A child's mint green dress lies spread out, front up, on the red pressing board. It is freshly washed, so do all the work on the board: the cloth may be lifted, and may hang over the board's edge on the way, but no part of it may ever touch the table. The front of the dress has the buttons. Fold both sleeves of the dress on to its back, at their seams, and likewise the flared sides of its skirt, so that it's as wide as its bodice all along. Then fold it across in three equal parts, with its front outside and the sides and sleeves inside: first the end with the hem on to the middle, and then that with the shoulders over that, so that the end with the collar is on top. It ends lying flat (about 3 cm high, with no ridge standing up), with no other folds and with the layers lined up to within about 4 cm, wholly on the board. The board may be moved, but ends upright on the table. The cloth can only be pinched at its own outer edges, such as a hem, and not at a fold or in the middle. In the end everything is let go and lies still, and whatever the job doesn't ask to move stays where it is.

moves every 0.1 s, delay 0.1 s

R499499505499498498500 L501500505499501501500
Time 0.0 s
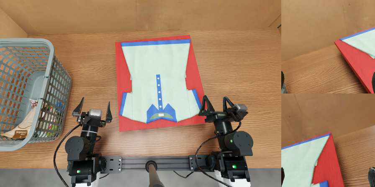C572 R569653295494506600595532504094 L450650291511503599595530488094

R499499509499497495500 L502499509498502503500
R496501519496492490492 L505500520495506506491
R493501527494488485492 L508497527494509509491
R490498533493484481490 L510493533493512512490
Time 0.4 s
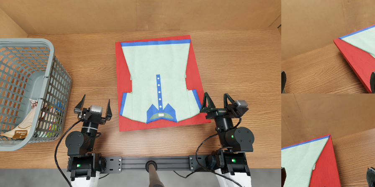C572 R570653299493508599596528505088 L450652295513508599594532485088

R487485536497481479493 L512484536496513513494
R486478538501479477490 L513480539498514514491
R486478539502478477493 L513480540498514515493
R486478539502478476491 L513479540498515515490
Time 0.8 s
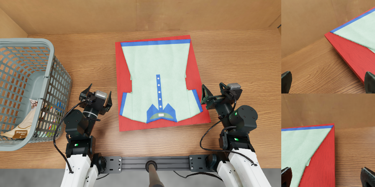C572 R568656311481523595598512517075 L452654307522523595587538470076

R487478539502479476494 L513477540499515515493
R488478539503479476491 L513480540499516515491
R490480540503479476493 L514481541499516514493
R491482540503479476490 L515484541499516514490
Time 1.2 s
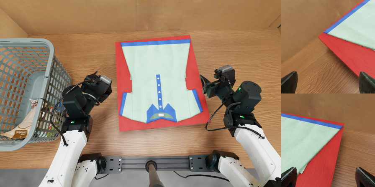C572 R565654323468535588593493536064 L454653320530536589577545456063

R491483541504480477493 L515486541499516514493
R491486541504480477491 L515489541499516514491
R491490541503480477493 L515491541499516514494
R490493541503479477490 L515494541499516514491
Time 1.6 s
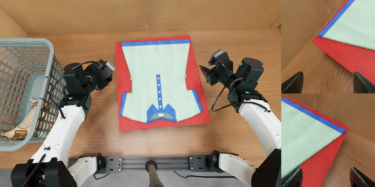C572 R565654336462547580582477552051 L457653332536548580565549441051

R489494542504478477493 L514495541500516513493
R489496542504478477491 L514496542500516513490
R489497543504478478494 L514497542499517513493
R490498543503479478492 L515498543499517513492
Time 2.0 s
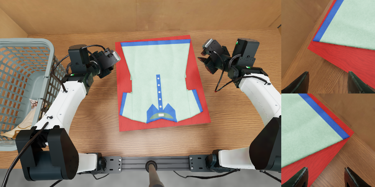C572 R563656348459560569564465568039 L459657344539560570549550429039

R492499544503480477495 L514498543499517513495
R493501544504480477495 L514501543499516513495
R494503544504480477500 L513503543500516513500
R495507541503481477500 L511506541500515513500
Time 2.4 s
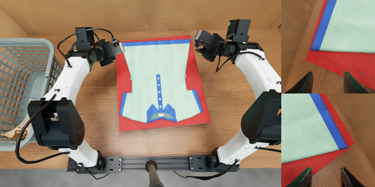C572 R561659360459571558542458581031 L463660357541571557532548418031

R495508538503483479500 L509507537500513512500
R496506531503486483500 L507504531501511510500
R497504527503488485500 L506503526501509508500
R497503523503490488500 L506502523502508507500
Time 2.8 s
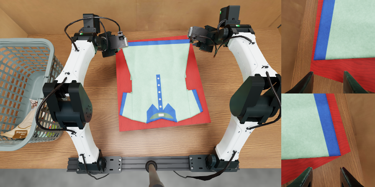C572 R560663370465580549520455587030 L465664366540578548517545412030

R497503521503491489500 L506502521502507506500
R496504517502492491500 L506502518501506505500
R496504515502493492500 L506502516501505504500
R496502513502494494500 L505501513502504503500
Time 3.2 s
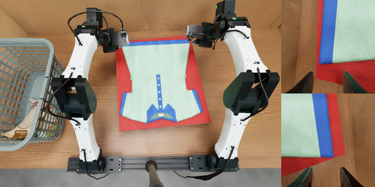C572 R560664375469583547509454588030 L465665371538582544509543410030

R496502512502495495500 L505501512502504503500
R495502512502495495500 L506502512501505503500
R495504512501495495500 L506502513501505503500
R495504510501495496500 L506503511501504503500
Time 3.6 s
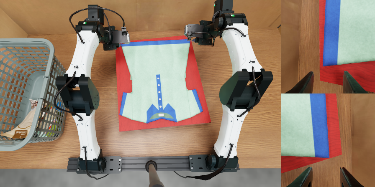C572 R560665377471584545503454589030 L466666374537583542506543410030

R495503508502496497500 L505502508502503502500
R496501505502497498500 L505500506502502501500
R496500505 L504499505502502500500
R495499505 L504498505502502500500
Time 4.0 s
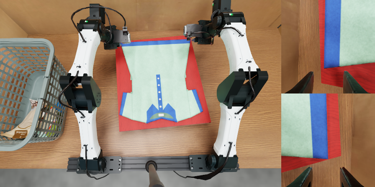C572 R560666379473585545500454589030 L466667375536584541504542409030

R495500505 L504500504
R496501502 L504501503
R497502501 L504501502
L502500501
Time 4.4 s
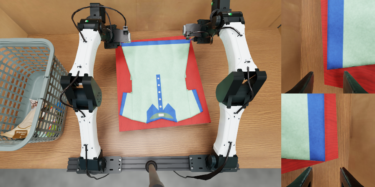C572 R558665380472585545498452588030 L466667376536584541502544410030

hold
hold
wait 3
R491502501 L509501502501500500500
R482504502 L518503504
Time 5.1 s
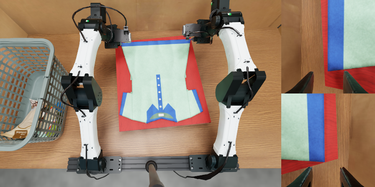C572 R558666380472585545498452588030 L467667376536583541502544410030

R469506504501500500500 L531505507503499500500
R461508506502501501500 L540507510504498500500
R467508504501502501500 L533509506502497500500
R476517504499503501506 L523519506499496501506
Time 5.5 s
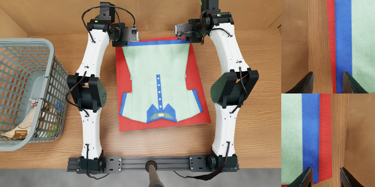C572 R547665382471583548495449586030 L478665379539580546499550413030

R483525507498504501506 L515526511498495501506
R493532507497504501507 L506531512498495501507
R498533505497504500500 L500528511499495501500
R501522503498503500500 L498515507500496501500
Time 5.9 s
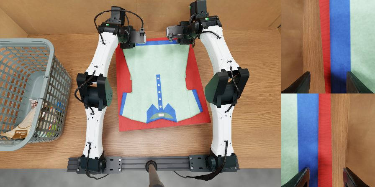C572 R541671384471582549495448585038 L484673381538581545500548412038

R503517499497503500500 L497511503500497501500
R502515496497503501500 L497511501499497501500
R502514495496502501500 L496512498497497501500
R502511488493502501500 L496512491495497501500
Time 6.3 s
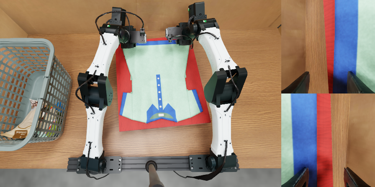C572 R541674386472582550496447585039 L485674383538580547500550414039

R502508484492502500500 L496512486492497501500
R502507478489502500500 L496513478489497501500
R502508471487502501500 L497512472486497501500
R501508467485502501500 L498512466484498501500
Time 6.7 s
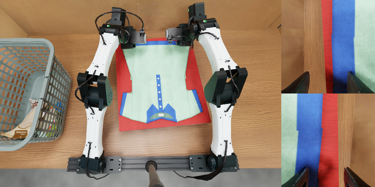C572 R541675383473584546496451587039 L484674381538581545501548412039

R500508466485502501500 L500512466484498500500
R499508472488501501500 L501511472487498500500
R498507474489501502500 L502511474488498500500
R498507473489501502500 L503511474488499499500
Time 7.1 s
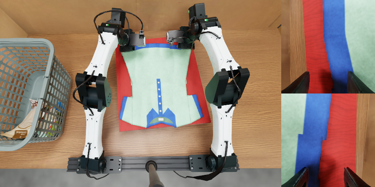C572 R542675377474589538497459591039 L483675375536585537501539408039

R497508473488501502500 L503511473488499499500
R497507475489501502500 L504511475489499499500
R496507478491501502500 L504510477490499499500
R496507480491501502500 L504510477490499499500
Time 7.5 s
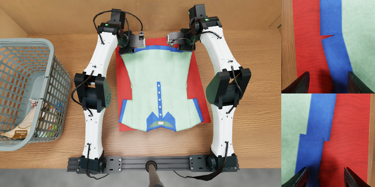C572 R543675373475591533497465594039 L483675371536587533502534406039

R496507478490500502500 L504511476489500499500
R495507477490500502500 L505511476489500500500
R495506482492500503500 L505510479491500500500
R495506485494500503500 L505510483492500500500
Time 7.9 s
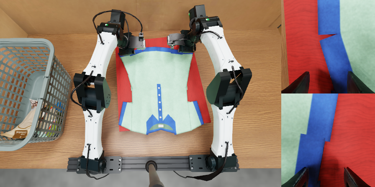C572 R543676370475592529497469595039 L483675368537588529502530405039

R495506486494501503500 L505510484493500500500
R495506486494501502500 L505509485493500500500
R495506487494501502500 L505510485493499500500
R495506487494500502500 L505509486493499500500
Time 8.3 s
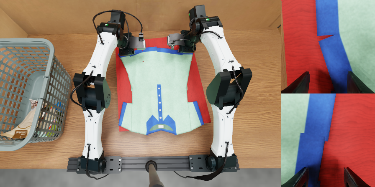C572 R543676369475592529497470595039 L483675368537589528502529404039

R495506488495500502500 L505509486493500500500
R495506489495500502500 L505509486494500500500
R495506490496500502500 L505509488495500500500
R495506491496500502500 L505509488495500500500
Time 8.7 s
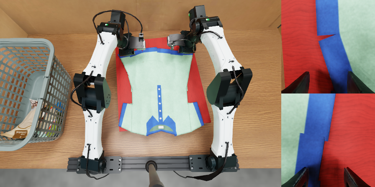C572 R543676368475593527497471596039 L483675367537589527502528404039

R495506492496500502500 L505509489495500500500
R496506493497500502500 L504509490495500500500
R496505494497500502500 L504509490495500500500
R496505495497500501500 L504509490495500500500
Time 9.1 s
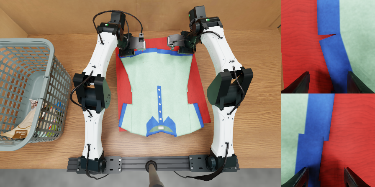C572 R542676367474593526498472596039 L483675367537589527502528404039

R497505496 L504509490495500500500
R497505496 L504509490495500500500
R497505496 L504509490495500500500
R497505496 L504509490495500500500
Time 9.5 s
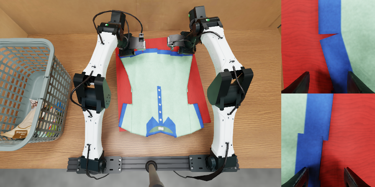C572 R542676367474593526498472596039 L483675367537589527502528404039

R497505496 L504509490495500500500
R497498496 L504502490496500499500
R497491496499499501500 L504495490497500499500
R497480499501499501500 L504484490
R497469505505500502500 L504473492499500499500
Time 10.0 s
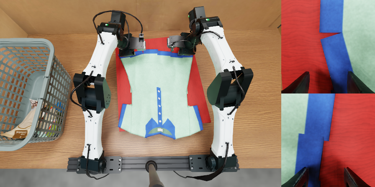C572 R542676364474594522498477597039 L483675365537590524502525403039

R498469508507500502500 L504471501504499498500
R500475509506501502500 L502476507506499498500
R502482505504501501490 L499485505504499499490
R502485506504501501490 L499485506505499499490
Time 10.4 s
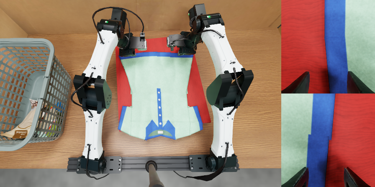C572 R541671362474594520497478598037 L484671363537590522501523403037

R502490503502501501495 L499488506505499500495
R502491503 L499489505505499500500
R501490506503501501500 L499489504505499500500
R501490507504500501500 L498490502503499500500
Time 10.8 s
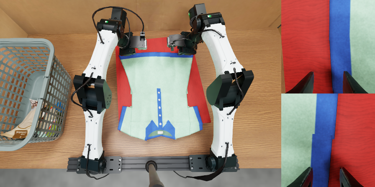C572 R541671361474595518497480598030 L485671364537590523501525403030

R501489508504500501500 L498486502504499500500
R501489510505500501500 L498483503504499500500
R501490510505500501500 L498484503504499500500
R501494508504500501500 L498485503504499500500
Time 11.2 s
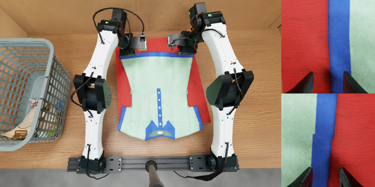C572 R541670361474595519497480598030 L485672364537590523501525403030

R502497506 L498487502503499500500
R502498504 L498492502
R502499502 L499499501
R502499502 L499503501
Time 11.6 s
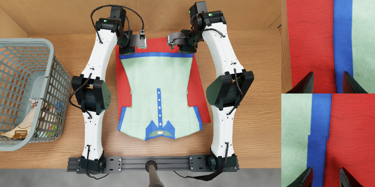C572 R541669362473594521497477597030 L484668364537589526502528404030

R502499501 L499503501
L499502501
L499502501
L500502501
L500502501
L500502501
L500502501
L499503500
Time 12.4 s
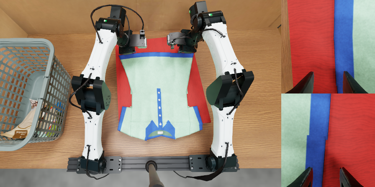C572 R541669363473594521497477597030 L484667364537589527502528404030

L500504500
L500504500
L500504500
L500504500
L500504500
L500504500
L500504500
L500504499
L500504499
L500504499
L500503499
L500503499
hold
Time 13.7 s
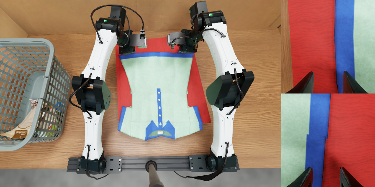C572 R541669363473594522497477597030 L484668364537589527502528404030

hold
R500506501498504498500 L500508499498499500500
R501512501497508497500 L500514499496497500500
R501517502496509496500 L500519499495497500500
R503522501495510495500 L499520499495497500500
R503525499494508495500 L499517499496498500500
R501524499495507495500 L499513499497498500500
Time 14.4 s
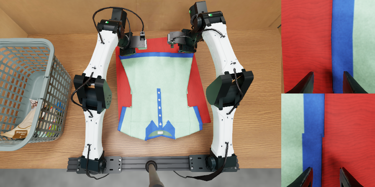C572 R542670364475594523504478597030 L484672364536590524504524403030

R500524498495506496500 L500513499497498500500
R499523496495505496500 L500512498497499500500
R499524495495503496500 L500513498
R499523495495502496500 L500513498
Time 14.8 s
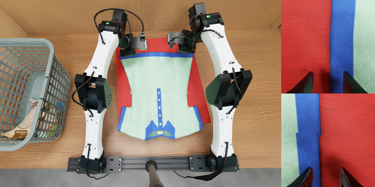C572 R543673365477595523508478597030 L484674364536590523506522403030

R499520495496502497500 L500511498
R498518495496502497500 L500508498
R498516494496501497500 L499507497
R498511495497501497500 L499507497
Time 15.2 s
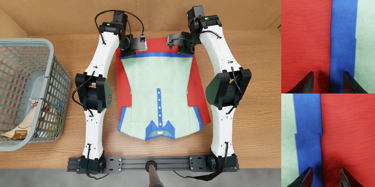C572 R543675365478595522508479597030 L485676365537590523506522403030

R498511495497501497500 L499507497
R498511495497501497500 L499506497
R498510495497501497470 L498506496498500501470
R499509496497501497470 L498506496498500501470
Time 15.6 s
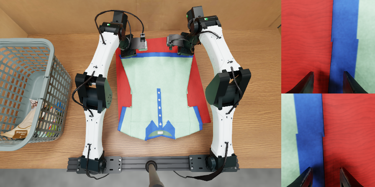C572 R542676364478595521508480598021 L485676365537590523506523403021

R500506498498501498489 L498505496498500501488
R501506498498501499489 L498504497498500501488
R501505498498500499489 L498504497498500501488
R501505498 L499504497
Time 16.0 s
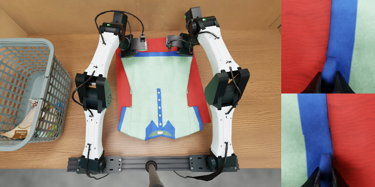C572 R542677364480596521509481598011 L485676365537590523506522403013

R501504499 L499504497
R500504500 L499504497
R500503500 L499504498
R500503500 L499504498
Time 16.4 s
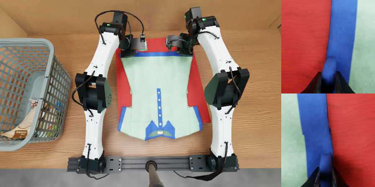C572 R542677364480596521509481598011 L485676365537590523506522403013

R500503500 L499503498
R500503500 L499504497
R500503500 L499504498
R500503500 L499504497
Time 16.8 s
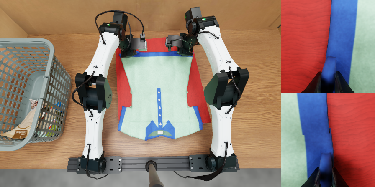C572 R542677364480596520509481598011 L485676365537590523506522403013

R500496498508501500490 L498496496507499500490
R501488497516501501490 L497488494514498500490
R503474493519502500490 L495475491518496500490
R506460489518504500490 L494461493519495500490
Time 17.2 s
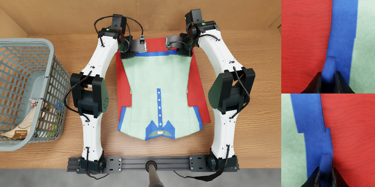C572 R542677366480593532509469595011 L484676364538587533507532406012

R507443493521506502490 L495443497522494498490
R507426498526506504490 L496426501525493496490
R507411501530506505490 L497415503528493494490
R505425500522505505490 L499431503521495495490
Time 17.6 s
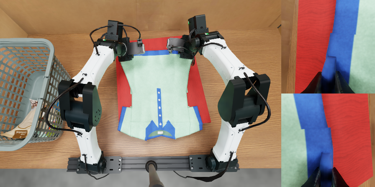C572 R543669365482585550512452587011 L482667363536578551513550414012

R506429498521505505490 L499435501520495495490
R506430499524505506490 L498436501522495495490
R508422498527505507490 L497427500525495494490
R509412497529504508490 L496416499528495493490
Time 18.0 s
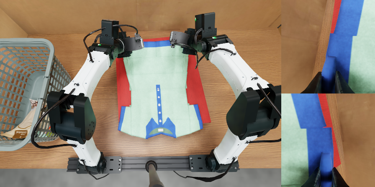C572 R544655366481572567517435574011 L480654365535565568519566427012

R508428495522503506490 L498432498521497494490
R509431494521503507490 L497435496520497494490
R509430495523502507490 L497434498522498494490
R509421495527501507490 L496425497526498495490
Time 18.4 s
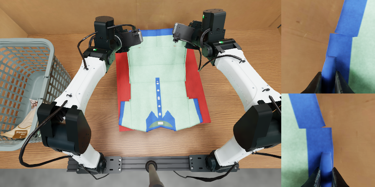C572 R544640368479555581522422558011 L480639366536547581525578443012

R509413493529500505490 L497417496528499496490
R509429490522500504490 L497434494520500497490
R508432489522499503490 L497436493520500498490
R507429490524498502490 L498432494523501499490
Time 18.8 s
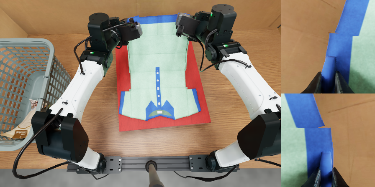C572 R544624370477534591526412539011 L480624367537528589528587461012

R507420490528498502490 L499421494528501500490
R507413488530499501490 L498417492529499501490
R507430485522499501490 L498432491522499501490
R507431484522500500490 L497429490522497501490
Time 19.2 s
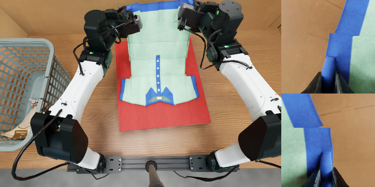C572 R544610372477512596527405519011 L480611369537509592528594479012

R506420494526503500490 L497416499527495500490
R507428493522503501490 L497421499524495500490
R508425501523505501490 L498421506525494500490
R507424514525506501490 L499429520525493501490
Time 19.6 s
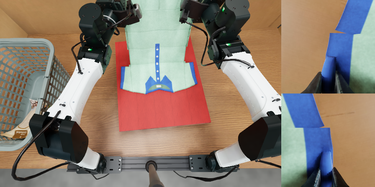C572 R545596374478495597527404501011 L479595370534491594528596499012

R506417525529507501490 L499424532528491500490
R506417523529508501490 L498424529528491501490
R505417516530509501490 L498422522529490501490
R506419492526507500490 L498424497525492500490
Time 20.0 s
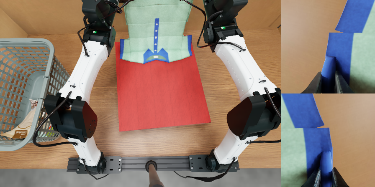C572 R545580386484471594527407476011 L479579383528469591526594523012

R507422471521506500490 L498427476521493500490
R508434466515504501490 L498441471515496499490
R508456468513503501490 L497463473513498499490
R508474469512501502490 L496483475511499499490
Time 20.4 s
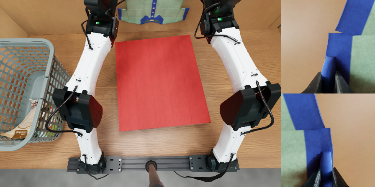C572 R544570388487459590525410463011 L480569385525458587523590537012

R509487462508500501490 L496495469507500499490
R508489456505500501490 L497495462504500499490
R508471441507500501490 L497477447506501499490
R508453445510500502490 L497459451509500498490
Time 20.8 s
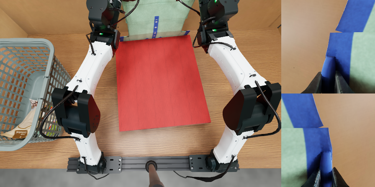C572 R544582385487462591524409465011 L480581382525460588523591534012

R508445454512500502490 L497451460511500498490
R509451450511500502490 L497457457510500498490
R508463456508500502490 L498468462508500498490
R508468448507500502490 L499473454506500498490
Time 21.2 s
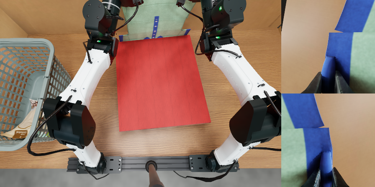C572 R545579377486460591524410464011 L480578373526459587523590536012

R508468440507499502490 L498473446505501498490
R508469440506499502490 L497473447505501498490
R508471440505498502490 L496475446505501497490
R508479440503498502490 L496484448503502497490
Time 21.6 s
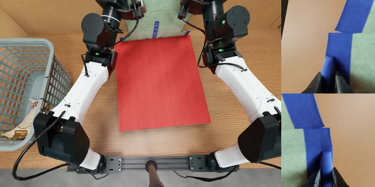C572 R545581366485464592524408468011 L480581363527463589523592532012

R507489441500497502490 L497492448500503497490
R506484451502497503490 L497486458502503497490
R506485452502496503490 L498487458501503497490
R505491450501496503490 L499493456499504497490
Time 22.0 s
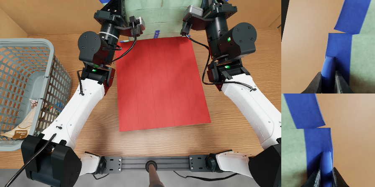C572 R546586355483470594524406474011 L480585351529468590524594526012

R505496445499495503490 L500499452497505497490
R504487453502495503490 L499489460501504496490
R504488454502495503490 L499491461501504496490
R502496453500494503490 L500499460498505497490
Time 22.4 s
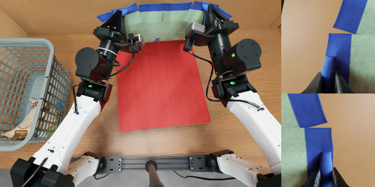C572 R547592344482478596524405483011 L480591341532475591524595518012

R502504449497494502490 L501506456496506498490
R502494458501494503490 L501494464500505497490
R502493459501494503490 L501495465500505497490
R501502459499494503490 L501503465497506497490
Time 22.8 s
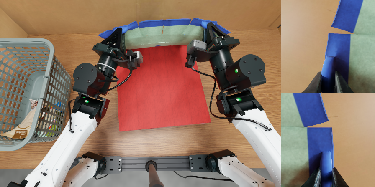C572 R547599335478487597524403493011 L480599331535483592525597508012

R502509455497494502490 L501510461495507497490
R501499463500495503490 L502499468499506497490
R501498463500494503490 L503498468499506497490
R501504460498494503490 L503504465497507497490
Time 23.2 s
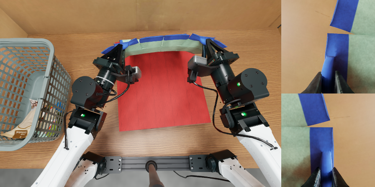C572 R548607326474497597523403503011 L479607322538493592524597497012

R501510455497493503490 L502510461495507497490
R501500464501495503490 L503500468499506497490
R500501466500495503490 L503500469499506497490
R500509464497494502490 L503506468496506497490
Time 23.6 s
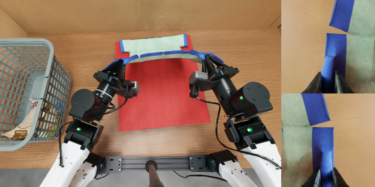C572 R548614316471506595523403513011 L479615313542502591524596487012

R500515459496494502490 L503512463495507498490
R500503468500495503490 L503501472499506497490
R499505471500495503490 L503504474498506497490
R499514470496494502490 L503511473495506498490
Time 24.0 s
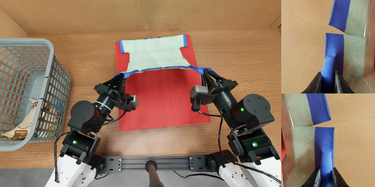C572 R548622307467516593521405524011 L479622304546511588522595477012

R499522466494494501490 L504520469492507499490
R498509475498495502490 L504506477497506497490
R497510477498496501490 L506507479497505498490
R496517476496496499490 L507515478494505501490
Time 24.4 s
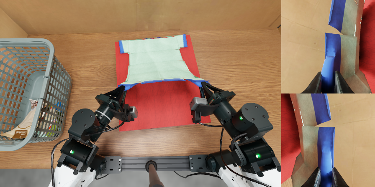C572 R548631299464527589518408535011 L480631296550521584519592466012

R496525473493496497490 L507523475491505503490
R498513481498497499490 L504509484496503500490
R499512481499499498490 L503507484497501500490
R499517477497499497490 L503513479495501501490
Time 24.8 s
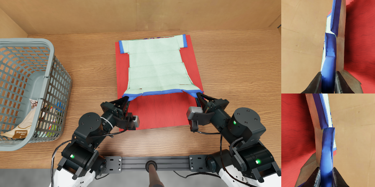C572 R547640292461539583512412547011 L482641290553534578512588453012

R500525474494499496490 L503520475493501502490
R502515482497501499490 L501511483496500500490
R502514480498502500490 L501509482496499500490
R501517475497502499490 L502512477495499501490
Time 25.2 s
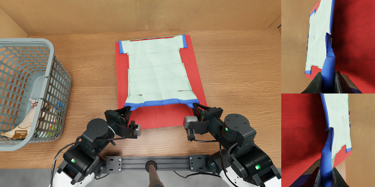C572 R545650285462551577504418557011 L483651282552546572505582443012

R501522471495502499490 L503516472494500501490
R504513482498504501490 L501508482497498499490
R505512485498507502490 L500508485496496498490
R504514484497507502490 L500510484495495499490
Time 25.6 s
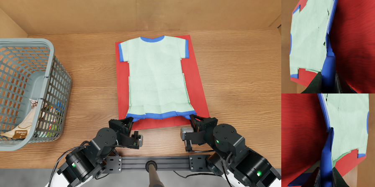C572 R544659276463561570496424564011 L485659273552556565498576435012

R503517483496506502490 L500512483495496499490
R505508492499508504490 L499503491498495497490
R504506495500508505490 L499501495498495496490
R503507495499507505490 L500502495498496497490
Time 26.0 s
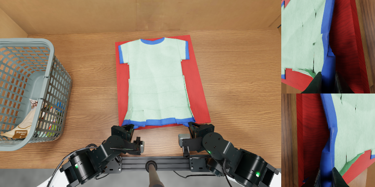C572 R544665269466568566492429570011 L485666267549563561495571430012

R503509494498506504490 L501504494497497497490
R502508496498506504490 L502503495498497497490
R501506497499505504490 L502501496498497498490
R501506497499504504490 L502501496498498498490
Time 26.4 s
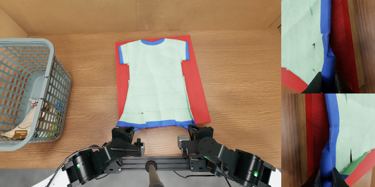C572 R544668267469570564493431572011 L485669265547566559495569427012

R501506497499504504490 L502500497498498498490
R501507497498504503490 L502500496499498498490
R501508496498504503490 L502502495498499498490
R501505498499503504490 L501501497
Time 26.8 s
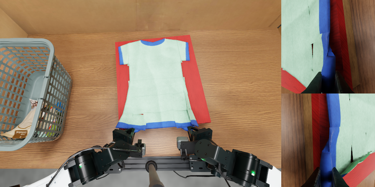C572 R544670266471572563494433574011 L485670264546567558496567426012

R501502500500503505490 L500501498
R500500501501503505490 L501501498
R500500501501502505490 L501501498
R500500501501502505490 L501501498
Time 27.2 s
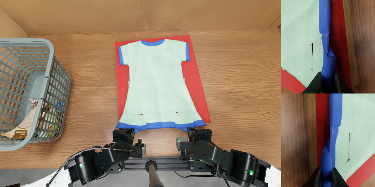C572 R544671265471573562494434575011 L485670264546567558497567426012

R500500501501502504490 L501501498
R499498501501501504490 L500501498
R499497501501501504490 L500501498
R499498501 L500501498
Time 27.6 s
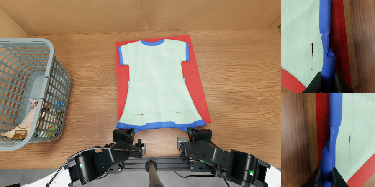C572 R544672265470572563496434575011 L485670264546567559497567426012

L501501498
L501501498
L501501498
hold
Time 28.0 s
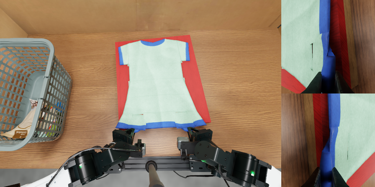C572 R544671265469571563498433574011 L485670264546567559498567426012

R500500499500500500507 L500500498500501500507
hold
R500500497498500500514 L500500497498500500514
R500500495497500499513 L500500495497500500512
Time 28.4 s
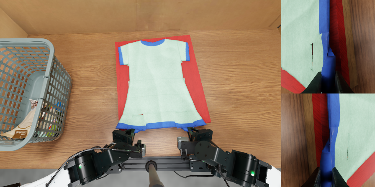C572 R544671265469571563499433574014 L485671263546567558497566425015

R500499489491499499513 L503495492492500499512
R499496485486499500506 L504489491489499498505
R496485484481500502500 L506477490484498496500
R493476483478500504500 L511464491482498492500
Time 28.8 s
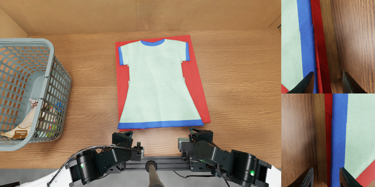C572 R546673263473578557496440580029 L483675258542577547492555417029

R492471485479501505500 L511456499484494490500
R490468486481501506500 L510453504486492490500
R491470490487505506500 L506456517492487489500
R492473494491508506500 L504460527497483489500
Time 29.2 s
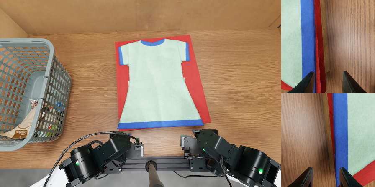C572 R547666259476588542503458591029 L482667256541585534502537407029

R495479500495513506500 L500470538500481491500
R496483504496515506500 L498477545501480492500
R498488505498512505500 L500481540503485493500
R499491508498513504500 L501481541504486494500
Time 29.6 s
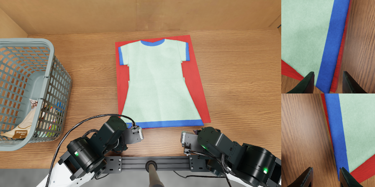C572 R546662259477589539516464592029 L480664266537585537525529408029

R500492511499514503500 L500481546505485494500
R499492512499512503500 L499481546505485494500
R499492515500513504500 L497482547505484495500
R500492517501513504500 L497481550506483495500
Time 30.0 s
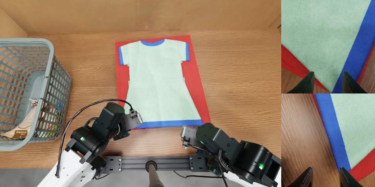C572 R547662261481590539529467590029 L479665276533585541541526413029

R499493515500511503500 L497480548506484495500
R499494515499511503500 L495481549506483496500
R499494516499513503500 L494481553506482496500
R499493515500511503500 L494479551507483496500
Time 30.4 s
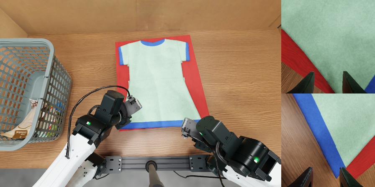C572 R549663266485590541542468585029 L478666287528586543556522420029

R499492516500512504500 L491481552507481497500
R499491517500513504500 L490481555507480497500
R498491516500512504500 L490480553507481498500
R498491517500512504500 L488481554507480499500
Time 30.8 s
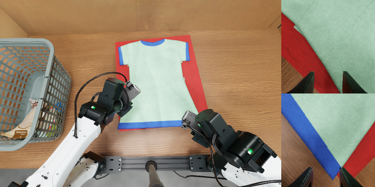C572 R550664270490591541553470579029 L477667299524586546569518430029

R499490518501513504500 L488480557507479499500
R499490517501511504500 L488481554507480499500
R499490518501512504500 L486482555507480499500
R499490519501513504500 L485481558507479499500
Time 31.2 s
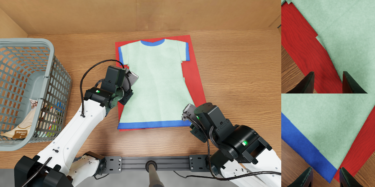C572 R551664274493591541564473572029 L476668311517587547581515443029

R498491518501512503500 L486481555508480499500
R498492518501513503500 L486483556507479500500
R500493519501514503500 L485484557507478500500
R500491519502513503500 L484484554507480500500
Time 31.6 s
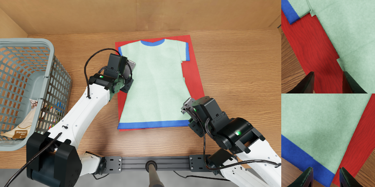C572 R551665278497592538573476564029 L474668324510587549590513458029

R501493519502513503500 L482487552506479500500
R501495520502514502500 L482487554505478500500
R501495518502513502500 L483487552505480501500
R501496518502514502500 L482489552505479501500
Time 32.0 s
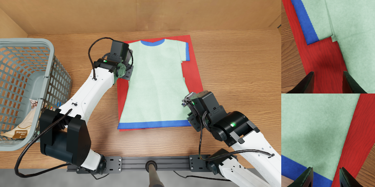C572 R552667282500593537581478554029 L472669336503588548596510475029

R502496520503514502500 L481489553506478501500
R502496519502514502500 L482489551506479501500
R502496517502512501500 L481489546506481501500
R500494517503511501500 L482488542506483502500
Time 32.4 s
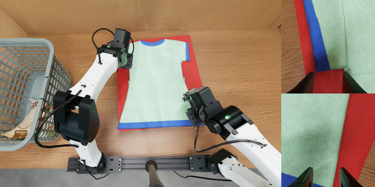C572 R552669285504593535588480543029 L471671348496589545599508493029

R500494516503509501500 L483487539507485502500
R500493515503508501500 L484488534507487502500
R500492514503507501500 L484489530506489503500
R500492513503506501500 L485488526506491503500
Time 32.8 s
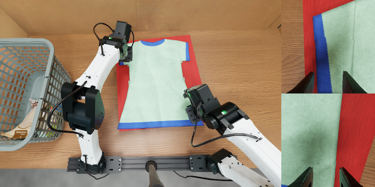C572 R553671287506594534591481536029 L469671355492589544600507505029

R499492512503505500500 L485488525506492504500
R499492512503504500500 L485488524506493504500
R499492512503504500500 L485489524506493504500
R499491512503504500500 L484490524506493504500
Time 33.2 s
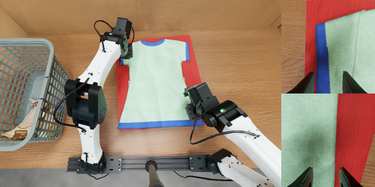C572 R553671288507594534593482532029 L469671359490590543599506510029

R499491512503503500500 L485490522506493504500
R499491511503502500500 L485489519506495504500
R499491511503502500500 L486488516506496504500
R499491510503501500500 L486488515506497504500
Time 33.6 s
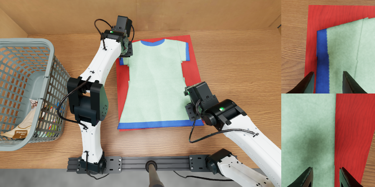C572 R553671289507594533594482530029 L469672361489590543599506513029

R498491510503501500500 L486488515506497504500
R499493507 L487488515506497504500
R500496504 L489490512505498504500
R500498502 L493495508503499503500
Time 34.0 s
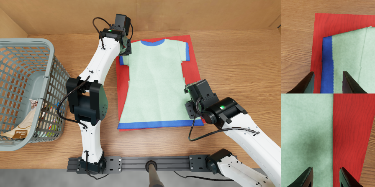C572 R553669291507593535594482529029 L466670363487588545598507516029

L497498505
L499499503
hold
hold
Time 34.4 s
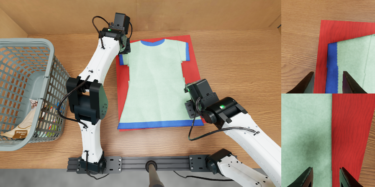C572 R553669291508593536594481528029 L465669364484587546598509517029

hold
hold
R502504503 L502503506500502500500
R503507506 L502506511500504500500
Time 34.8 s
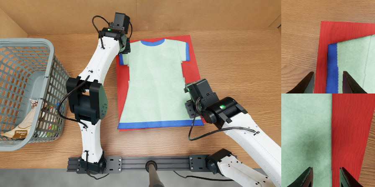C572 R553669292508593536594481528029 L465669365484587547598509517029

R505514506 L501514511499505500500
R507520503 L501520508499505499500
R507525497497497499500 L502521503498504499500
R506530491495496498500 L503521498497503499500
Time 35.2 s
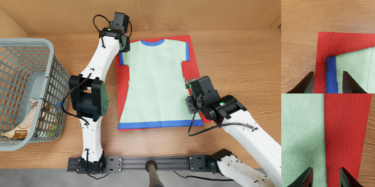C572 R554670297508591540595481524029 L464671370485585550599510514029

R503527489495496499500 L503524493496502499500
R502523489495496499500 L503525491495502498500
R501518489495497499500 L503522490494502498500
R501515489495497500500 L503516491495502498500
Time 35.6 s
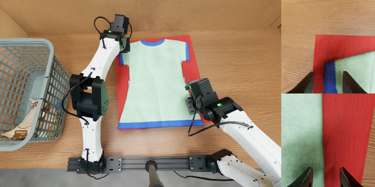C572 R555675297508591540595480525029 L464674371485585551599510513029

R500513489495497500500 L503514492496501499500
R500513490495497500500 L503514492496501499500
R500512490495497500500 L503513492496501499500
R500512490495497500470 L503513492496501499471
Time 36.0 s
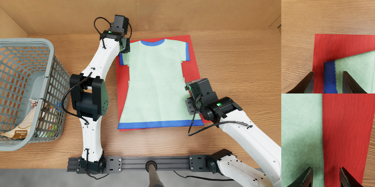C572 R555675297509592539595480526029 L464675370485585550599510513029

R500510491496498500470 L503510493497501498471
R500506494498499500490 L503506496498501498489
R500504496498499500489 L502505495498501499488
R500504496498499500489 L502505495497501499488
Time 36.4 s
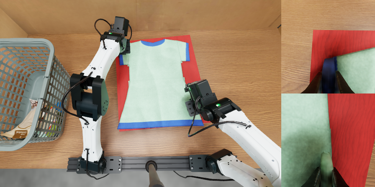C572 R555677295508592538594480527011 L464677370486586550599509512012

R499492496496500500490 L501492495499501499490
R498480496493501499490 L501479495501501500490
R495468499491502498490 L504463497504502501490
R490460508493504498490 L507448498507503503490
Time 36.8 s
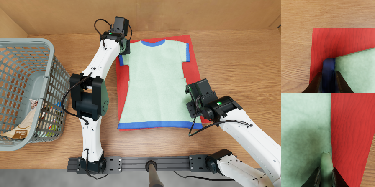C572 R557676291511595528593480530011 L464677369486586548599510512012

R488463515499505499490 L508444503509503503490
R488472516503505500490 L510443508512502502490
R491481512504505500490 L509444509512502503490
R493483511503504500490 L506448508512501503490
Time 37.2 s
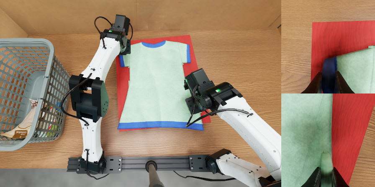C572 R555669291514597519594481530011 L466673366486587546599511509012

R493483511504504499490 L505450508512500503490
R493482512504503499490 L505451507511500503490
R493483511504503499490 L505449508512500503490
R495483512505503499490 L504451508512500503490
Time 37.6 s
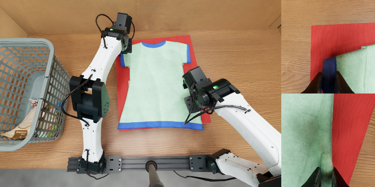C572 R554668291515598516594481528011 L467670367485587548599513508012

R496485512505503499490 L502456507511500502490
R497486512506502499490 L501457507510500502490
R497487511506502499490 L501457507510500501490
R497487511506502499490 L501458507510499501490
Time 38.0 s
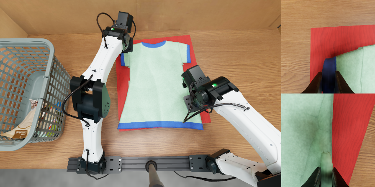C572 R553667291516598515594481527011 L468669367485586549599514507012

R497487511506502499490 L501460506510499501490
R499489509505501499490 L501465505509499501490
R500494506503501499490 L500475503506499501490
R501497503 L499489502503500501490
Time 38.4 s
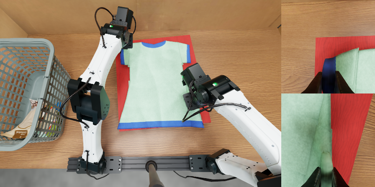C572 R552664294516597518594479525011 L468660368484582555599514508012

R500498501
L500506500
L500506500
L500506500
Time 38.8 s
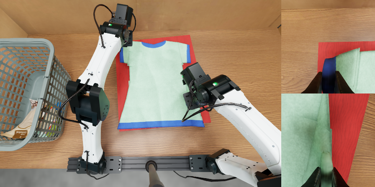C572 R553664294517597519594478525011 L468657369483581557599514509012

L500506500
L500506500
L500506499
L500506499
L500506499
L500505499
L500504500
L500503500
L500503500
L500503500
L500503500
L500503500
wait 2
R497498500499501498490 L505499500500500502490
R494495500498503495490 L510496500501501505490
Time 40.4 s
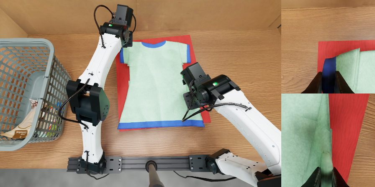C572 R552663294517597519594478525011 L468658369483581556599515508012

R488493501498506491490 L519493500502503510490
R486491502499509488490 L527490501502504515490
R482495504501512486490 L530491502503504518490
R481498505504513485490 L529494503503503520490
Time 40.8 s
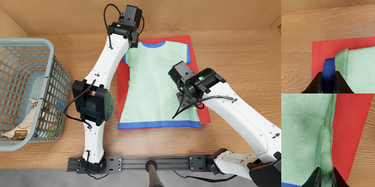C572 R547661293527596512592471525011 L475657368479579558597523504012

R480505504506514485490 L523501502503503520490
R482509504507514485490 L519505503503502521490
R486514505508514487490 L513510503502502518490
R489518505508513489490 L510513503502502516490
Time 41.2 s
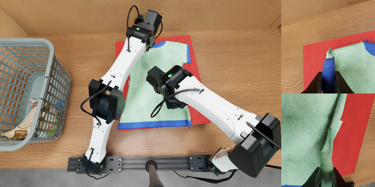C572 R539664293543590509588456517011 L485659368468573560591541498012

R494516504508511492490 L506512503501501512490
R497513503507508494490 L503512502501500510490
R500506503506506496519 L501511501500500507519
R501503503504503498519 L500506501500500505519
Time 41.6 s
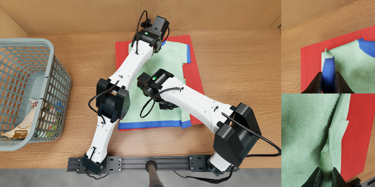C572 R536669293551586509586449507013 L488663368463569562586550496013

R502501503503502498515 L499504500500499504514
R502501503503501498500 L499504500500499503500
R502501503503501499500 L500505500
R502501503 L500505500
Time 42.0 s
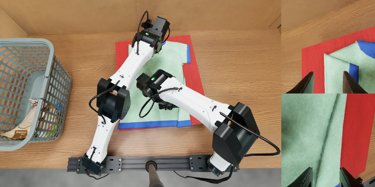C572 R536669293552585509585448504030 L488663369461568562585552496029

R504498507503500501500 L498502494498500500500
R507494511504500503500 L496498489498501498500
R513489522506501507500 L490495476496502494500
R520483530508501510500 L486482467497503489500
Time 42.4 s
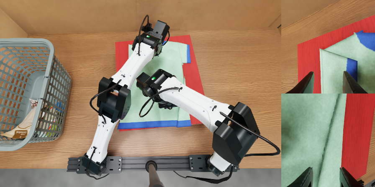C572 R536669295550586511586449502030 L487669366459570558584554493029

R520480528508499510500 L488467470500503487500
R519480528508498510500 L489466470501503486500
R519484531508497510500 L489479465498503487500
R521487533507497510500 L486491460495503487500
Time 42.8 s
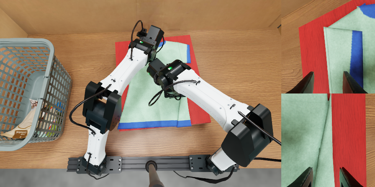C572 R540666307541589519591460494030 L483665355466575557587547489029

R519490533506497510500 L487490459495503486500
R515491533506496511500 L490487459496503485500
R511492535506496513500 L493485458497503485500
R508492536506496513500 L495486458498503485500
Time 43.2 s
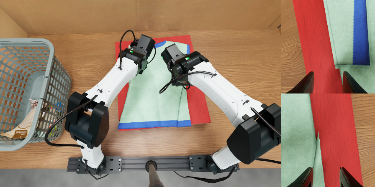C572 R547665320532590528595469489030 L479667341474582551591539483029

R506492538507496513500 L496488457497502485500
R504495539506496513500 L496489457497502486500
R502501525502495509500 L498489471498501488500
R501504525500495508500 L498491470499500489500
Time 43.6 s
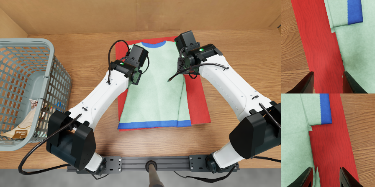C572 R550662333522590537597482486030 L477665327484586548593529478029

R501503531501496507500 L497494464498499490500
R502502541503496508500 L495495456498499491500
R503502528502497506500 L498491469500499492500
R502503527500496505500 L500494468501500493500
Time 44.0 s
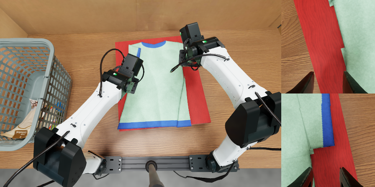C572 R552664343517590540598487486030 L474666316488588545594524477029

R501504532500496504500 L501499463500500494500
R503506539500497503500 L500501456500500494500
R504508525498497503500 L501497470501499494500
R504507522499497503500 L500498472501498495500
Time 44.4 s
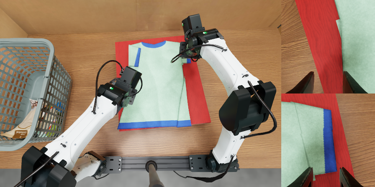C572 R553665354516590541598489486030 L473667305490589545594523476029

R502504522499497503500 L500501473501498495500
R502504524500497502500 L499501471501498496500
R503507520499497502500 L498498476501497496500
R503507515498497502500 L498498480501497497500
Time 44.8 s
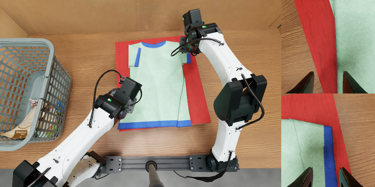C572 R553667362515590541599490486030 L474668297492589545595521475029

R502504512499497502500 L497499485501497497500
R502503511499497503500 L497499487501497498500
R501503509499497503500 L497498488501498498500
R502504509499498503500 L497498487501498498500
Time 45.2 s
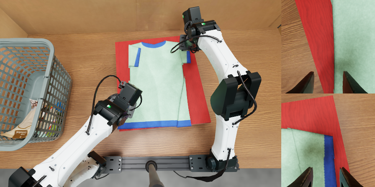C572 R554668366515590541599489487030 L474669293492589545595520476029

R502504509499498502500 L497498488501498498500
R502504509499498502500 L497498488501498498500
R502504507499497502500 L497498490501498498500
R502503504499498502500 L497498493501498498500
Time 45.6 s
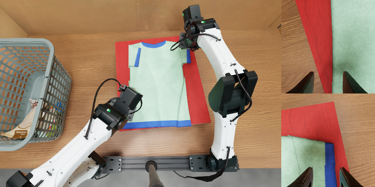C572 R554669368515590541599490487030 L473669290492589545595520476029

R502502502499498502500 L498497495501498498500
R501501501499498502500 L498497496501498498500
R501502501499498502500 L498497496
R501502501499498502500 L498497496
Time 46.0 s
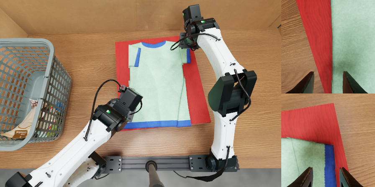C572 R554669369515590541599490487030 L473669289492589545595520476029

R501502501499498502500 L498498497
L499499498
hold
hold
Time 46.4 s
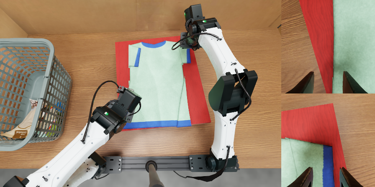C572 R555669369513590541599491488030 L473668289493589546596519478029

hold
hold
hold
R502506500498498500500 L502506501
R504512500495496500500 L503513502501501500500
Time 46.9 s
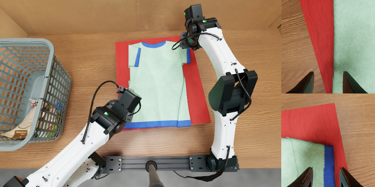C572 R555670369513591541599491489030 L473668288493589546596519478029

R505520500494495500500 L505520504
R505525501494495501500 L505524504501501500500
R503520500496496501500 L503521503
R500515501 L501517501
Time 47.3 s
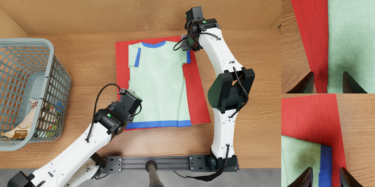C572 R556676369511593535599491494030 L474674289494588547596518477029

R499507501 L501509502
R499507498 L501505502
R500507497 L500505501
R500507496 L500505501
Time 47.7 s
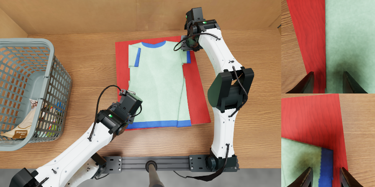C572 R556677370510593536600491495030 L474676289495588547596518477029

R500507496 L500505501
R500507496499500500470 L500505501500501501470
R500506497499500500470 L500504500499501501470
R499506494498500500490 L500504499499501501489
R499505494498500500489 L501503499499501501489
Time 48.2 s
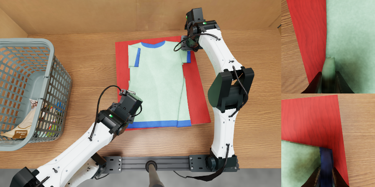C572 R557677371510593537600491495011 L474677290494587548596519478012

R499505494498500500489 L500503499499501501489
R500493494499500500490 L501490499496500501490
R500480494501499500490 L502478499493500501490
R497465494503498499490 L506467501491498501490
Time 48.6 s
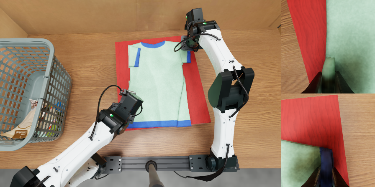C572 R557677371510592537600491495011 L473676289492589545595521477012

R493449496506498497490 L513459506492496498490
R492446500509498497490 L515463511496496496490
R490445506512498498490 L514473511500496495490
R491450505511498497490 L510482507500496496490
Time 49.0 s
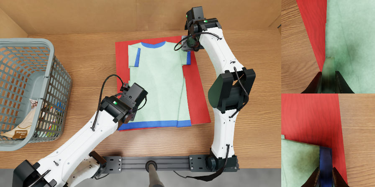C572 R556674368510594534599490497011 L474668288486593534594523476012

R494452505510499497490 L509485505500496497490
R495454505510499497490 L510484505501497497490
R495456505511499497490 L510484505501497497490
R495458503510499497490 L509484506501497497490
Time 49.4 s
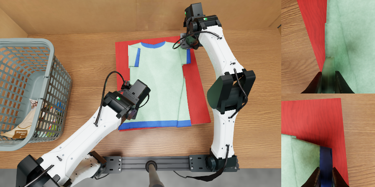C572 R554670368511593536599489498011 L475666288484594530595524478012

R496459503509500497490 L508485506502498497490
R497460503509500498490 L507487506502498496490
R498462504509500498490 L506487505503499496490
R499466503509500498490 L506488505503499496490
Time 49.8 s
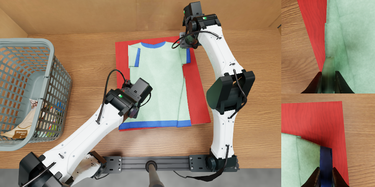C572 R553668368512592537599488499011 L476666289483594529595524479012

R499466503509500498490 L506488505503499496490
R499466503508500498490 L505490504502499497490
R499471502507500499490 L503494502
R499480502505500499490 L502496501
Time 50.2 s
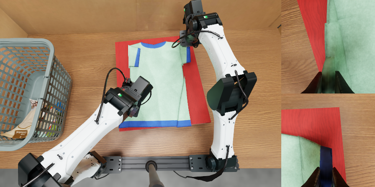C572 R553663369513590541599487499011 L477663290485594531595522480012

R501491501
R500498501
hold
hold
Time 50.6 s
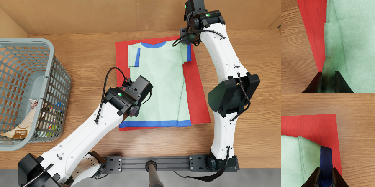C572 R553659369514589544599486498011 L477663290485594531596522480012

hold
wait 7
R495499500500499499490 L502497500499499502490
R491496499501499497490 L505495500498497504490
R482493498503497493490 L512494502497494507490
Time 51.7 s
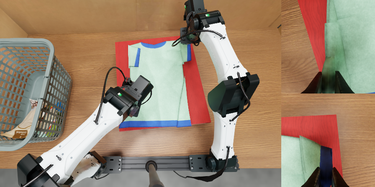C572 R552658369514588545599485499011 L478661289485594530595522480012

R476493497503496489490 L516496504496491511490
R474495496503496486490 L520500506498489513490
R474497497503496485490 L522503508501487514490
R480509497501497483490 L520510507503487515490
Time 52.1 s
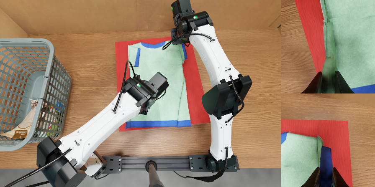C572 R542655368518585550597477504011 L485659289474594523594530483012

R483519498499497482490 L519514507504486515490
R489533500497498483490 L515520507505487513490
R492541501496498485490 L512523507506488511490
R498541501496499488490 L506522506506491509490
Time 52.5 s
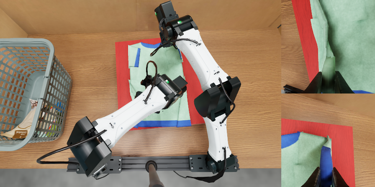C572 R534654367526579555593464508011 L492663289459589519590543493012

R502542497494500489490 L503519505505493508490
R504538496493500491519 L500512505504495506518
R504532497493500493519 L499508504503497504518
R504531497493501494515 L498505504502499503514
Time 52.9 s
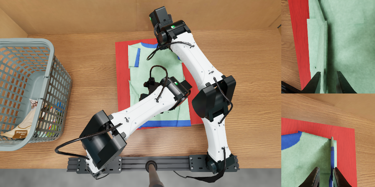C572 R532657368530577557591459508022 L494667290453586519588547501022

R504531497493501495500 L497505503502500504500
R504529497493501495500 L497505503502500504500
R503527497494501496500 L497505503501500504500
R503522498495501497500 L497505503501500503500
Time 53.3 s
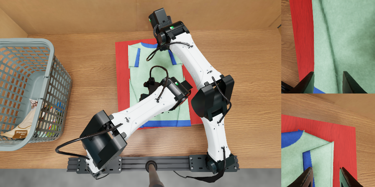C572 R533660367532577555590456509030 L494667290453586520588548502029

R502512498497498498500 L498503502500503501500
R501504498499496499500 L499499501500505499500
R501497499499492501500 L499495499498511495500
R501486499500488502500 L499491496497516492500
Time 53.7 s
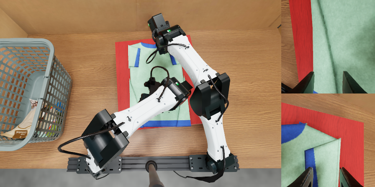C572 R533667367534579552588454512030 L494668291452585522587549501029

R503476499502485505500 L501486493497520490500
R504469499503483506500 L503485490496522488500
R508468499502482507500 L506490486494524488500
R509473499502481506500 L508493483493525489500
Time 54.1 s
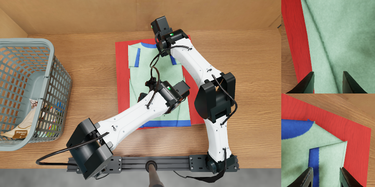C572 R533668367526579555586455524030 L496665291466589530591539486029

R508479498501480506500 L509495482493526489500
R507481497500479506500 L511496481493526488500
R507481497500479506500 L511497480493527488500
R506479498501479507500 L512498480494527488500
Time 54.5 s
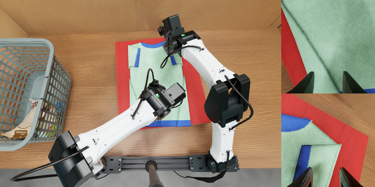C572 R537667368514580558582458539030 L499663289485593533590527465029

R505478498502479507500 L512499479494527487500
R504477498503478507500 L513500479494527487500
R504477497503478507500 L513500479494527487500
R504477497503478507500 L513501479494528487500
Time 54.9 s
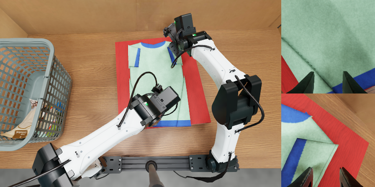C572 R541666368501581558576461553030 L503663285505594533582515444029

R504477497503478508500 L513501479494528487500
R503477497504478508500 L512500480494527487500
R502476497504477508500 L513500480495527486500
R502475497504477508500 L513499480495527485500
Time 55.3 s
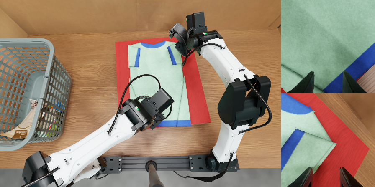C572 R544667368488582556567465566030 L506663281523594527568504426029

R502475496505477508500 L513500479495528485500
R502473498505477508500 L513501479495528485500
R501473499506478508500 L514502478496528484500
R500472501506478508500 L514502478496528483500
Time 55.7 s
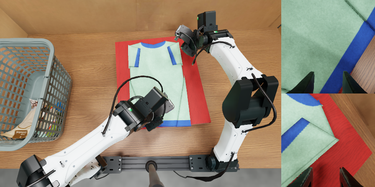C572 R548667367475583551555469578030 L510665278539591517549495413029

R500475502506478508500 L513502478496528484500
R500479503506479508500 L512501479496526484500
R499486503504482508500 L510499482497522486500
R499489502503484507500 L509500483497520487500
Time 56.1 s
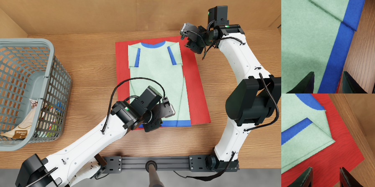C572 R550662367464580547542469585030 L513667275552585504529488405029

R498488503504485507500 L509501484497519488500
R500486503505486507500 L508503484496519489500
R499487503505489507500 L506503486496515491500
R499487503504491506500 L505502487497513491500
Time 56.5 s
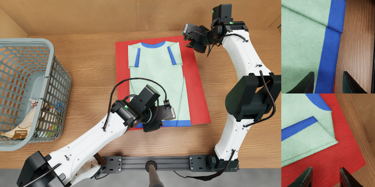C572 R551662367457580542532470590030 L515667273558581495513485402029

R499487502503491506500 L505501488497512491500
R498488502503493506500 L503501489497509492500
R499488503504495506500 L502500490497507494500
R498489502503497505500 L501499491497505495500
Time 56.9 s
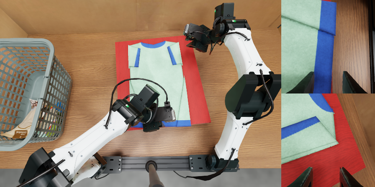C572 R551662367453579539527470592030 L516668271561578490505484402029

R498489502503497505500 L501499493497504495500
R498489502503498505500 L500499493497504495500
R499490502502498505500 L500499493497504496500
R499493502502499503500 L501499494498503496500
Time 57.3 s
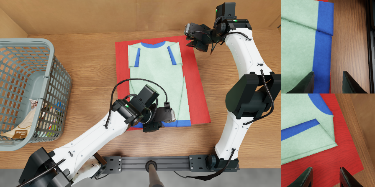C572 R551661367451577540526470592030 L516668271562577488503482402029

R499495501 L501498496499502497500
L500499498
L500498499
hold
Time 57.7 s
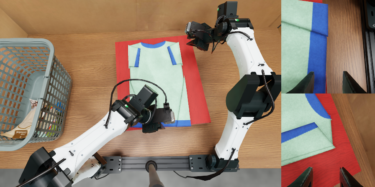C572 R551659368449576540526469591030 L517668269564576485501481402029

hold
L500498501
L500498501
L500498501
hold
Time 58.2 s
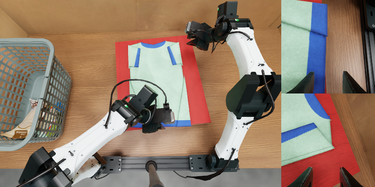C572 R551659368448575541526469591030 L517668269564575485500481402029

hold
hold
hold
hold
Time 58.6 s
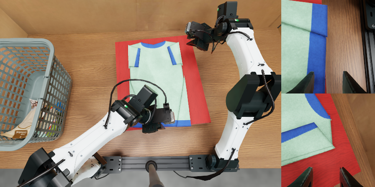C572 R551660368448576540526469591030 L517668269564575486500481402029

hold
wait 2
L500507501
L500514501500501500500
L499514500
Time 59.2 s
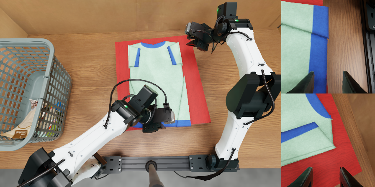C572 R551660368448576540526469591030 L517668270565575487500482402029

L498517499498501502500
L499518499498502502500
L498521498497502502500
L498519498498502502500
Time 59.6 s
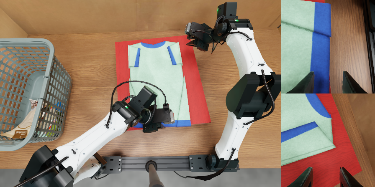C572 R551660368449576540526469591030 L517671270565574487500483401029

R500498500 L498517497498502502500
R500498500 L499515497498501502500
R500498500 L499515497497501502500
L499516497497501502500
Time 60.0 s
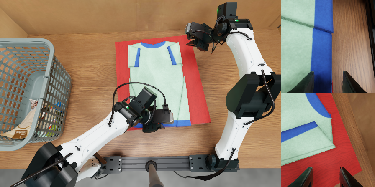C572 R551660368449576540526469591030 L517674271565575487500483401029

L498515497497501502500
L498512496497501502500
L499510497498501502500
L499508497
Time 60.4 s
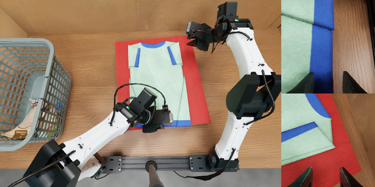C572 R551660368449576540526469591030 L517676270565575487500483402029

L499509497498501502500
L499509497498501502500
L499507497498501501471
L499505498499501501471
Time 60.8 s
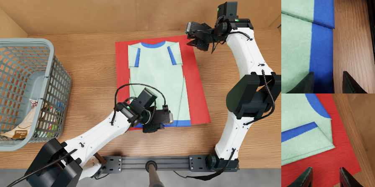C572 R551659368449576541526469591030 L517677270565575486500482402020

L499504498499501501488
L499503498499501501488
L499503498499501501488
L499502498
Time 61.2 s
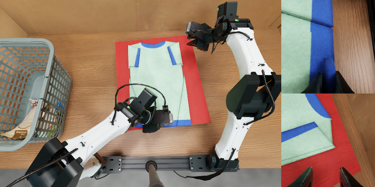C572 R551659368449576541526469591030 L517677270564575485499482402012

L499502499
L499502500
L498502501
L498502502
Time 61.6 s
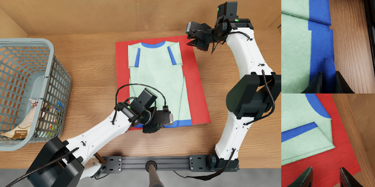C572 R551659368449576541526469591030 L517677269565574483497481402012

L498502502
L498502503
L498502502
L498494503500498502490
L498487504499498501490
L499472509498498500490
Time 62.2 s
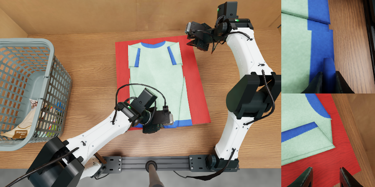C572 R551659368449576541526469591030 L517677269564575482497479402012

L502457514498498499490
L507452518501499495490
L510447521502500493490
L508447520499500493490
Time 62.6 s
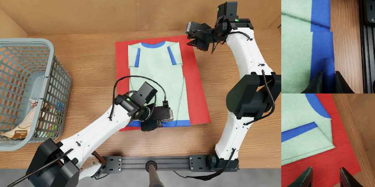C572 R551659368449576541526469591030 L515669270560577478501472404012

L509445522499501492490
L510445526499501491490
L510446528499501490490
L509449529499501490490
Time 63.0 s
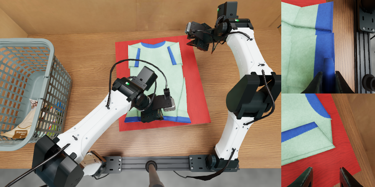C572 R551659368449576541526469591030 L514657276559576474503466406012

L509452531499501490490
L508454535500501490490
L508457536501501491490
L507462539506501491490
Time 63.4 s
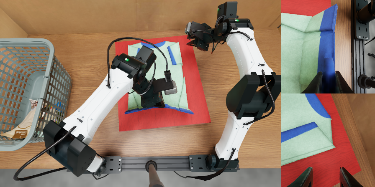C572 R551659368449576541526469591030 L515647286561574470503460409012

L507465541510501491490
L505468541511501492490
L504475542512501493490
L503482544513501494490
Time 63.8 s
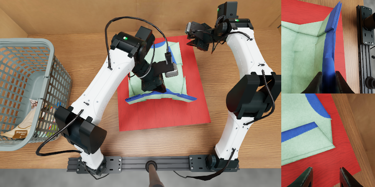C572 R551659368449576541526469591030 L516640300563573473502464407012

L501487542513500495490
L500493542512500496490
L499498541512500497490
L499501541511500497490
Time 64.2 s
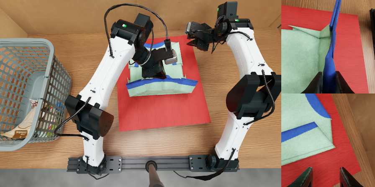C572 R551659368449576541526469591030 L517640313565574480502473404012

L499507539510500498490
L499511538510500498490
L499511536509500498490
L499515535509500498490
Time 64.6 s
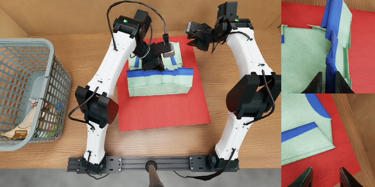C572 R551659368449576541526469591030 L516647325564575484502478403012

L499518534509500498490
L499514528508500497490
L500514525507500497490
L500514524505500497490
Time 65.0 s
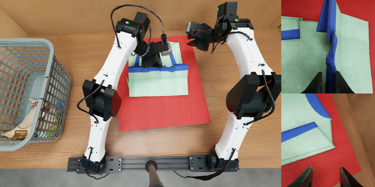C572 R551659368449576541526469591030 L516657334564576487502482402012

L500512520504500497490
L500508517503500497490
L499505513504500499518
L498505510504500501518
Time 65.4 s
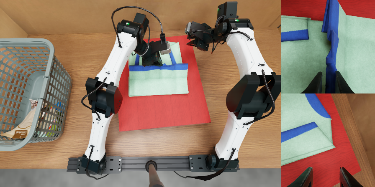C572 R551659368449576541526469591030 L517661338566574488502482402013

L497504508503500501514
L499497506503500500500
L500493506504499498500
L500491506504499498500
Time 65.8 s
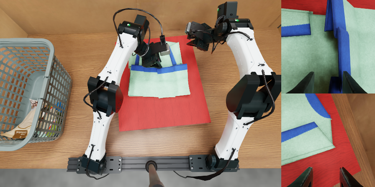C572 R551659368449576541526469591030 L516665339564575488502482402029

R500496499 L497486505505498499500
R501491499 L494479505506497500500
R497488501 L485476516511494501500
R493484505 L477472526515492502500
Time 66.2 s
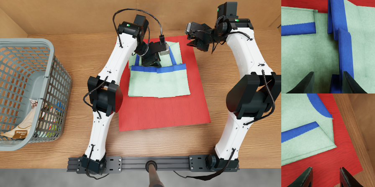C572 R551660367449576539526470592030 L515666341564576491503486401029

R494485508 L479473521513493502500
R489497510500500500500 L478481523512492502500
R482509512 L479489527512493502500
R477518515 L476493531512492503500
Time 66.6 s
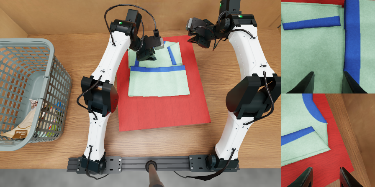C572 R550653368449575542526467591030 L509663350563578505509499400029

R475529516495500501500 L473495534513491503500
R476532518495501500500 L472498536513491504500
R477530518496502500500 L473502532511492504500
R484522514497502500500 L482500522508494503500
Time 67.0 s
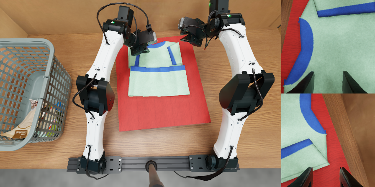C572 R543658372448575541525468591030 L500663362559578522518514403029

R485520512497502500500 L484504520506495503500
R487519513497502500500 L486508518505496503500
R486521512497501500500 L486508521506496502500
R486524510496501500500 L486509520506496502500
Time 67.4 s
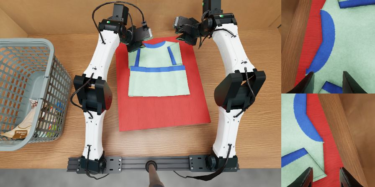C572 R538659376448575541526467591030 L495663369556577531522522405029

R488523507496501500500 L488507517505496502500
R490521506496501499500 L491507511503497502500
R491519506497501499500 L493509508
R492518506497501499500 L494511508501498501500
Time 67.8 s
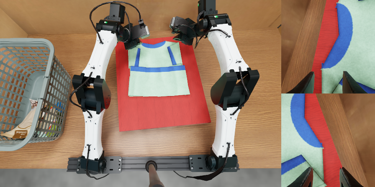C572 R536662377448575541526468591030 L492664373554575538525529407029

R492519505497501500500 L493509510
R492520505497501500500 L493505510503498501500
R492520505496501500500 L493504510503498501500
R492521505496501499500 L495503509503498501500
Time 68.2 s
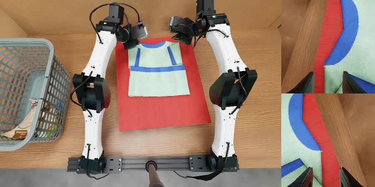C572 R534662378448574542526467591030 L490666376553575539526530408029

R494521504496501499500 L497504505
R495519502496501499500 L498504503
R496517502496500500500 L498505502
R496517502497500500500 L499505502
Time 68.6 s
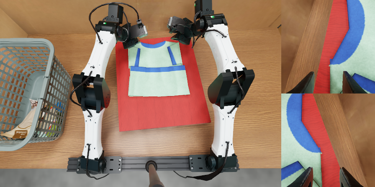C572 R533663379448575541526468591030 L489665377552575541526532409029

R496517502497500500500 L499505502
R496516500497500500500 L499505501
R497511500 L499505501
R499505500 L499504500
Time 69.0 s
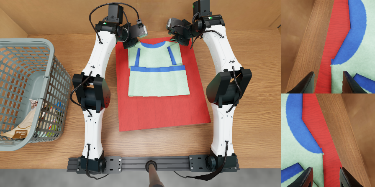C572 R533667379448576539526470592030 L489666377552575542527532409029

L499503500
R501497501
R501497501
R501497501
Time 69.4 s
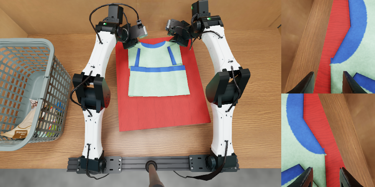C572 R532668379448576539526471592030 L489667377551575541527532409029

hold
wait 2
R500504502 L499505502499499500505
R499509504501499499500 L498510504498498499505
R498519507501498499510 L496519507496497499508
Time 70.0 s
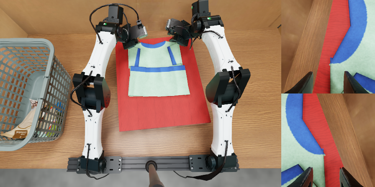C572 R532667380448576539526471592030 L489668377551575541527531409032

R497528510501497499510 L495523510496496498506
R497530507501497499505 L497518509498496498500
R497527503501497499500 L498512506499497498500
R498516498 L500512501
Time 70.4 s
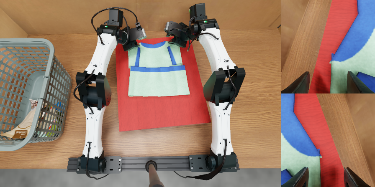C572 R532674383448575540526469591039 L487675380551576541530529409039

R499513494498497499500 L500512498
R499511490497498500500 L500511493496500500500
R499511487496498500500 L500512489495500500500
R500511478493499500500 L500512480493500499500
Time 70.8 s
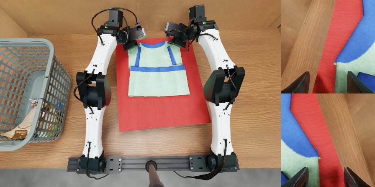C572 R532675384447575541525468591039 L488675381552574542531530410039

R500512470491499501500 L499512473491500500500
R501512463488500501500 L499512467489501499500
R500512460487500502500 L500512465489501499500
R500512464487500502500 L500512468490501499500
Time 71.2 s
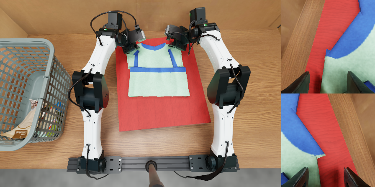C572 R532675378447576538525471592039 L487675376553575540531527409039

R499512468489500502500 L502511470489502499500
R499502476491500502500 L503502477491501499500
R499492480492500501500 L503493481492501500500
R499480485494499501500 L503481484493501500500
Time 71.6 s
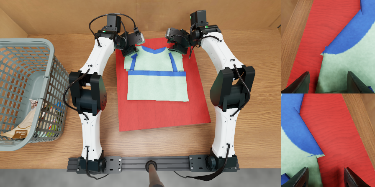C572 R532676372447578533526478594039 L487675371554576536531522407039

R498469491 L503469490496501499500
R498472500501499502490 L504471499499501498491
R497482503500499503490 L505479505501501497491
R498495500498499503495 L505491503500501497495
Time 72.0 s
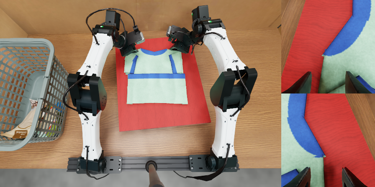C572 R533669369447580529526484595032 L486670367553579530531515406033

R498502500498499503500 L505497501499501497500
R498505498498499503500 L504493500
R498502499499499503500 L505488501501501497500
R498500499 L504486501501501497500
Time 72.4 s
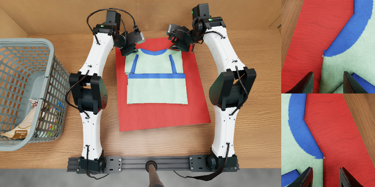C572 R532669369447580528526484595030 L486672367553580528531513406030

R499501499 L504487501501501497500
R499501499 L504490501
R499502499 L503496500
R500502499 L501498499
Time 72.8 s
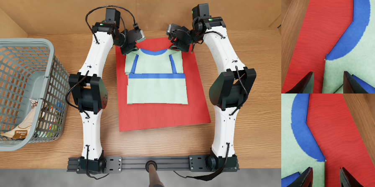C572 R531668369445579527526485596030 L487669368555579529530514406030

R500503499
R501503499
R501503499
R501503498
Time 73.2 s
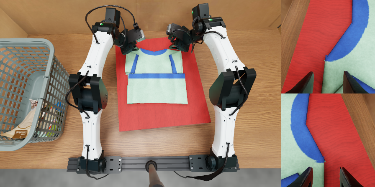C572 R531668369444578527526485595030 L487668368555578529530513406030

R501503498
R501503499
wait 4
R502506500500502499500 L500507503501502501500
R503511500 L499512505501505501500
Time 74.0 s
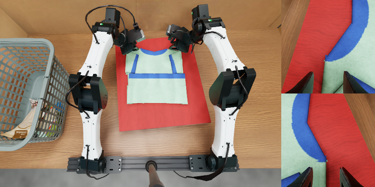C572 R531669369444579527526486596030 L487668368555578529530513406030

R503510498499503499500 L500512505501505501500
R504505499500503499500 L500512505502505500500
R504501500501503499500 L500508505503505500500
R504500500501503499500 L501505505504505500500
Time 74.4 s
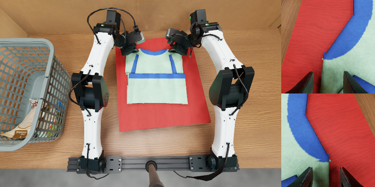C572 R531676368444579526527488596030 L487674368556579525528511405030

R505497500502503499500 L501506506504505500500
R505500498501503499500 L501507506504504500500
R505500497500503498500 L501504506504504500500
R504503497500503498500 L500505505503503500500
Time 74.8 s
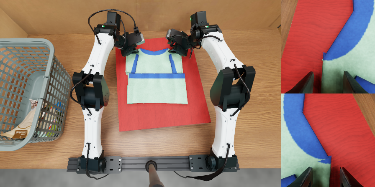C572 R532677369444578528528486595030 L487676369556579525525512404030

R504506497500502497500 L500507504503502500500
R504506497499502497500 L500507503502502500500
R504506497498502497500 L500508500501502501495
R504506497498502497500 L500507499500502501495
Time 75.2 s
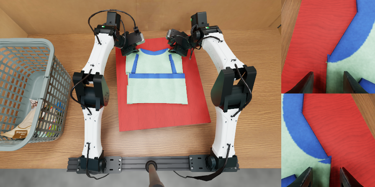C572 R532677369443577529529485595030 L487676370557578526524514404029

R504506497498502497500 L499507499
R504506497499502497500 L500507499
R504506497499502497500 L500507499
R504506497498501497500 L500506499
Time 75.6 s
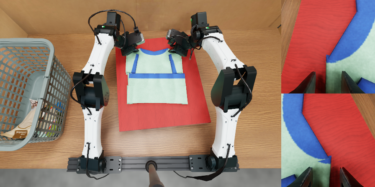C572 R532677369443577529529485595030 L487676370557578526523515404026

R504506497498501496470 L499506499500501500474
R504506497498501496470 L499506499499500500474
R504506499499501496489 L499506499499500500488
R504505499499501497489 L498505499499499501488
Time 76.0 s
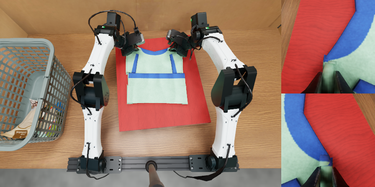C572 R532677369443577529529486595011 L488676370558577526522515404012

R504504499499501497489 L498505499499499501488
R504504499 L498505499
R503504500 L498505499
R503503501 L498505499499499503490
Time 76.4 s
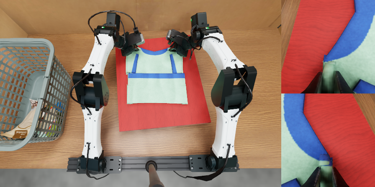C572 R532677369444577529529486595011 L488676370560576525522515404012

R503504500 L497504499499499503490
R503503501 L497504500499499503490
R503503500 L498504500499499503490
R503503501 L498504500500499503490
R503503501 L498504501500499503490
R503503501 L498505500499499503490
R503496500501501499490 L497496499500499502490
R503488499502501499490 L498489498501499501490
R503469494505500501490 L498470494504499499490
R502450491508500503490 L497451490507500496490
R499431486512498506490 L497432484511501493490
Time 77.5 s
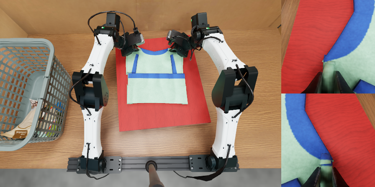C572 R533677367445579529530486594011 L488676369560576525522514404012

R497413484517497509490 L499412483517503490490
R496423489516496509490 L502418488517503491490
R493425482518494510490 L504416481518505490490
R492430473518492511490 L504423472518507489490
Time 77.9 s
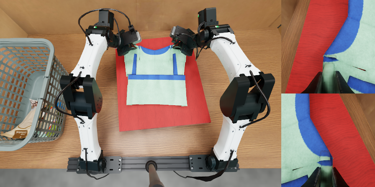C572 R534662362444575536530478593011 L486663364563571531523521405012

R492431458518490511490 L502426458519509488490
R492438470516491510490 L502435469517507491490
R491438465518490509490 L502434463517509491490
R491450462517490508490 L503445461517509492490
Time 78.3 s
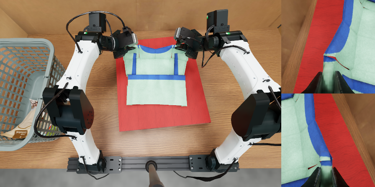C572 R534649353439567542528468591011 L485650354571562535520531407012

R491456454516489508490 L501451454517510493490
R491455456517489507490 L502452455517510493490
R491463455517488506490 L502459455518511494490
R491471454517488505490 L502467454518511495490
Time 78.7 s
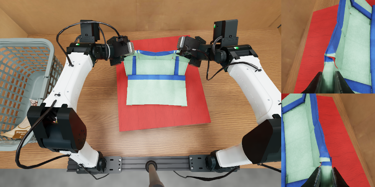C572 R533643340434560545523459588011 L484643342576554536514539409012

R491477455516488505490 L501473455517510496490
R490483456516489504490 L502479456517510497490
R490488456516489503490 L501484456518510498490
R490493456516489503490 L501489457518509498490
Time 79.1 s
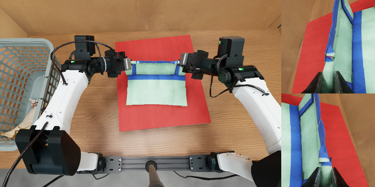C572 R533643327431554548518449584011 L484643328580549535508549413012

R489498458516489502490 L501494460518508499490
R489503458516489501490 L501499461518508499490
R489505460515490501490 L501502463517508500490
R490509464514490500490 L501506466516507500490
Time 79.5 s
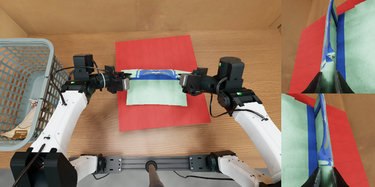C572 R532648314429549551512438578011 L483649315582545535502560420012

R491513467513491500490 L501509469516507501490
R491512473512492500490 L501508474514506501490
R492513476510492499490 L501509478512506502490
R493514479509492498490 L501511481511506502490
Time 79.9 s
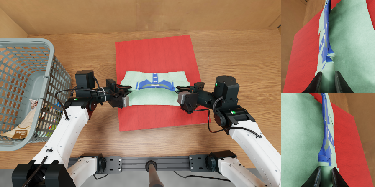C572 R531657304427547551507432573011 L483658305583544534496567426012

R494511484507493499490 L501507486510506502490
R494505489507494499490 L501501490508505501490
R493495494507495501519 L502492496508504500518
R494490497506495501519 L502488499507502499518
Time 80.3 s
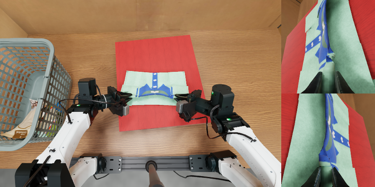C572 R531665299427548549502430572013 L483664300583545532490569428013

R494487499506496502514 L502486500506502498514
R494486499506496502500 L502486500505501498500
R494486499505496502500 L502485500505501498500
R494486499505496502500 L502486500505501498500
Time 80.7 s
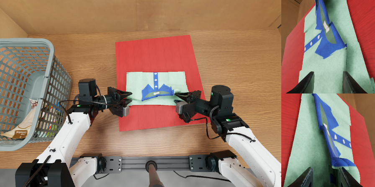C572 R531665299427548549501430571029 L483665300583545533489570429029

R496483498503498502500 L501485500503500499500
R497482498500500501500 L500487499499497500500
R502477498495504500500 L497485499494492502500
R507471501493508498500 L494482501490487505500
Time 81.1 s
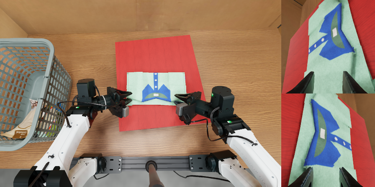C572 R531664297427550547500431572029 L483662299583544534490571430029

R515468504492512497500 L489479503488483507500
R520470505491514496500 L487477506487481508500
R526474506490515496500 L484480505487480509500
R530477507490516496500 L482483505486480509500
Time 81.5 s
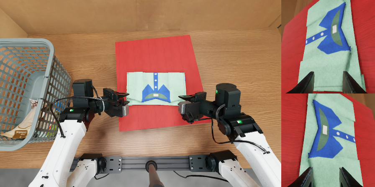C572 R535659294434560545503443582029 L480658296575554537497559419029

R531478506490516496500 L480485504487480510500
R530479505490515495500 L479485503487479510500
R530479505490515495500 L478484502487479510500
R531481505489515495500 L477484502488479510500
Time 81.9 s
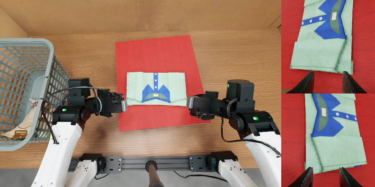C572 R544655292445571543513456589029 L474655294563568538508543410029

R531483505489514495500 L478484502489480510500
R528485505490513495500 L479485502490481509500
R523487505493510496500 L483487503492484508500
R519488505495509496500 L485489504493487507500
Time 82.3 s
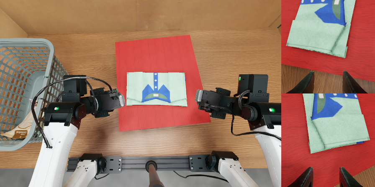C572 R553651291455580539523469592029 L468651292551578537521530407029

R517489505496508497500 L487491503494489506500
R515490504496507497500 L489492503495490506500
R514491504496507498500 L490492503496491505500
R513491504497506498500 L491492504496492505500
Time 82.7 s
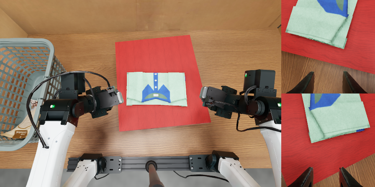C572 R558650291460584536528474593029 L465650291544583535529524407029

R512491504497506498500 L492492503496492505500
R512491504497506498500 L492492503496492505500
R511491504497505498500 L493492503497494504500
R508492505499504499500 L495493504499496504500
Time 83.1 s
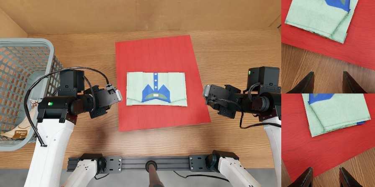C572 R560649290463587533531478593029 L463649291539586533534520408029

R505493505500504500500 L496494504500497503500
R504494504501503500500 L497494504501498503500
R504494504501503500500 L498494504501498502500
R504494504 L498494504501498502500
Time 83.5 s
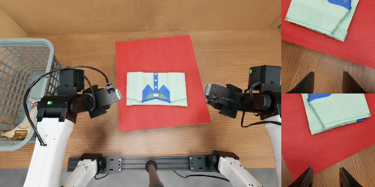C572 R561648290464587533532479592029 L463649291538587533535519408029

R503495504 L499495503
R501497502 L499498501
hold
hold
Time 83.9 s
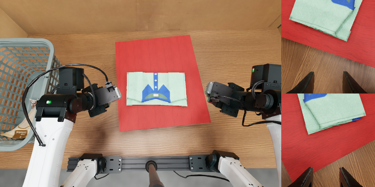C572 R562647291465587534534478591029 L462648292536587534536521409029

hold
hold
hold
hold
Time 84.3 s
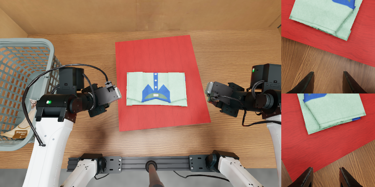C572 R562647291465587534534478591029 L462648292536587534537521409029

hold
hold
hold
hold
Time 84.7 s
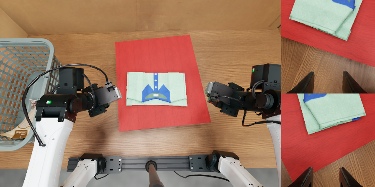C572 R562647291465587534534478591029 L462648292536587534537521409029

hold
hold
hold
hold
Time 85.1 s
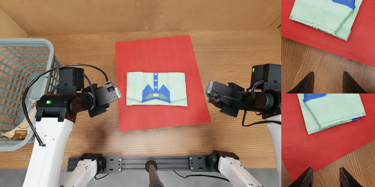C572 R562647291465587534534478591029 L462648292536587534537521409029

done
